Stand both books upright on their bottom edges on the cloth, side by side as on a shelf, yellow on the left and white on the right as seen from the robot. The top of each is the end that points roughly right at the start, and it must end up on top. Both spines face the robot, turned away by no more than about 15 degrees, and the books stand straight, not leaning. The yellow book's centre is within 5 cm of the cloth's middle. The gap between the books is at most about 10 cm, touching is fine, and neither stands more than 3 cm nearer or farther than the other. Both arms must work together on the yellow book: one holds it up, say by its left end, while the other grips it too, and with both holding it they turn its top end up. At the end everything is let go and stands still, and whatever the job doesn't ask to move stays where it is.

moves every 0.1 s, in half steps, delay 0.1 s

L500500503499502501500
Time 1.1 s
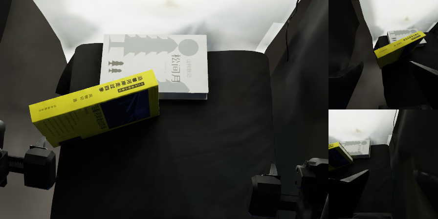C566 R558657295506565576600500492086 L438658309511565575599501484086

L501502507497508506500
L504502516492514511500
L507502524487522516500
L507506530486528520500
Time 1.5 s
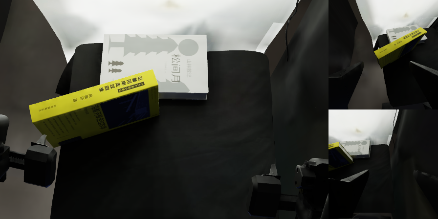C566 R558657295506565576600500492086 L439659313514571569596508473086

L507510535485534521500
L507514538483540520500
L507520541482544519500
L507524541483546517500
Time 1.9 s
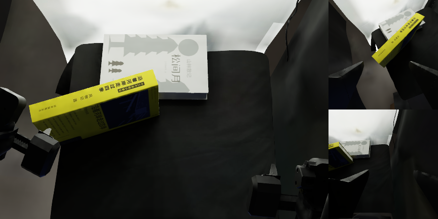C566 R558657295506565576600500492086 L440662320520580557585515450086

L505528541485548516500
L503530540485548513500
L503532537486546509500
L503532531489542506500
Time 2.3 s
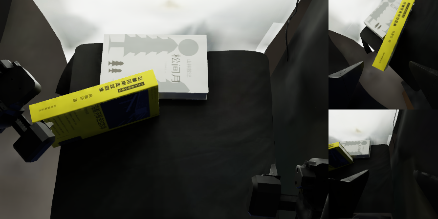C566 R558657295506565576600500492086 L441669327529587539562514423086

L502532527492540503500
L500530520493534501500
L500526517496528499500
L502518513497520497500
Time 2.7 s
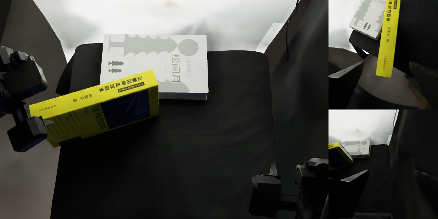C566 R558657295506565576600500492086 L441675332536589526541510409086

L499510507499512499500
hold
hold
hold
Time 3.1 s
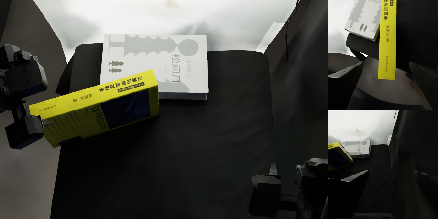C566 R558657295506565576600500492086 L441676333538589524536509407086

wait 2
L516534510493502499500
L543602522483506497500
L554626519479506499500
L531578508489504500500
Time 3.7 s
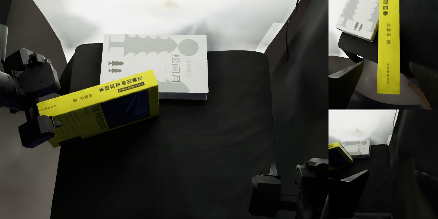C566 R558657295506565576600500492086 L448692335540591514533500406086

L507518501
L496496501
hold
hold
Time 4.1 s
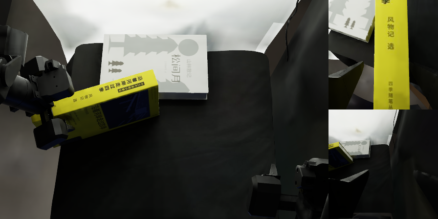C566 R558657295506565576600500492086 L449694335540591514534500406086

hold
hold
L500502500499500499460
L501500499500500500460
L500500500500500500460
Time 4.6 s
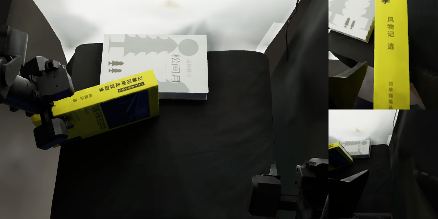C566 R558657295506565576600500492086 L449694335540591513534499406050

L500500500500500500460
L499498501500500500461
L500500500500500500463
L500500500500500500464
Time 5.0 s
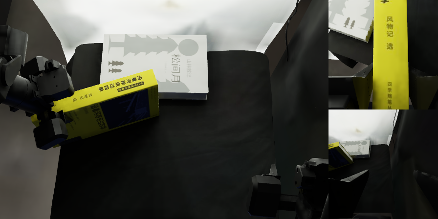C566 R558657295506565576600500492086 L449694335540591513534499406037

L501500499500500500464
L500488500
L501480499
L500470500
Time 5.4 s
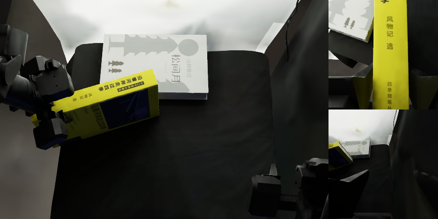C566 R558657295506565576600500492086 L449692335539591513534499406037

L499468501503498500490
L499472501
L501484501
L500494500
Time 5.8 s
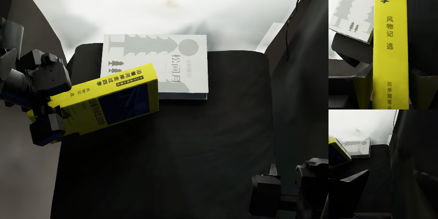C566 R558657295506565576600500492086 L449687336539591515534500406037

hold
hold
hold
hold
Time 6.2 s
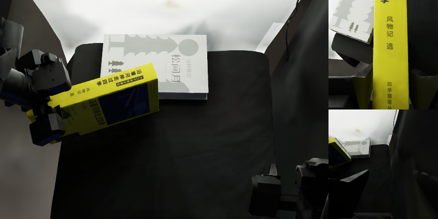C566 R558657295506565576600500492086 L449688335539591514534500406037

L503498497
L514496486501504499490
L529492467500506500490
L542490452500510500490
L549490436500512500490
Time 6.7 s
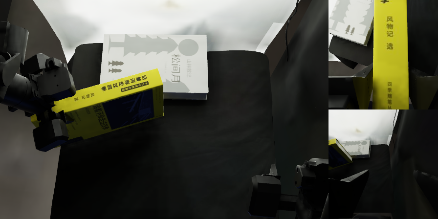C566 R558657295506565576600500492086 L454686330540591513530501405037

L552492422497514500490
L552494411497516500490
L549498402500516500490
L543506399500516500490
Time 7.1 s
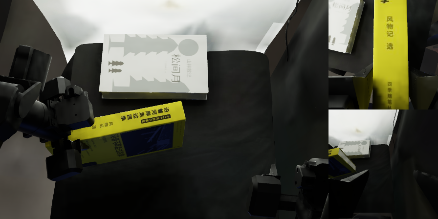C566 R558657295506565576600500492086 L464684312541591508520500402037

L537510399497516500490
L528514404497514500490
L519516412500512500490
L514516426500510500490
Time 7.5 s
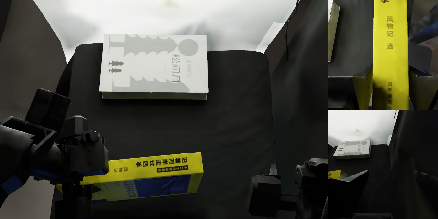C566 R558657295506565576600500492086 L470686291542591503509499400037

L508516443500508500490
L503512466
L501504487
hold
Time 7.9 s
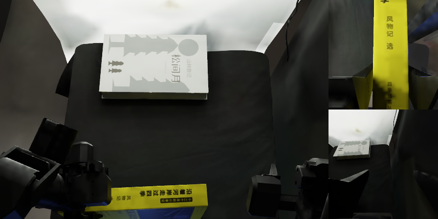C566 R558657295506565576600500492086 L471688285542591502507499400037

hold
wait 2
L500506500
L500512500
L500514500
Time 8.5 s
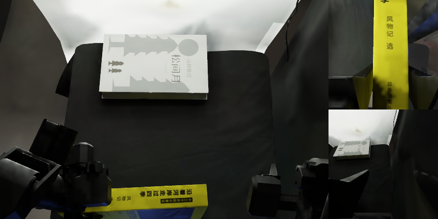C566 R558657295506565576600500492086 L471689285542591502507499400037

L500508500
L500508500
L499508501499498501490
L499508501
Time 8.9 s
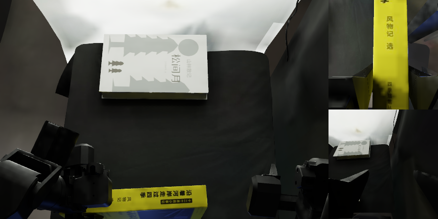C566 R558657295506565576600500492086 L471690285542591502507499400037

L500510500
L500508500
L500508500
L500508500
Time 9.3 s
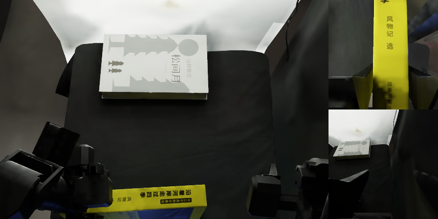C566 R558657295506565576600500492086 L471692285541591502508499400037

L500510500
L500508500
L500508500
L500510500
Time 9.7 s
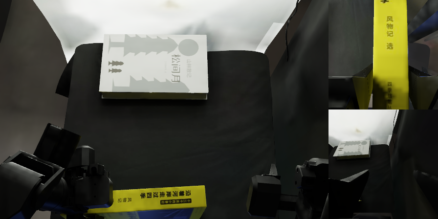C566 R558657295506565576600500492086 L471694285541591502508499400037

L500510500
L500506500
L500504500
L500504500500500500540
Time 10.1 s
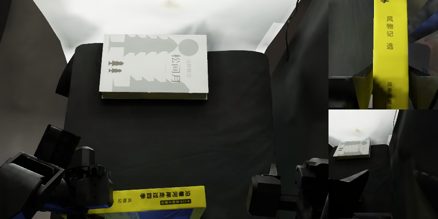C566 R558657295506565576600500492086 L471694285541591502508499400037

L500504500500500500540
L500502500500500500540
L499502499499500501526
L500500500500500500505
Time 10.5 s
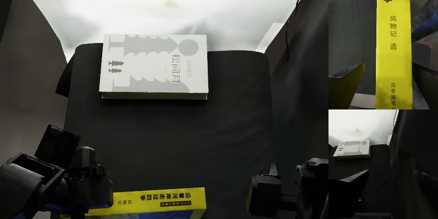C566 R558657295506565576600500492086 L471695285541591502508499400082

hold
hold
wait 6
L494490503
L477460509503498500500
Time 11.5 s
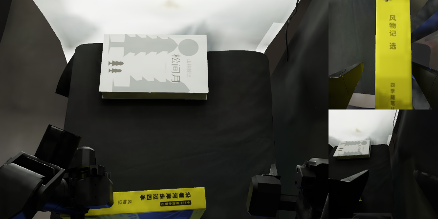C566 R558657295506565576600500492086 L471694286541591502508499400085

L459426513
L445404510507498501500
L439402502508496500500
L445414493507496501500
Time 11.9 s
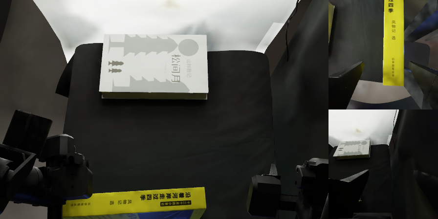C566 R558657295506565576600500492086 L461677288541591507510503401085

L466444492
L487476493
L497496500
hold
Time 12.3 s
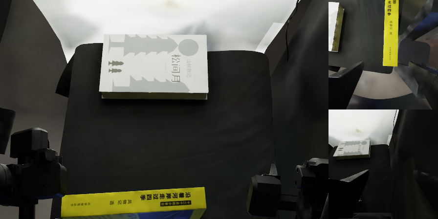C566 R558657295506565576600500492086 L456670286541591508511504401085

hold
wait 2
L500500511501498499500
L503506540503490497500
L503514582504480496500
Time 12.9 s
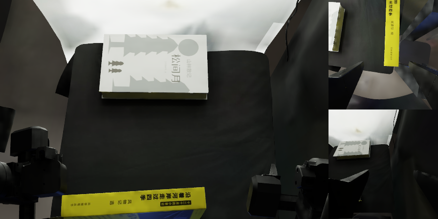C566 R558657295506565576600500492086 L457671292541590511515505401085

L504524622504470493500
L501534650506462491500
L498546670506456489500
L493556684507452487500
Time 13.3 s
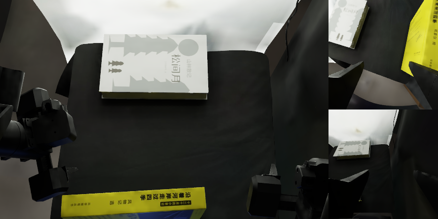C566 R558657295506565576600500492086 L457678318542588524537507408085

L486568688507450484500
L482578681508452483500
L479582667508454480500
L474584649508456480500
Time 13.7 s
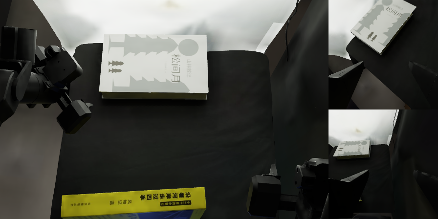C566 R558657295506565576600500492086 L454694354540581542567505426085

L473582625508462480500
L474570601508470483500
L481554571506478486500
L489530540503486491500
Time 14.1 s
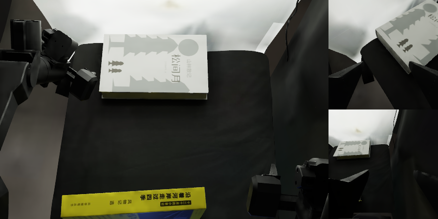C566 R558657295506565576600500492086 L448709374538575555583500444085

L496514516500494497500
L499502504
hold
hold
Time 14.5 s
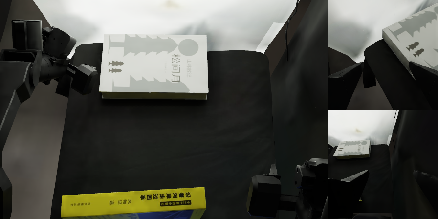C566 R558657295506565576600500492086 L448711376537574556584499446085

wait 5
R500500506
R497500520500496500500
R493500541501492499500
R492498562501488499500
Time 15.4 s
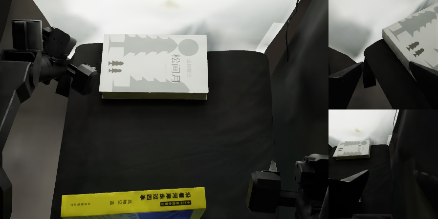C566 R557657300504565576600500494086 L448711376537574556584499446085

R489504582500486497500
R487510596501482496500
R485518609503480497500
R481528619503478497500
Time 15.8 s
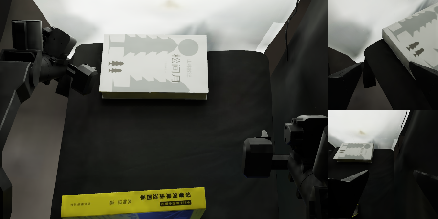C566 R554661320496565576600499507086 L448711376537574556584499446085

R480540626503478497500
R478554630504476496500
R478568627506474497500
R475578622506474497500
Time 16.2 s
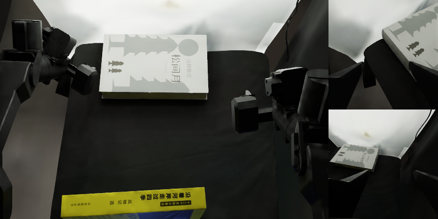C566 R551671343486563576598497521086 L448711376537574556584499446085

R474586615506476497500
R477594603506478494500
R478598591507478496500
R477598578506480497500
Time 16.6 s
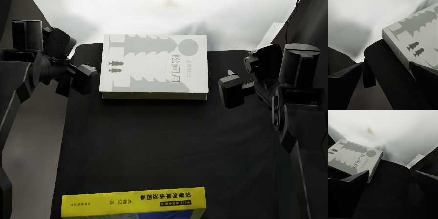C566 R545694365473561575592494538086 L448711376537574556584499446085

R478592562504482499500
R482582550504484499500
R485568538506486497500
R489550526504490499500
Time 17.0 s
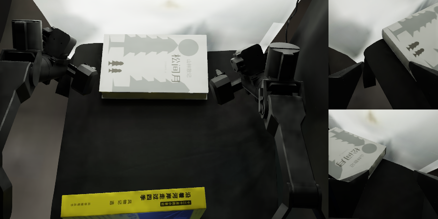C566 R542710374466559573588492547086 L448711376537574556584499446085

R492528514503494500500
R497510506
hold
hold
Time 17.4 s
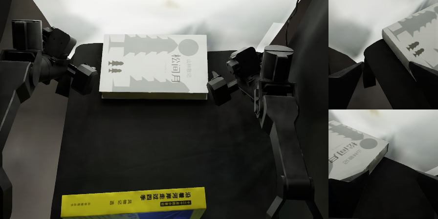C566 R541713376465559573587492548086 L448711376537574556584499446085

hold
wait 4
R494508506501498499460 L506510503500500500460
R487516510503498497460 L514520508500500500460
R489512509504498499460 L513518507500500500460
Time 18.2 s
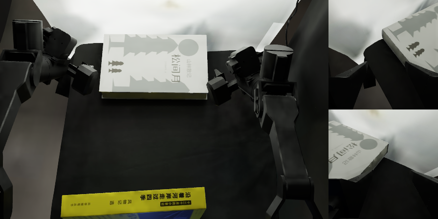C566 R540714376464558573587491549050 L449713377537574556584499446049

R486516509503498500460 L510518507500500500460
R486516511503496500472 L511518508500500500473
R489514509503496500486 L510518507500500500485
R489512509 L511518506
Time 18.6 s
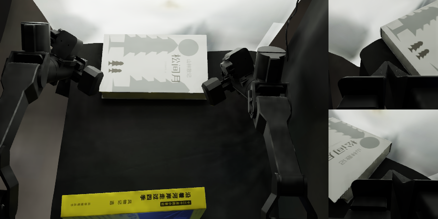C566 R537717378463557573586490551000 L451716378537574556584499445000

R489512511504498499500 L511518508
R489514511 L509518508
R489512509504498499500 L510514507
R490510507 L510512507
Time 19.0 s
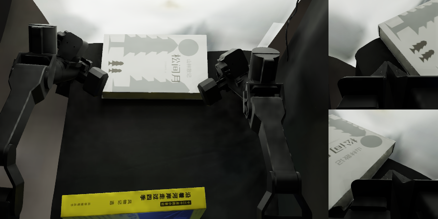C566 R535719380462555574585488552000 L453720380537574556584499445000

R490510507 L509514506
R490510507501498499500 L509512506
R490506504 L510506504
R489506500500498500500 L510502501
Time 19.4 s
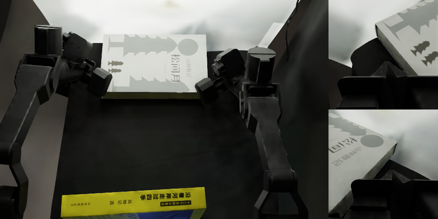C566 R534720381462554575584486552000 L455722381537574556584499445000

R486504500 L511498500
R486504500499498501500 L510500501
R489504500 L508500500
R490502499 L508500500
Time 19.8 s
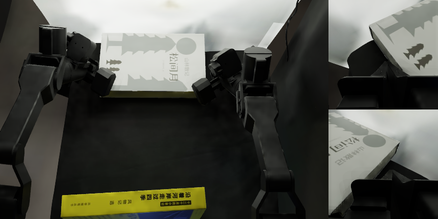C566 R532721381461554574584487553000 L457722381537574556584499446000

R490502499 L507502499
R487504499 L510500499
R484504499 L513502498
R484504499 L516500498
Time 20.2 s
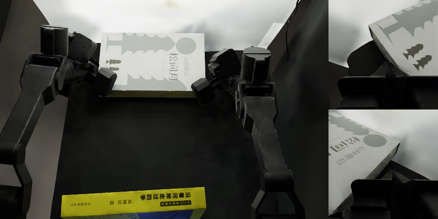C566 R532721381462554575584486553000 L457722381536574557585500447000

R484502499 L517500497
R484504499 L517502497
R482502499 L520500497
R486502500 L518500498
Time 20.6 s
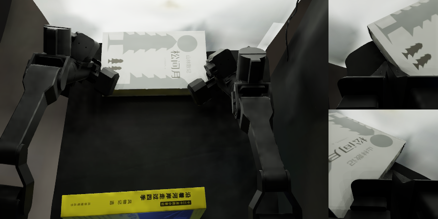C566 R530721381462555575584486553000 L459722381535574557585500447000

R489500500 L517500497
R489500500 L514502497
R489502497 L514502497
R489502497 L514500497
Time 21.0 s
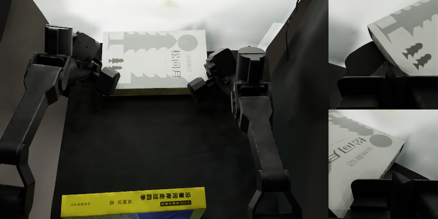C566 R530721382463555575584486552000 L459722381535574557585500447000

R489502497 L513500496
R487502499 L513500496
R490502499 L513500496
R489502497 L514500497
R489502497 L514502497
R490502499 L513500496
R490502499 L514498497
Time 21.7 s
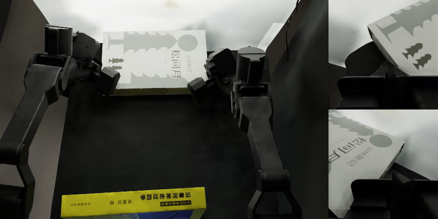C566 R530721382463555575584486552000 L459722381535574557585500447000

R490500499 L513500496
R489502497 L513502496
R489502497 L513502496
R489502497 L513502496
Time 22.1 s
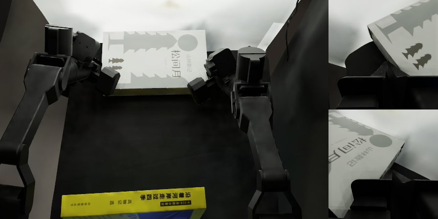C566 R530721382463555575584486552000 L459722381535574557585501447000

R489502497 L514500497
R490502487 L514500491
R489502477500500503500 L517500486499506499500
R490502473500502503500 L515502481499508499500
R493502473500504500500 L517502480499508499500
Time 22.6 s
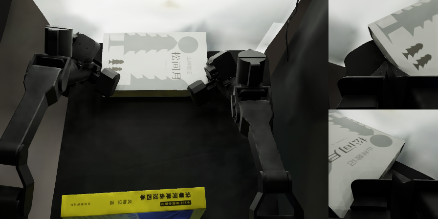C566 R530721378465554576586486550000 L459722379536574556584500446000

R491502472 L517500480500508497500
R493502473500502500500 L518500481500508497500
R491502472499502501500 L515502481499508499500
R491500472499502501500 L517500480500508500500
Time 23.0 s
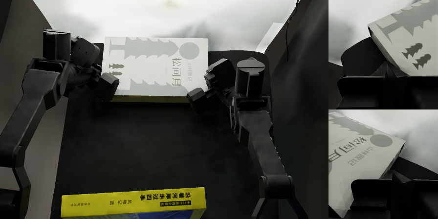C566 R531721373467554577587486547000 L459722377538574555583500444000

R490500473500502500500 L517498480500508500500
R493500473500504500500 L515498481500508497500
R491500475 L517500483500508497500
R493498473500502503500 L517498483500508497500
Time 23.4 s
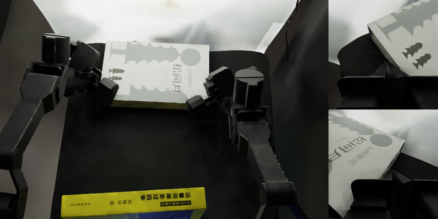C566 R531721368470555578588485544000 L460722374540574554581499441000

R493498473501502501500 L515498481500508500500
R493500473500504500500 L517498480500508500500
R491500475 L518498481500508497500
R493498473500502500500 L517498483500508497500
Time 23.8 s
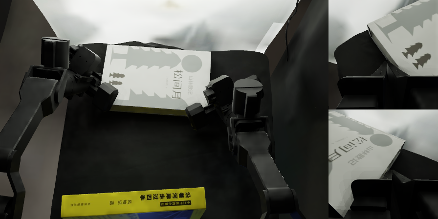C566 R531721363473555579590485541000 L460722371541575553579500439000

R493498473501502501500 L515500481500508500500
R491498475501502501500 L517500480500508500500
R493498476501502501500 L517498480500506500500
R494496475501502501500 L518498481500506500500
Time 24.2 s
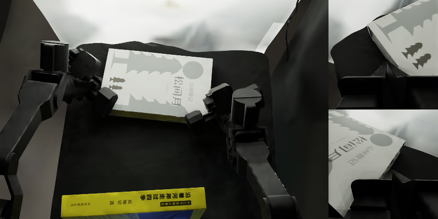C566 R531721358475555580591485539000 L461722368542575552577500437000

R491498475499502501500 L518498481500508500500
R491496477500502500500 L515500481500508500500
R491494486 L514498486
R491496486501500501500 L515498487
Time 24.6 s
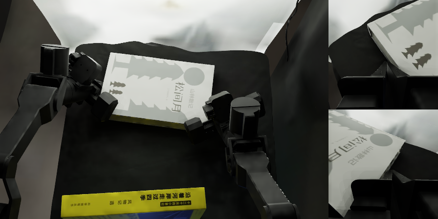C566 R532721354478555580592485536000 L461722365542575551576501435000

R493496484 L517496489
R493496482501502501500 L515498487500506500500
R490496490 L514498491
R496496496 L508500494
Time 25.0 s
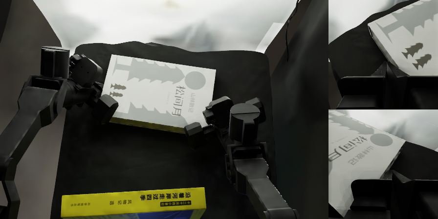C566 R532721351479555581593485534000 L462721364542575550575502434000

R503494500 L503498497
R503496497 L501498499
R504496499 L499498499
R507496499 L497500500
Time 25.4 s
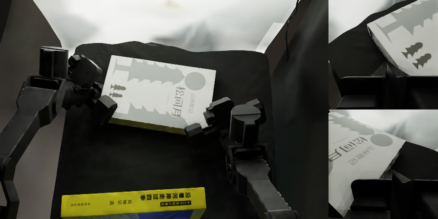C566 R532720350477555581592486536000 L462721364544575549574501433000

R508496500 L494498500
R510498499 L493498501
R510498499 L496500501
R510500499 L493500501
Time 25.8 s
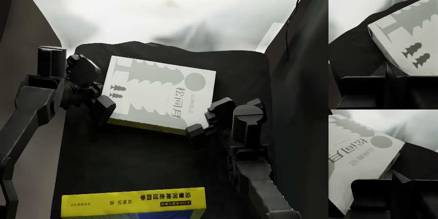C566 R532720350476554581592486537000 L461721364545575549573501432000

R511500500 L493500501
R513500498 L492500500
R513498498 L493498501
R513498498 L492502500
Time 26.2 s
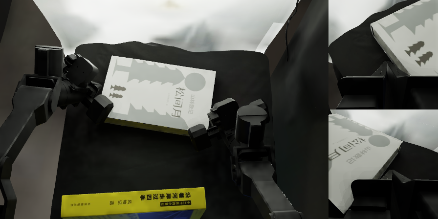C566 R534720350476554581592486536000 L459721364545575549573501432000

R513500498 L490500501
R513498498 L490502501
R507500499 L496500501
R506498500
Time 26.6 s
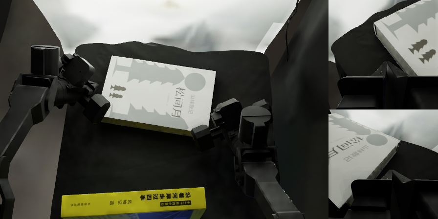C566 R536720350476554581592486536000 L458721364545575549573501432000

hold
R504500501
R504500501
hold
R503500511494500500500 L502500513500498497500
R504500521487498502500 L504498524500496497500
R503502523487498502500 L503500523
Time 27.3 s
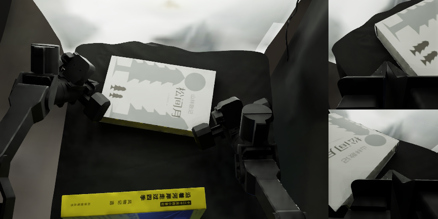C566 R536719352476558578592489537000 L458721367545574550574500433000

R504502524487498502500 L502502524501496499500
R504504524486498500500 L502502527501496499500
R504502521487498502500 L502502524500496497500
R506502523487500502500 L502500524
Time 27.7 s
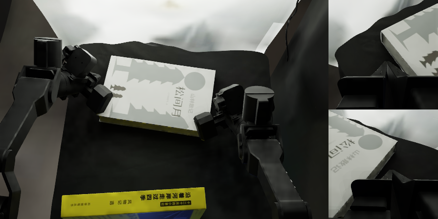C566 R537720357474564572591493540000 L459721372545573552576500435000

R503502525487498502500 L502500527500496497500
R503504523487498502500 L504500524
R503502523487500502500 L503502523500494497500
R503502523487500502500 L503502523
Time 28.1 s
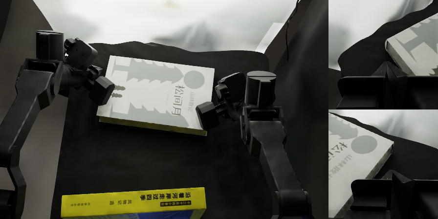C566 R537720362473570566591497541000 L460721377545572553577498437000

R503502523489498500500 L502502524
R502502513493498499500 L502500516
R503502511492500500500 L499502504
R502502516492500500500
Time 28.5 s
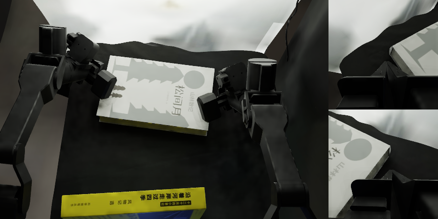C566 R538721365472574561591500541000 L460721380545572553578498437000

R503502517490500501500
R503502514493498501500
R503502508
R496500504 L504502499
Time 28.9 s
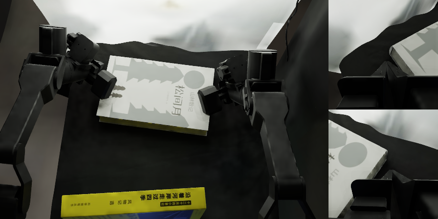C566 R538721367471576558591502542000 L460721380545572553578498437000

R492502503 L510502499
R489502503 L511500500
R489500503 L510500499
R493502501 L507500499
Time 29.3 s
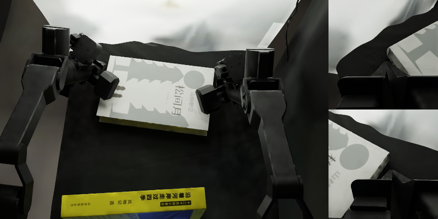C566 R536721368471576558590502543000 L462722379545572553578498437000

R493500501 L507500499
R492502500 L507502499
R492500503 L510502499
R492500503 L510500499
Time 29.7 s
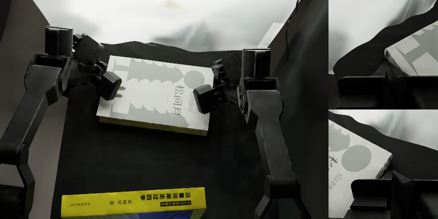C566 R535721368471576558591502542000 L463722379544572553578498437000

R490500501 L508500500
R493500501 L510502499
R492502500 L510500499
R490502501 L511500497
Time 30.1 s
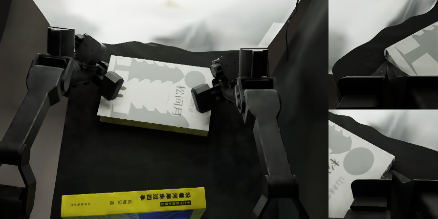C566 R534721368472576558591501542000 L464722379543572554578499438000

R487502502 L514500497
R487500502 L514502497
R489500500 L514502497
R487500499 L513500496
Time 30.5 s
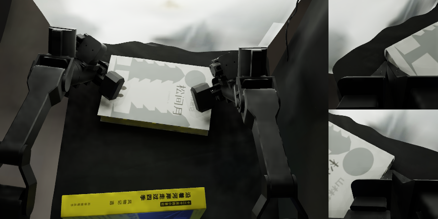C566 R534721369473577559591501541000 L464722379543573554579499439000

R490500499 L511500497
R490502499 L511502497
R490502499 L511500497
R490500499 L510500496
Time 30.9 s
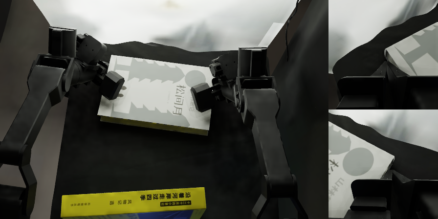C566 R534721369474577559591501541000 L464722379542573554579499439000

R490500499 L511500497
R490500499 L511500497
R490500499 L511500497
R490502499 L511500497
R490502499 L511500497
R490500499 L508500497
R490500499 L511500497
R490502499 L511502497
R489502500 L511500497
R487500499 L514500497
R491490497506500500500 L516490496506502497500
R491480494511500500500 L514480494513502496500
R493474493516498498500 L514472494517502497500
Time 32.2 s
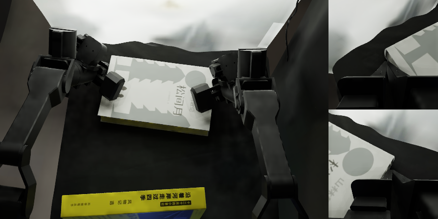C566 R535720368475575561592499539000 L464720379543570557579501439000

R491470494517498497500 L517470494517504497500
R493472493517498497500 L517470494518504496500
R494472492518500498500 L517472494518504496500
R497472492518500498500 L521472493518506496500
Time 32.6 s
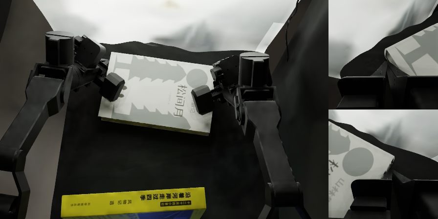C566 R536715367477568570592492538000 L465715379544562565579507439000

R499472490518500498500 L523474491517506497500
R499472490517500497500 L523476491517506497500
R500474489518500496500 L523474491518506496500
R498474487520500497500 L523474491518506496500
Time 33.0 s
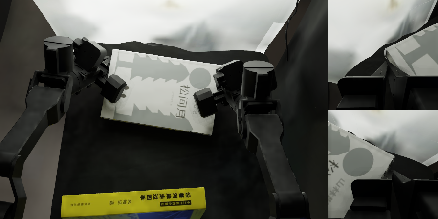C566 R538709365480558579592484535000 L467709378547551572578514439000

R500476489520500497500 L523476491518506496500
R501478487517500497500 L524478490518504496500
R503476486517500497500 L525478491518506496500
R501476484520502497500 L527476490518506496500
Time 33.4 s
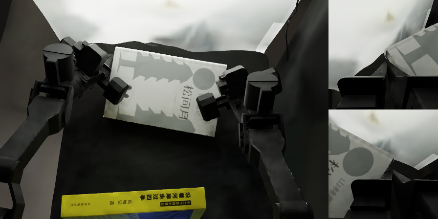C566 R540705363483548586593478531000 L470705377549541577578520440000

R500478483520502497500 L525478488517506497500
R501478484518502496500 L524478487518506496500
R500478483518500496500 L525480486518506496500
R501478482518500496500 L525480486517506494500
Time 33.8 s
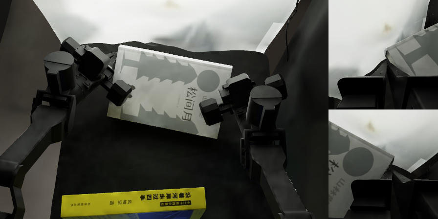C566 R542701360487537592593471525000 L472701376551530581577525442000

R501480482518500496500 L525482486517506494500
R498478482520500497500 L524480484518504496500
R497480480520500497500 L522480483520504494500
R497480480520502494500 L521482481520506494500
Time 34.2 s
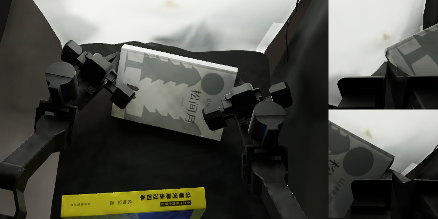C566 R544697356490525596592466519000 L475697374553517583578530445000

R494480477520500494500 L518480481520506494500
R491480477520500494500 L520482480518506493500
R494480477521500496500 L520482477518506493500
R491486483516498496500 L517488480514504494500
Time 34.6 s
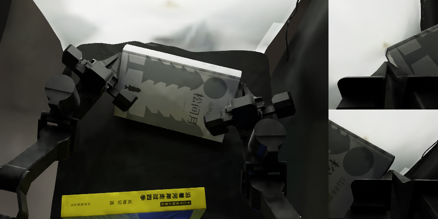C566 R545694353493514599591460512000 L476693371554506584578533447000

R489490489511498497500 L513494484510504496500
R487490493508496497500 L513496487507504496500
R487492490508496497500 L513496487507504496500
R489494492507498499500 L513496487507504496500
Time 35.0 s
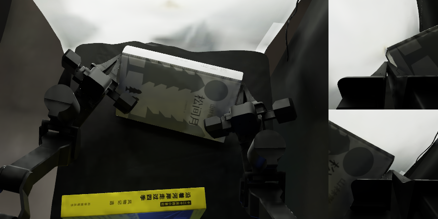C566 R545692351493508599590458509000 L476692370554499584579534449000

R487494493507498499500 L511496489506504497500
R487494493506496497500 L513494487506506497500
R489496492506496497500 L513496487507506496500
R489494492507496499500 L511496489507504496500
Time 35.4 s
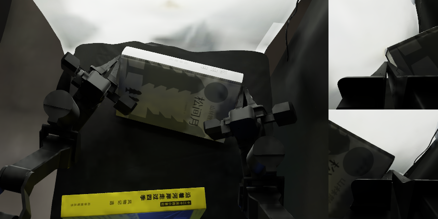C566 R545691349494504600589456507000 L476691368554494584580534451000

R487494490508496497500 L513496487507504496500
R489492492508498497500 L513496487507504496500
R489494492507498499500 L513496487507504496500
R489496494 L513496490
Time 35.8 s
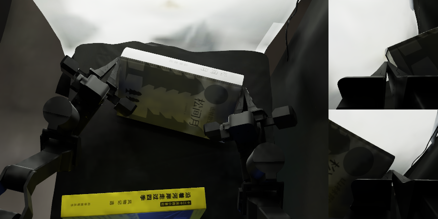C566 R545690348494498600589454504000 L476690367554488583581534452000

R489498497 L513500493
R489500500 L511500494
R487500499 L511500494
R489500500 L514500494
R489498500 L514498494
R489496500 L511500494
R489498500 L511500494
R489500500 L514498494
R489498500 L514498494
R489498500 L514500494
R489498500 L511500494
R489498500 L514500494
R489504494 L511506489501504504500
R487510490497496500500 L510512484506502508500
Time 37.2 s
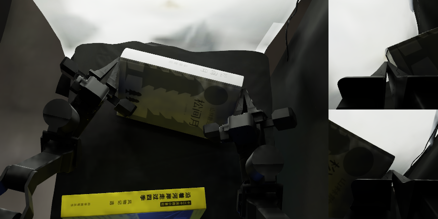C566 R544690347494498600589454504000 L476691367554488583581534452000

R487514487494496500500 L508516483507502510500
R487514487494496500500 L507516484507502510500
R486520486493496501500 L504522484506502508500
R487524487493496501500 L504528484504502510500
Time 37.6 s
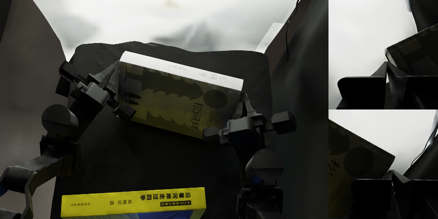C566 R544690345494499600589455505000 L475690364554484583579542456000

R487522485489494503500 L506524480494502509500
R487514482486496503500 L504518479484502507500
R486508480483496503500 L505510477480502506500
R486506480483496503500 L505508477479504504500
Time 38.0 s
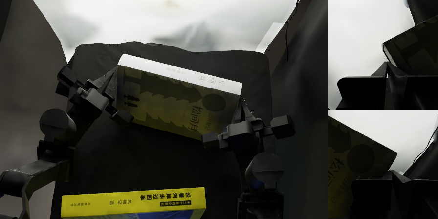C566 R543692342493506600590457509000 L474692361554492584578543454000

R486506480483496503500 L504508476480504503500
R486506480483496503500 L504508476480502500500
R486506480484496502500 L504508476480502500500
R484508479486496503500 L503506477480502500500
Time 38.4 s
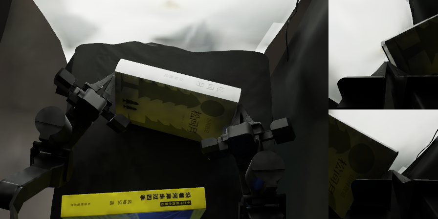C566 R542692337492518598590460515000 L473693357554505584577537448000

R486508477484496504500 L504508476482504499500
R484506479484496504500 L503506475482502499500
R486506480482494504500 L503506475482502499500
R487506479482494504500 L503504477484502499500
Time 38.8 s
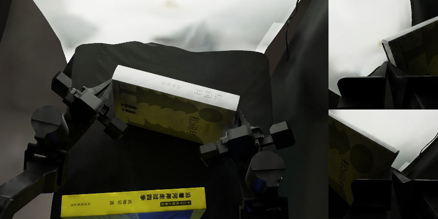C566 R541693334491526596591463519000 L472693353553513583578530445000

R489504486489496503500 L504504484492504500500
R489504489489496503500 L506502486493504501500
R487504487484496504500 L504502484493502501500
R487502487484496504500 L506502483493502501500
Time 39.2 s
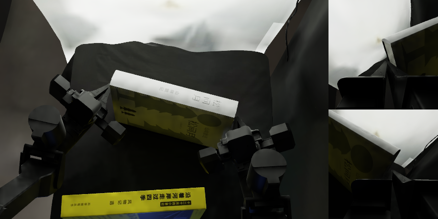C566 R540693331489535593592468523000 L471694351554519582578527443000

R489502489484496504500 L506500483494504503500
R489500489487496504500 L504500484494504503500
R489500489487496504500 L506500486496504501500
R490500490490496504500 L507500487496502501500
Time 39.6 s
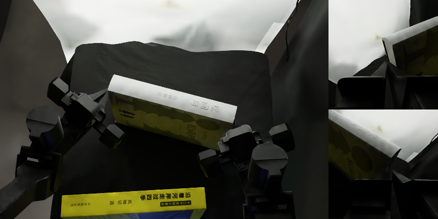C566 R539694329487545588592473527000 L470694349553523581577526442000

R490498490492494503500 L506500489
R489498492493494501500 L506500489499502499500
R490498493493492501500 L504502487
R491498492494492503500 L506500486497504497500
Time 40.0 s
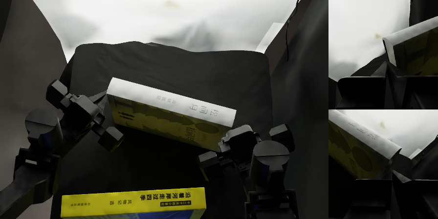C566 R538694327484550585592476531000 L470694347553524581578525442000

R490498493496494501500 L506500489
R490498493496494501500 L507498490
R490498493496492501500 L506500489
R491498492496490501500 L504500487500502497500
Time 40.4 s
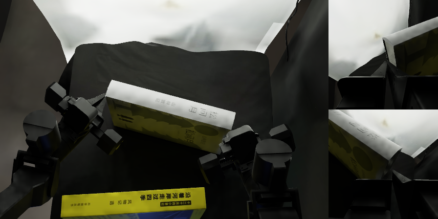C566 R538694325482552583591478534000 L470694346553525581578524442000

R490498490496490501500 L504500487
R490496493497492500500 L507498490
R491498497 L508498494
R493498501 L507498496
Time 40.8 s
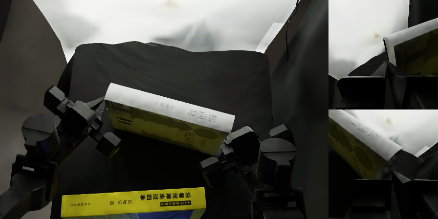C566 R538694324479554581590479538000 L469694344553524581578523442000

R494496500 L507500496
R494496500 L507500496
R492498500 L507500496
R492498500 L507500496
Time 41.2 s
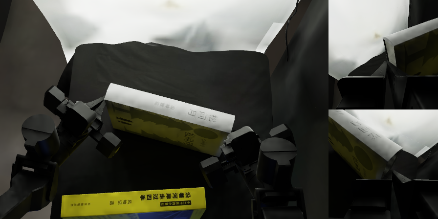C566 R538694324478554581590479538000 L469694344553524581578523442000

R492498500 L507500496
R494496500 L508498497
R494498500 L508498497
R492498500 L508498497
R492498500 L508498497
R493498499 L507500496
R494498500 L508498497
R494498500 L507500496
R500498497 L500498500
R508498494 L493500501
R514498494 L486498503500500500500
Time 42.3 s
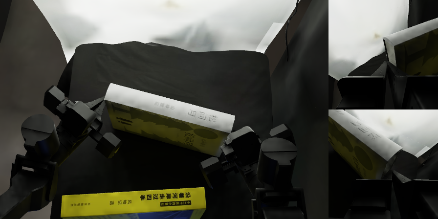C566 R538694324476554581589479540000 L469694344555524580577523440000

R520496494 L479500504
R523492494496508507500 L477490506493498510500
R521486496492518514500 L480480506487500518500
R514482497489520517500 L487474504487502521500
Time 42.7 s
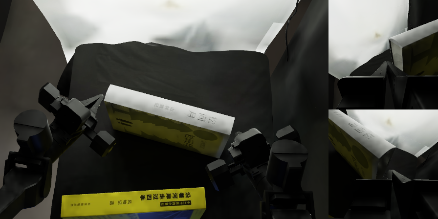C566 R540692323476555580592485537000 L467692345554531578575525439000

R514484497487520516500 L486476503487504521500
R517480497487520516500 L484476504486506523500
R517482497490518516500 L486476503486506523500
R513484496490518516500 L486476503487508521500
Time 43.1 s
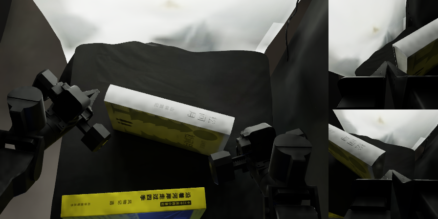C566 R543689322481559579597497525000 L464687345551546573568530433000

R514484497489520517500 L483476503485508521500
R511484497489518514500 L484478504486508520500
R511488497489518514500 L484478502486510520500
R510488499489520517500 L486478500483512520500
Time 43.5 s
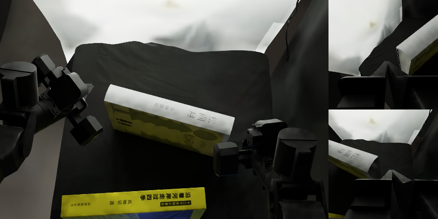C566 R545686321485563576599508513000 L462683346549559564559531426000

R508488500490518516500 L487478499485510519500
R507490499487520516500 L489482492485512519500
R504492499487520516500 L489484483485514519500
R503492500489518514500 L491484483486512517500
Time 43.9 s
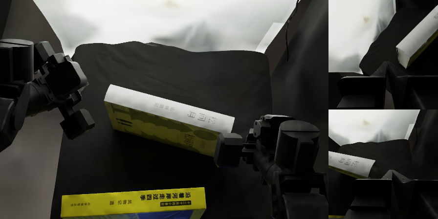C566 R545684321488568572598520498000 L460678344546572552547530417000

R504494501489518514500 L494490480489508511500
R503492500489520517500 L496496476490506510500
R503492500490520516500 L500496475493506510500
R501496499489520514500 L498496476496504510500
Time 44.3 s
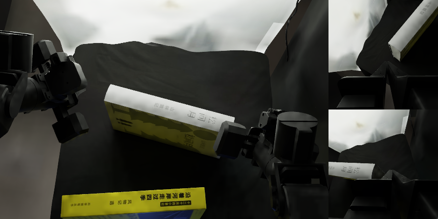C566 R545682321489572569594530484000 L460677339543579544540527412000

R500496500487520516500 L501500473494502509500
R500496500489518514500 L503500475494502506500
R500496500490518516500 L501500473494504506500
R499496501489520517500 L501502473496504507500
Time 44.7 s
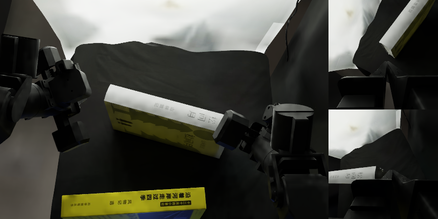C566 R545681321490576564588537470000 L461676334541582540537525410000

R499496501487518516500 L500504475496504507500
R499496501489518514500 L501502473496502507500
R499496501489520514500 L501502473494502506500
R496496501490520516500 L500500475496502504500
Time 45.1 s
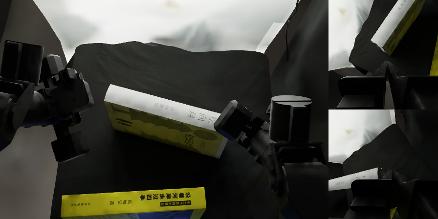C566 R544680321490580559579543456000 L462676328538585536533524409000

R497498500487520516540 L501500473494504506540
R496498501487520516540 L503502472496504507540
R496498501489518514540 L503500475496504507540
R496498501490518516540 L501502476496502507540
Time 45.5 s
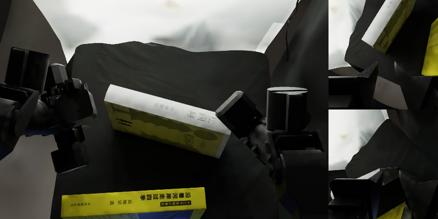C566 R542680322490583554567546442048 L463676323536587532529522407048

R499498501489520517538 L500502475496502507537
R497498500489518514526 L500502475497502506525
R496498501489518514500 L501502473494504506500
R494498503489518517500 L501502473494504506500
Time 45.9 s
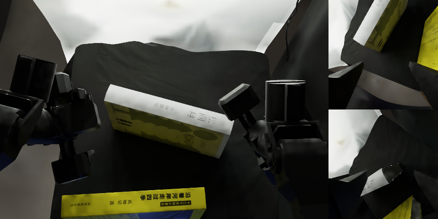C566 R541679322488586549555547431087 L464676318533590529526521406085

R496498501490518516500 L500502475494502506500
R496498501490520516500 L503502475496502507500
R494500500487520516500 L503500472496504507500
R496498501487518516500 L503500475496504507500
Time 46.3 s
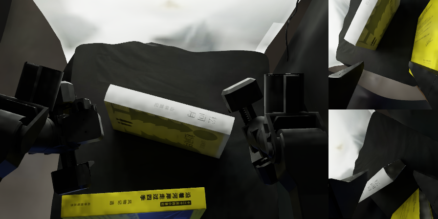C566 R540679322484588545539547421086 L465676312530592525522519404085

R496498501487518516500 L500502475494502506500
R494498503487520516500 L501502473494502506500
R496498501489518514500 L501500473497502506500
R494498500490518516500 L503500475497504506500
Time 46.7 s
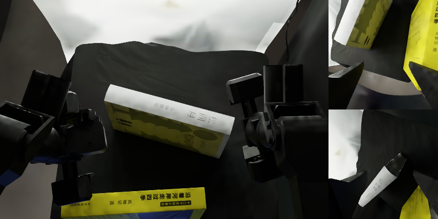C566 R538679322480590539522543412086 L466676306527594521519516403085

R496500501489520517500 L501502473496504507500
R496500501489520514500 L501502476494502506500
R496498501489518514500 L501502473494502506500
R493498501487518516500 L503500472496504507500
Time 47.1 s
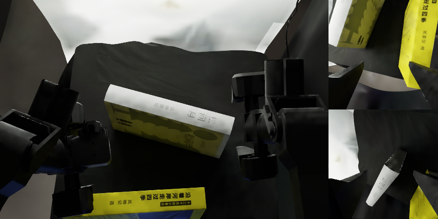C566 R536678323475590535507537408086 L467676300524596517515514402085

R493498501489518517500 L501502473496504507500
R496498501489518514500 L501500476496502507500
R496498501490516513500 L500500480496502504500
R496498501492516511500 L500500480496502504500
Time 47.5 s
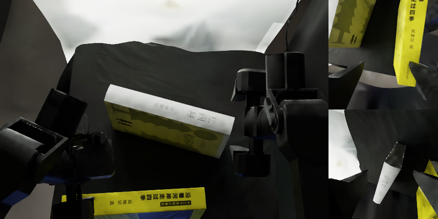C566 R535678323471590532494531405086 L468676296521597514513511401085

R499500501493514510500 L500502483
R499500501493512510500 L501500484499502504500
R499500501494510509500 L500500486499502504500
R499500501494510509500 L498500487499500504500
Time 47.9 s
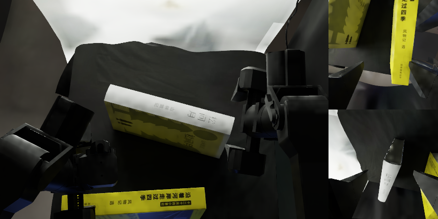C566 R533678323467589530483526405086 L468676292519598512510510401085

R501498501493510507500 L500500489497500503500
R501498501494508506500 L500502489497500503500
R499500501496508504500 L499500490499502504500
R501500501497506503500 L499500493
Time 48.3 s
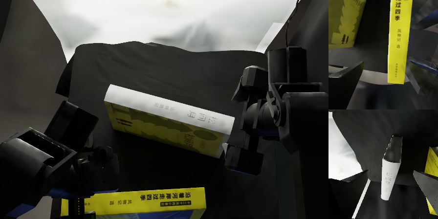C566 R533677323465589529476521405086 L469676290517598510509508401085

R501500501497506506500 L500500494
R500500500497506506500 L500500494499500501500
R500500500496506504500 L499502493
R501500501496508504500 L499500493
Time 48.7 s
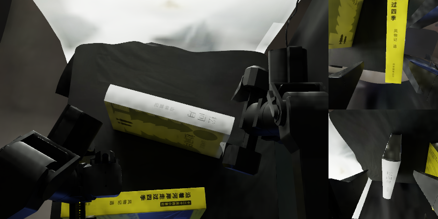C566 R532677323463589528472519406086 L469676288516598509508508401085

R500500500496508504500 L500500492500500503500
R501502501496508504500 L500500492499502504500
R501500501497506506500 L499500493
R501500501497506506500 L499500493
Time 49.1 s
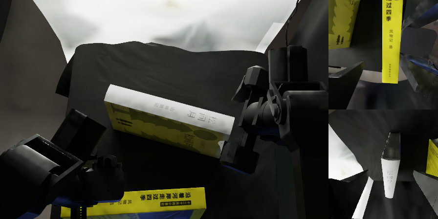C566 R532677323462588528468516407086 L469676286515599508507507401085

R500500500496506504500 L499500493499500501500
R501500501497506503500 L500502494
hold
hold
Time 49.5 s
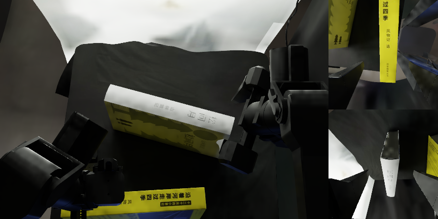C566 R532677323460588527465513407086 L469676285514599507507506400085

hold
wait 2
R482534507494496500500
R445598516486490500500
R432620515482490502500
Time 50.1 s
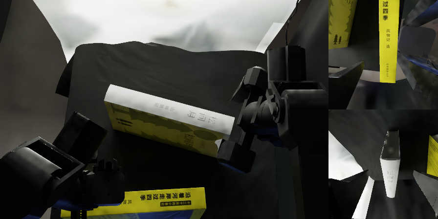C566 R525689325459589521469508405086 L469676285514599507507506400085

R460572506489494500500
R493514501
R501494501
hold
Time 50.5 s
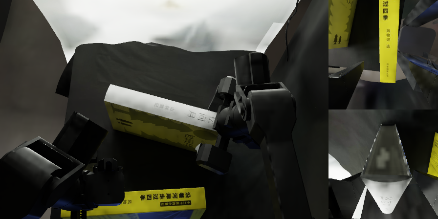C566 R522694325459589518470505405086 L469676285514599507507506400085

hold
hold
R497500492500500500470
R496500482500500500470
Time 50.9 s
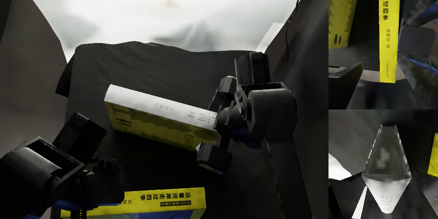C566 R522694324459590517470505405072 L469676285514599507507506400085

R497500486500500500460
R500502494500500500460
R500502500500500500460
R499502499500500500463
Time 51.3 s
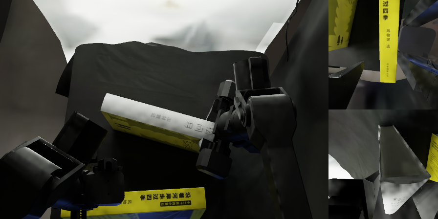C566 R522694323459590518470505405038 L469676285514599507507506400085

R499500499500500500463
R500500500500502500463
R500488500
R500476500501498499490
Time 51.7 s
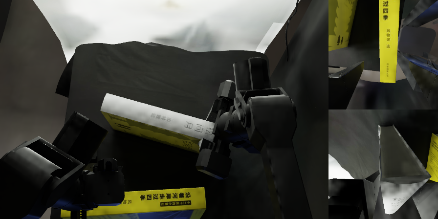C566 R522693323460590518469505405038 L469676285514599507507506400085

R500470500
R501472501
R501474501506496494490
R503470500511492489490
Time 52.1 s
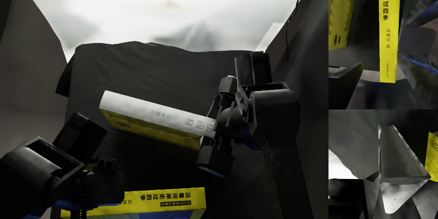C566 R522688323461590518471507405038 L469676285514599507507506400085

R503468500514490486490
R503474500510492490490
R503474500511490489490
R503470500515488484490
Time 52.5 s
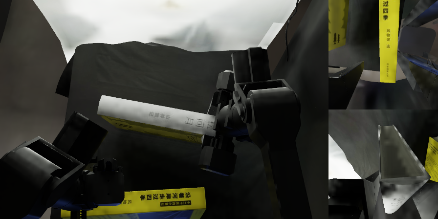C566 R523683323466591522479516404038 L469676285514599507507506400085

R506474500515488484490
R504472499517486483490
R506470500517486480490
R503474500514488483490
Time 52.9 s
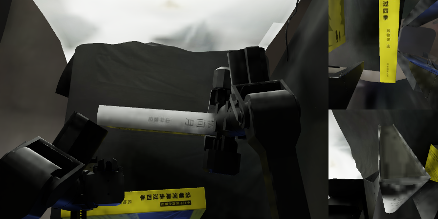C566 R524677323476592530493529405038 L469676285514599507507506400085

R503472500514486483490
R504470499517484480490
R504476499514488483490
R504476499514486483490
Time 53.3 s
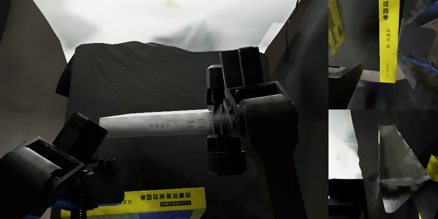C566 R524672322484592537507538408038 L469676285514599507507506400085

R503474500515484479490
R503480500511488483490
R506478500511488483490
R506474500513482479490
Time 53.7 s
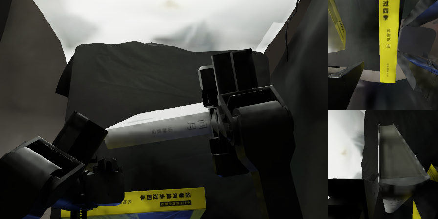C566 R525669322490591541518542411038 L469676285514599507507506400085

R507470499514478472490
R506470497514478469490
R506474497512480470490
R507476499511480469490
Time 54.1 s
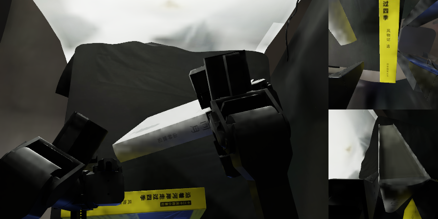C566 R526663322502587549544543421038 L469676285514599507507506400085

R507480499510478470490
R507482499510478470490
R507482499510478470490
R507486499511480469490
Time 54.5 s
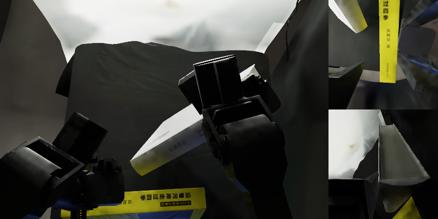C566 R528660322511583555564536433038 L469676285514599507507506400085

R507492499512478470490
R507492499514478472490
R506496500515478473490
R507498499515478473490
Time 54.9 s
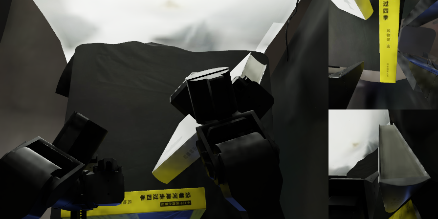C566 R529659321516576563579529446038 L469676285514599507507506400085

R507502499515476473490
R506504497515476473490
R504506499515480476490
R504506499514484480490
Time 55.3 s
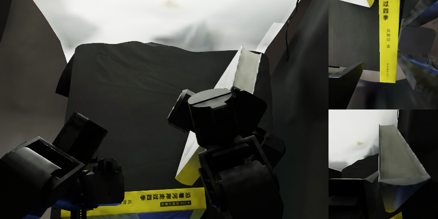C566 R530661321517566573591518463038 L469676285514599507507506400085

R503506500511486483490
R504506499508488486490
R504506499507490487490
R501504499507492490490
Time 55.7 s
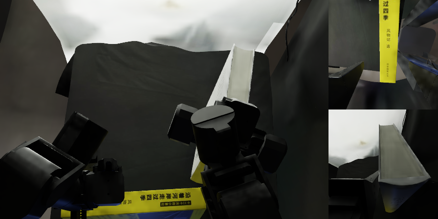C566 R530663321516561578595511472038 L469676285514599507507506400085

R500504500507492490490
R503504500507492490490
R503502500506494494490
R501502499506494494490
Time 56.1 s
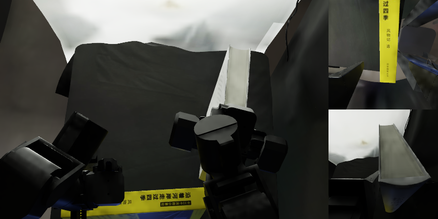C566 R531664321515556581597506478038 L469676285514599507507506400085

R501502499506494491490
R501504499507492490490
R501506499507492490490
R501504499506492491490
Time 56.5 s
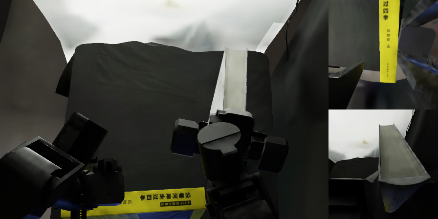C566 R531666320513553584599500484038 L469676285514599507507506400085

R503504500506494491490
R501500501504496496490
hold
R500496500
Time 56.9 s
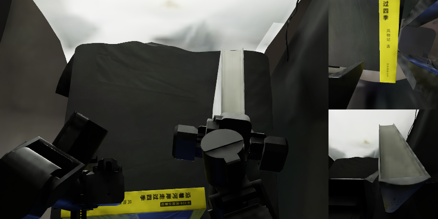C566 R531667321513551585599497487038 L469676285514599507507506400085

R500496500
R500496500
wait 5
R501504501503502503490
R503508500504504504490
R504510501504504504490
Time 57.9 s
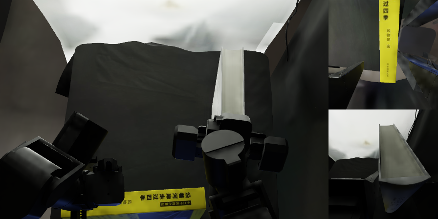C566 R531667321513549586599499486038 L469676285514599507507506400085

R504508501504502504490
R504508501504502504490
R504508501
R501506501503502503490
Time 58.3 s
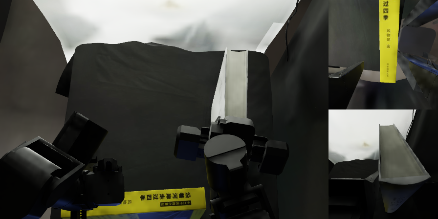C566 R532669321513547587599502484038 L469676285514599507507506400085

R501508501
R500508500
R501510499
R501508499
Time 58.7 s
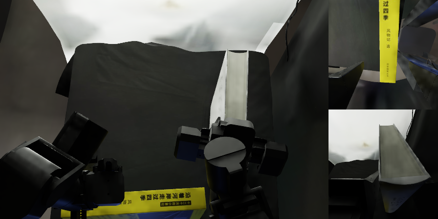C566 R532670321513547587599503483038 L469676285514599507507506400085

R500508500
R501510501
R501510501
R501508499
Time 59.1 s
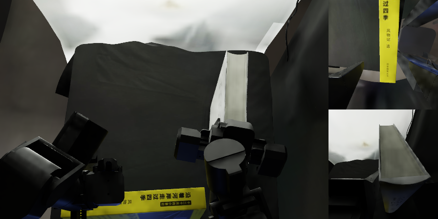C566 R532671321513546588599503483038 L469676285514599507507506400085

R500506500
R500506500497500500540
R500504500497500500540
R500504500500500500540
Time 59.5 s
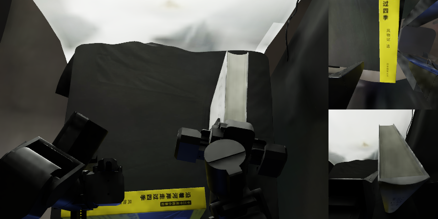C566 R532671321513547588599503483061 L469676285514599507507506400085

R500504500500500500525
R500504500500500500505
hold
hold
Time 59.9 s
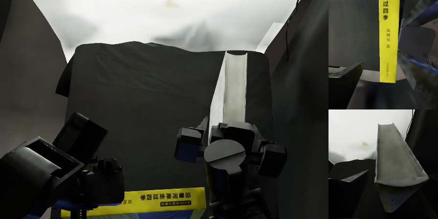C566 R532672321513546588599504483085 L469676285514599507507506400085

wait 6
R497494489
R491484458499496501500
R488474421499492504500
R486474397497490506500
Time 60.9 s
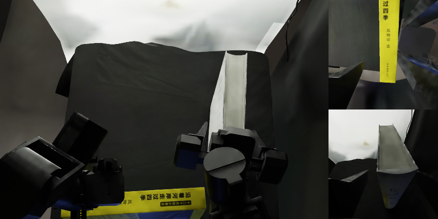C566 R531668310510547588599505487085 L469676285514599507507506400085

R491482393497490506500
R495490405497490506500
R500498438497494503500
R498498473
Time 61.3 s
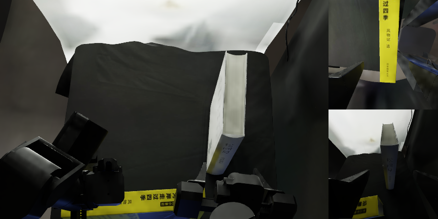C566 R530666295503549587599508492085 L469676285514599507507506400085

R499500496
R500500500
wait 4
L503522503497500503500
L509576503490500507500
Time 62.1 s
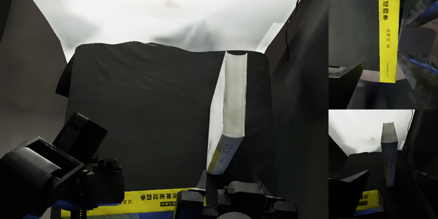C566 R530666294503549587599508492085 L469677285514599507507506400085

L508618500486500509500
L503606494487500507500
L501550496494500503500
L501510499
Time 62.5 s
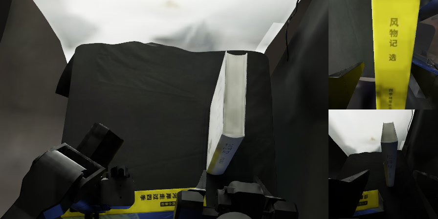C566 R530666294503549587599508492085 L470695285509600499507499400085

hold
hold
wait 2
L500500500500500500460
L500500500500500500460
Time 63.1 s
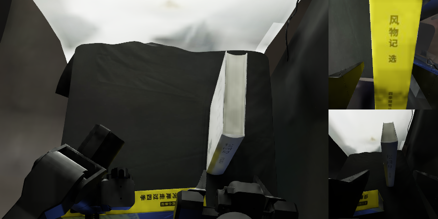C566 R530666294503549587599508492085 L470695285509600500507499400059

L500500500500500500460
L500500500500500500460
L500500500500500500462
L500500500500500500464
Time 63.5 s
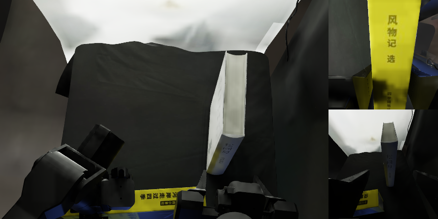C566 R530666294503549587599508492085 L470695285509600500507499400037

L500500500500500500464
L500500500500500500464
L499490504
L497478509
L499472513503500500490
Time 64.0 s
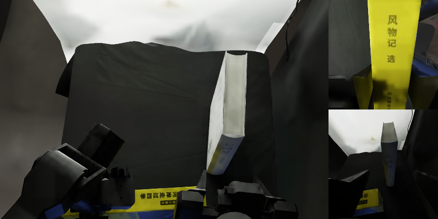C566 R530666294503549587599508492085 L470693286509600500507499400037

L499478510
L499484516506502500490
L497486523508502500490
L496486527511502500490
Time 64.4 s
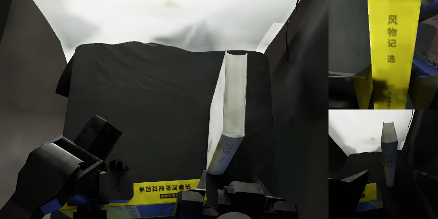C566 R530666294503549587599508492085 L470690289509600503507503400037

L497488523510502499490
L497490523511502500490
L497490528514502500490
L497490531516502498490
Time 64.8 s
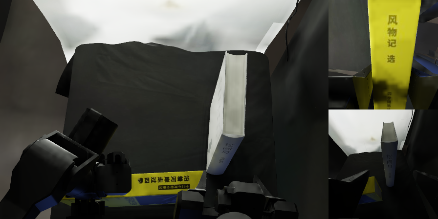C566 R530666294503549587599508492085 L469688294509599511505510401037

L499490524513502498490
R493508496500498514500 L496492524520504497490
R487514490499496527500 L495494528530506498490
R489512489499496524500 L497496523524504498490
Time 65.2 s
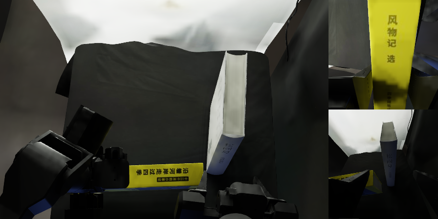C566 R529667293499549587598516492085 L468686299512596524503524403037

R487512487497496525500 L496496518525504500490
R486514486497498531500 L494498517533504498490
R490510490499498524500 L496498513524504498490
R490510490499496524500 L497498511524504498490
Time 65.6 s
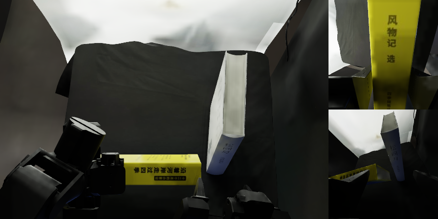C566 R526670291488549586593535493085 L467686303513590541500542409037

R489514486499496530500 L497496514531506497490
R489512489499496524500 L497498511524504498490
R487512490499496524500 L496498510524502498490
R486514489499496530500 L496498510531504497490
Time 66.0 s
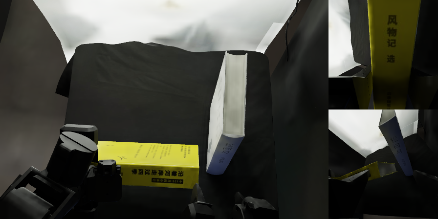C566 R525672289480547586587549494085 L467686304516582555499556417037

R481520485497494540500 L496498513540506497490
R483520486497496540500 L496498513541506498490
R484518487499496538500 L496500510538506498490
R482518487499494538500 L496498510538506498490
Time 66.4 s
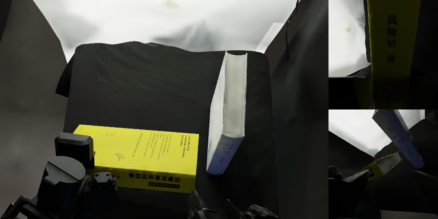C566 R521677286465541584570571494085 L466686306520564574497576435037

R484518490497494537500 L496498510540506497490
R484516493497494537500 L496496510537506497490
R490510496499498524500 L497496506524504498490
R491508497499498521500 L497498506521504498490
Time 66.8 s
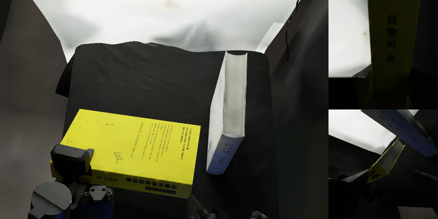C566 R518680284454533583551586495085 L465685308524545586496589455037

R490510499499496524500 L497498506527504498490
R490510499499496524500 L497498506527504498490
R490510499497496523500 L499498504524504498490
R492510500499498521500 L499498504521502498490
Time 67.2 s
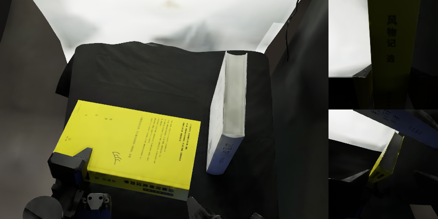C566 R517682284448525582536593494085 L465685309527528592496596472037

R493510499499498521500 L499498504521502498490
R493510499499498518500 L499498504518502498490
R493508499499498516500 L497500503516504498490
R494506500500498514500 L499498504516504498490
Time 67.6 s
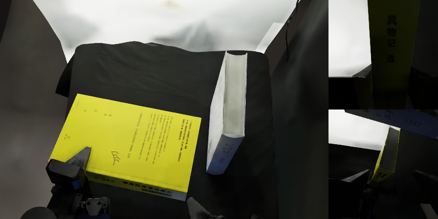C566 R516684284445519581525597494085 L464685310529518594497598483037

R494506500500498514500 L500498503514502500490
R494508500497498514500 L500498503514502500490
R496508501497498514500 L499500501514502500490
R496504501499498510500 L497498503513502498490
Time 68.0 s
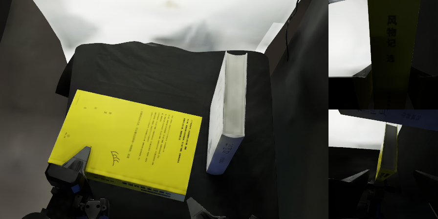C566 R514685284442514580514599493085 L464685311531507595497600494037

R496504499500498511500
R496506501500498511500
R494508500500498514500
R494506500500498514500
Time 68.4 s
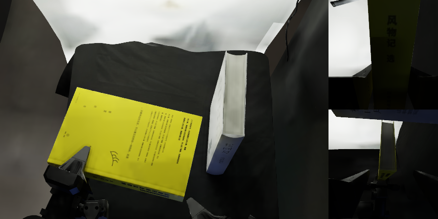C566 R514686285441510580507599493085 L464685311532505595497600495037

R496506499499498516500
R497504500499498510500
hold
hold
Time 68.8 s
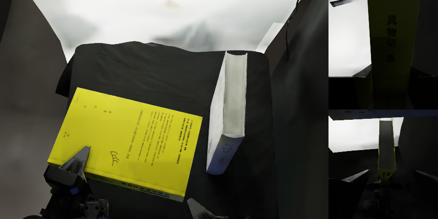C566 R513687284439506579500600492085 L464685311532505595497600495036

hold
hold
R489498509
R482500516
R476496519
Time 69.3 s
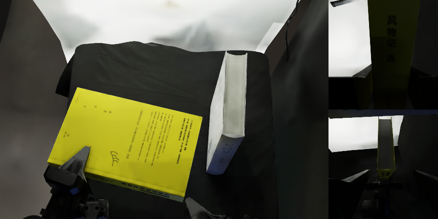C566 R511687286439507579500600492085 L464685311532505595497600495036

R486498511
R487498513
R486498517
R482496519
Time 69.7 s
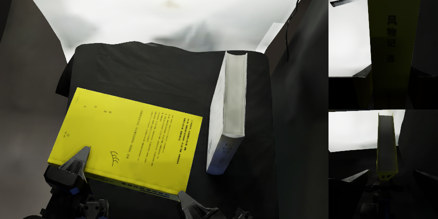C566 R508687289439507579501600492085 L464685311532505595497600495036

R486498517
R489498514
R489500514
R490500513
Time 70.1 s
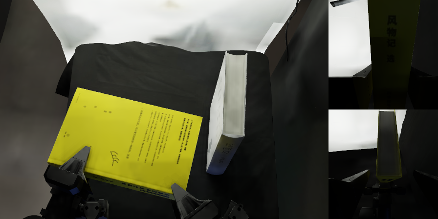C566 R505687292439507579501600492085 L464685311532505595497600495036

R490498513
R492498511
R493498510
R493500507
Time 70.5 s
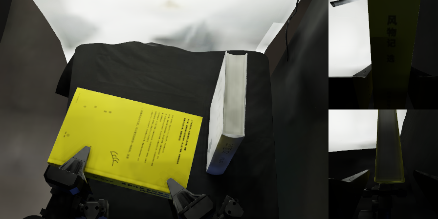C566 R503687294439507579501600492085 L464685311532505595497600495036

R494498506
R494500506
R494498509
R494500509
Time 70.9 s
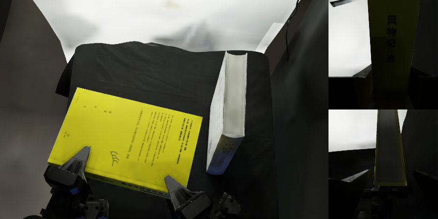C566 R502687295439507579501600492085 L464685311532505595497600495036

R494498509
R496500507
R494498509
R493500507
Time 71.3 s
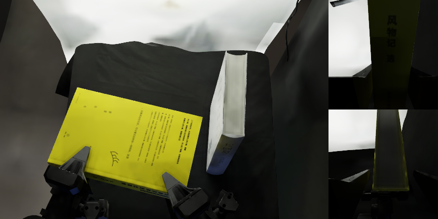C566 R501687297439507579501600492085 L464685311532505595497600495036

R493500507
R496500507
R497498506
R499498504501498501460
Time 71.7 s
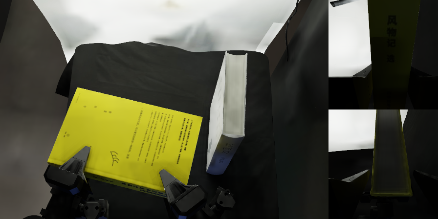C566 R500687298439507579501600492085 L464685311532505595497600495036

R499498501501498501460
R500498500499500501460
R500500500499500501460
R500502500500500500462
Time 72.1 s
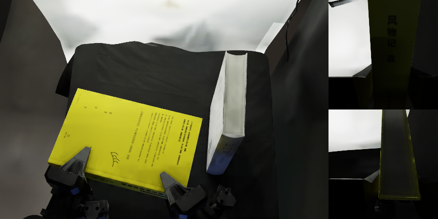C566 R500686298439505579500600493037 L464686311532506595496600495036

R500502500500500500464
R500502500499500499464
R500502500499500499464
hold
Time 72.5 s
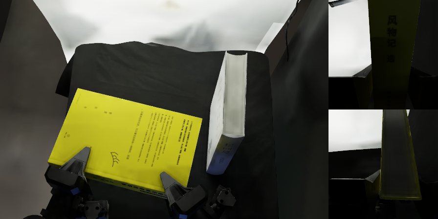C566 R500686298439505579500600493037 L464686311532506595496600495036

hold
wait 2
R500492506497500489490 L501504504497500489490
R501482510494502477490 L503512511493500476490
R501482510496500479490 L503512508493500479490
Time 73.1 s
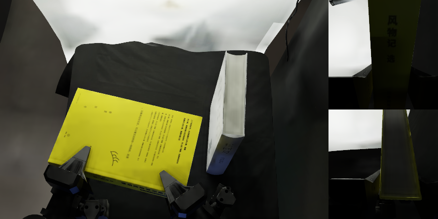C566 R500684299440511579507599491037 L464687312531506595504600492036

R501486510496500479490 L504510510496500479490
R500480511494500475490 L504514513496500473490
R500482508496500479490 L504512510496500479490
R497484509496500479490 L506510508496500479490
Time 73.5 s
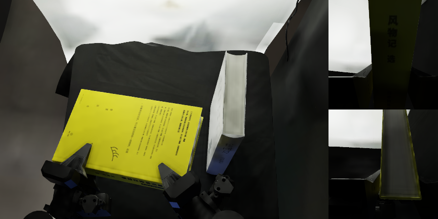C566 R501681301442523578523597488037 L465689314532504595519598489036

R497482511494500475490 L507512510496500476490
R497482509496500479490 L506512508496502479490
R497486509496500479490 L507510510496502479490
R494484511494500475490 L509512511494500475490
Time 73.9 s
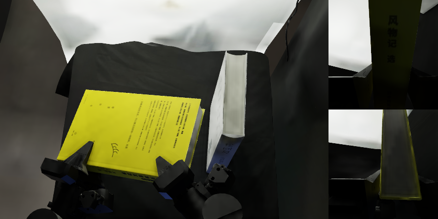C566 R500678304446533577536592485037 L466691316533502594533593486036

R496482510496500479490 L509510508496500479490
R500488511496500479490 L514508508496500482490
R503488514494500477490 L518510513494500480490
R506484514494500480490 L520510511494500480490
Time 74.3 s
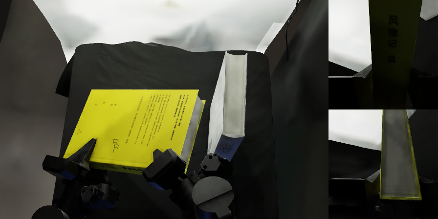C566 R500674306453545576550584482037 L469693318532501595548586483036

R503486514494500480490 L520508511496500479490
R504486516493500476490 L524510513494500477490
R503484514494498477490 L523510511493500479490
R503488517493498479490 L524510510493502479490
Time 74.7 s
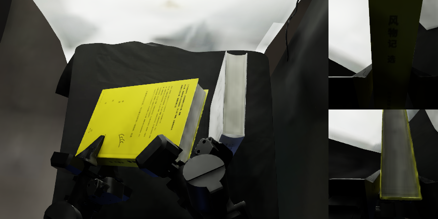C566 R501671309460554574563575479037 L473695320532500595560577480036

R502488518494500477490 L523510511493500479490
R502486516494500477490 L524508513494500480490
R502488516494500477490 L524508513494500480490
R502490516494500477490 L526510511494500477490
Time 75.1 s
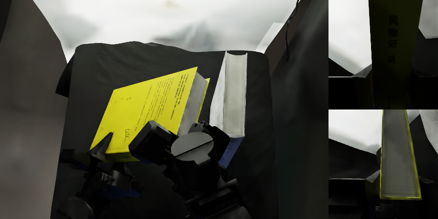C566 R502668313469563571573564476037 L478697323532499595571566477036

R500490514493500479490 L524510510494500480490
R503492514494500480490 L526508508494502483490
R506494511496500482490 L526506508496502484490
R507496510497500483490 L527508507497502483490
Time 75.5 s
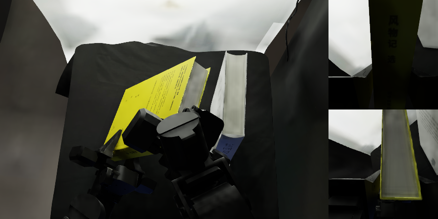C566 R503666316479570569582551473037 L483699325532498595580554474036

R506496508497500483490 L527508507498500484490
R504494510497500483490 L528508508497500486490
R507494510497502483490 L528508508496502484490
R507496510497502483490 L528508508496502484490
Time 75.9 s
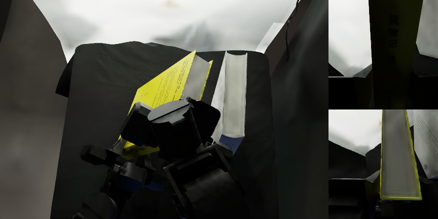C566 R505665318488573567587540472037 L489700327532496595586543473036

R506496511496500484490 L527508507497502486490
R501496507497500489490 L517504503499500493490
R503498506499500490490 L514506503499502493490
R503498506499500490490 L518504504497502492490
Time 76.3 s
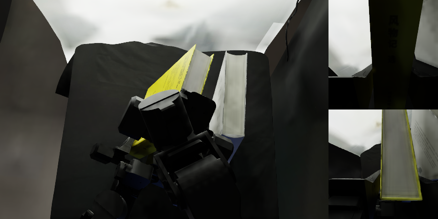C566 R505665320494575566590533471037 L492700328532494595589537472036

R504498507497500489490 L521506504496502490490
R503496506497500489490 L518504504499500490490
R501498507499500490490 L516506504497500492490
R503498506500500492490 L516506504499502493490
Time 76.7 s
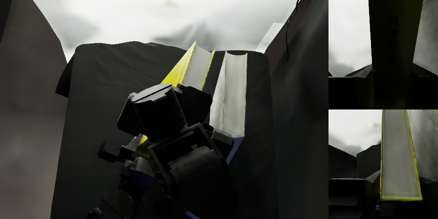C566 R506664321500576565592526470037 L496701329532493595591529471036

R501498504500500494490 L513504501
R501498504499500493490 L510504501499500496490
R501498504499500493490 L510506501497500494490
R501498504500500494490 L513506501
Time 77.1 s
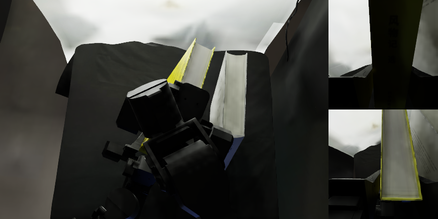C566 R507664322504577564593521469037 L499701329532493594593524471036

R501500504500500494490 L511504500499502499490
R500498503500500494490 L509504503497500497490
R500498503500500494490 L510504501499500496490
R500500503499500493490 L511504500
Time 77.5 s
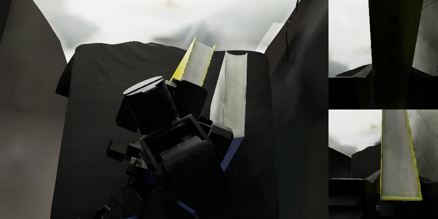C566 R507664323507577564593518469037 L500701330532492594593521470036

R500500503 L507506501499500499490
R500498503499500496490 L507504501499500496490
R501498504500500494490 L510504501
R500498503500498494490 L511506500497502497490
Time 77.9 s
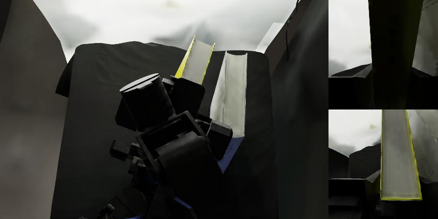C566 R507664323510577563594514468037 L502702330532492594594517470036

R501500504499500496490 L510504501
R501500504499500496490 L510506501499502499490
L506504500
L503504497
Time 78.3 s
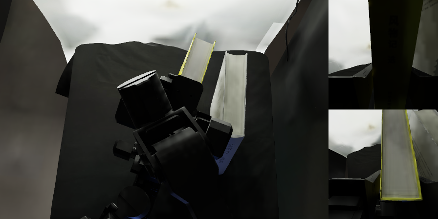C566 R508664324512577563594512468037 L503702331532492594594515470036

L501504499
L501504499
L503504497
hold
L501504499
L501504499
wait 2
L500500500500500500540
L500500500500500500540
L500502500500500500540
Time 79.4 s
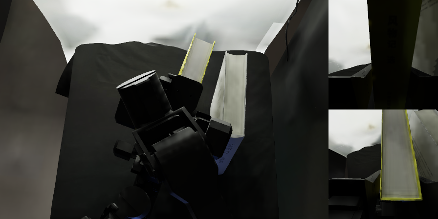C566 R507665324512578562595510470037 L504702330533491594593517469060

L496502501499498499526
R501496501 L496502501499498499505
hold
hold
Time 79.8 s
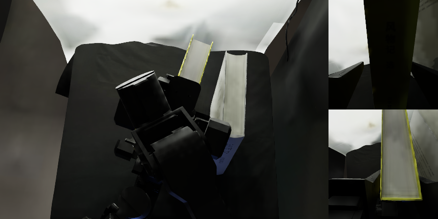C566 R507665324512578562595510469037 L504702330533491594594516469086

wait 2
L497496489496500501500
L491496477492502503500
L488492475489502503500
L494496483492502503500
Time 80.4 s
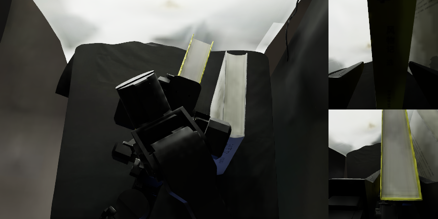C566 R507665324512578562595510469037 L502701327533496594593516468086

L491496483492502503500
L490494479489502503500
L488494475487502504500
L491496483492502503500
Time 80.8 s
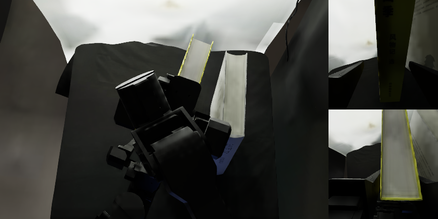C566 R507665324512578562595510469037 L500700323534504594593515466086

L491496483492502503500
L491494477489502503500
L487494473489502503500
L491496483493500501500
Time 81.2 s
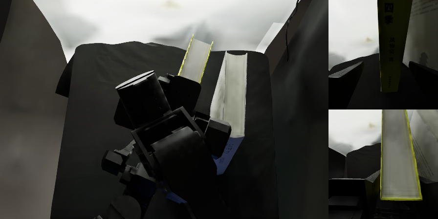C566 R507665324512578562595510469037 L498698319535511593592515463086

L491496483492500503500
L490494479489502503500
L490494476489502503500
L493498482492502503500
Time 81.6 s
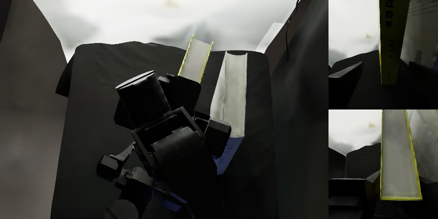C566 R507665324512578562595510469037 L496697315535518592591514462086

R497500497500494497490 L489496489
R497502494499488493490 L484496493
R496504493497486492490 L482496493
R496502493497488494490 L483496494
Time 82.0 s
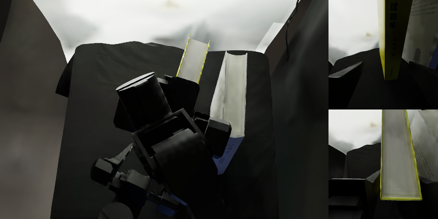C566 R507665323510578562597507475037 L494696313536519591591514461086

R494502494497490494490 L486498494
R494502494497490494490 L487496496
R496502496499492496490 L489496494
R499504496499492496490 L489496494
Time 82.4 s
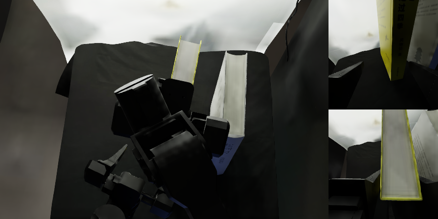C566 R505665322508578562598504481037 L491696312536519591591514461086

R497504497499492496490 L490498496
R496504496499492496490 L491498497
R496502496 L493498499
R497502497499496496490 L491498497
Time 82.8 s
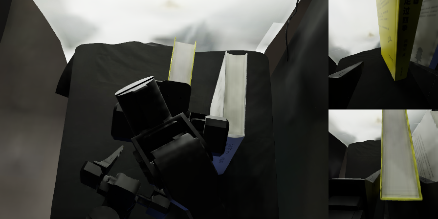C566 R505665321507578562599502486037 L489695311536519591591514461086

R497500497499494496490 L491498497
R499502496499494496490 L491500497
R499504496500494497490 L493500496
R497502497500494497490 L491498497
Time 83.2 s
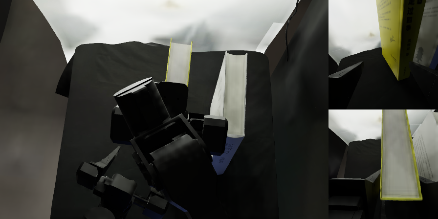C566 R505665321506579562599500490037 L488695311536519591591514461086

R497500497499494496490 L491498497
R497500497497494497490 L491498497
R497504497497494497490 L493498496
R497504497499494499490 L493498496
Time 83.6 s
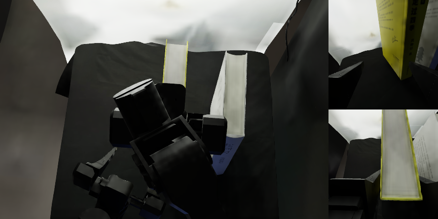C566 R504665320505579561600498494037 L486694310536519591591514461086

R499504499 L496498499
hold
hold
hold
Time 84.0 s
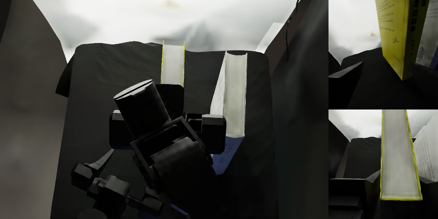C566 R504665320505579561600498495037 L486694310536519591591514461086

hold
R501508499500500497490
R499512499
R500514500499502499490
R499508499
R500508500
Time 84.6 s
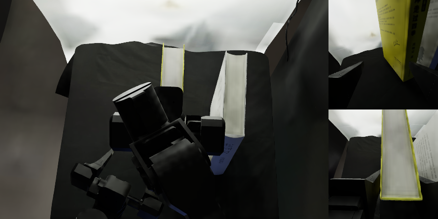C566 R504667320506579561600497495037 L486694310536519591591514461086

R499510499499500499490
R500508500
R499508499500500497490
R500510500
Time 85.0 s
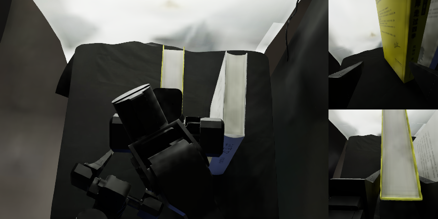C566 R504669320507580560600496495037 L486694310536519591591514461086

R500508500
R500508500
R500510500
R500508500
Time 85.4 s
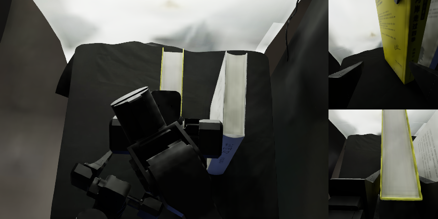C566 R504670319507579560600495495037 L486694310536519591591514461086

R500508500
R500510500
R500512500
R500510500
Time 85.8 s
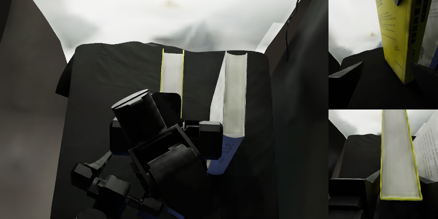C566 R504671319507579561600496495037 L486694310536519591591514461086

R500508500
R499508501497500500540
R499508501497500500540
R500506500499500499540
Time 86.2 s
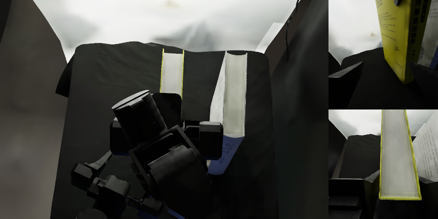C566 R504672319507579561600496495060 L486694310536519591591514461086

R500502500499500499526
R500500500500500500507
R500498500500500500505
hold
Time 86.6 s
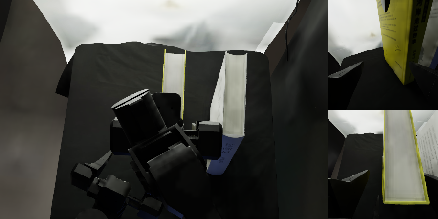C566 R504672319507579560600495494085 L486694310536519591591514461086

hold
hold
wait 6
R499490493
R494464475
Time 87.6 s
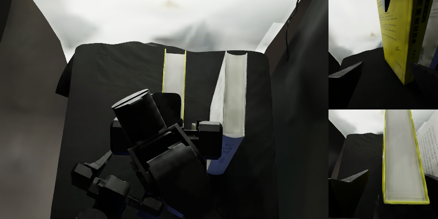C566 R504671319507580560600495495085 L486694310536519591591514461086

R493438453
R494422438501500501500
R500430438
R501454456
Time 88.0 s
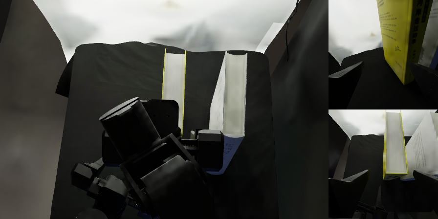C566 R502658309507579561600495495085 L486694310536519591591514461086

R501480482
R501496496
hold
hold
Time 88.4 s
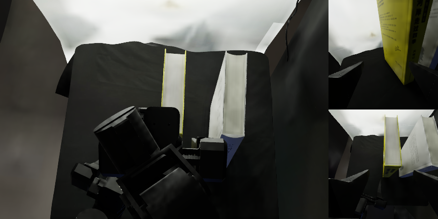C566 R502655306507579561600495495085 L486694310536519591591514461086

hold
hold
hold
hold
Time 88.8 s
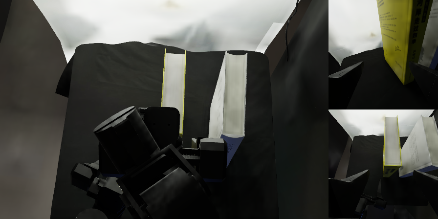C566 R502655306507579561600495495085 L486694310536519591591514461086

hold
hold
hold
hold
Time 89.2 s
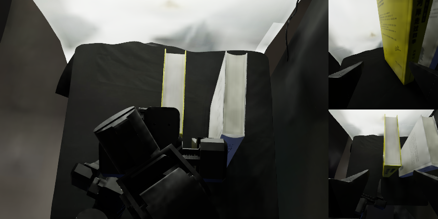C566 R503655306507579561600495495085 L486694310536519591591514461086

hold
hold
hold
hold
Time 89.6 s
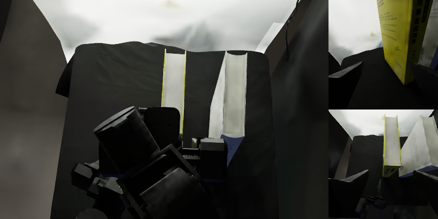C566 R503655306507579561600495495085 L486694310536519591591514461086

done
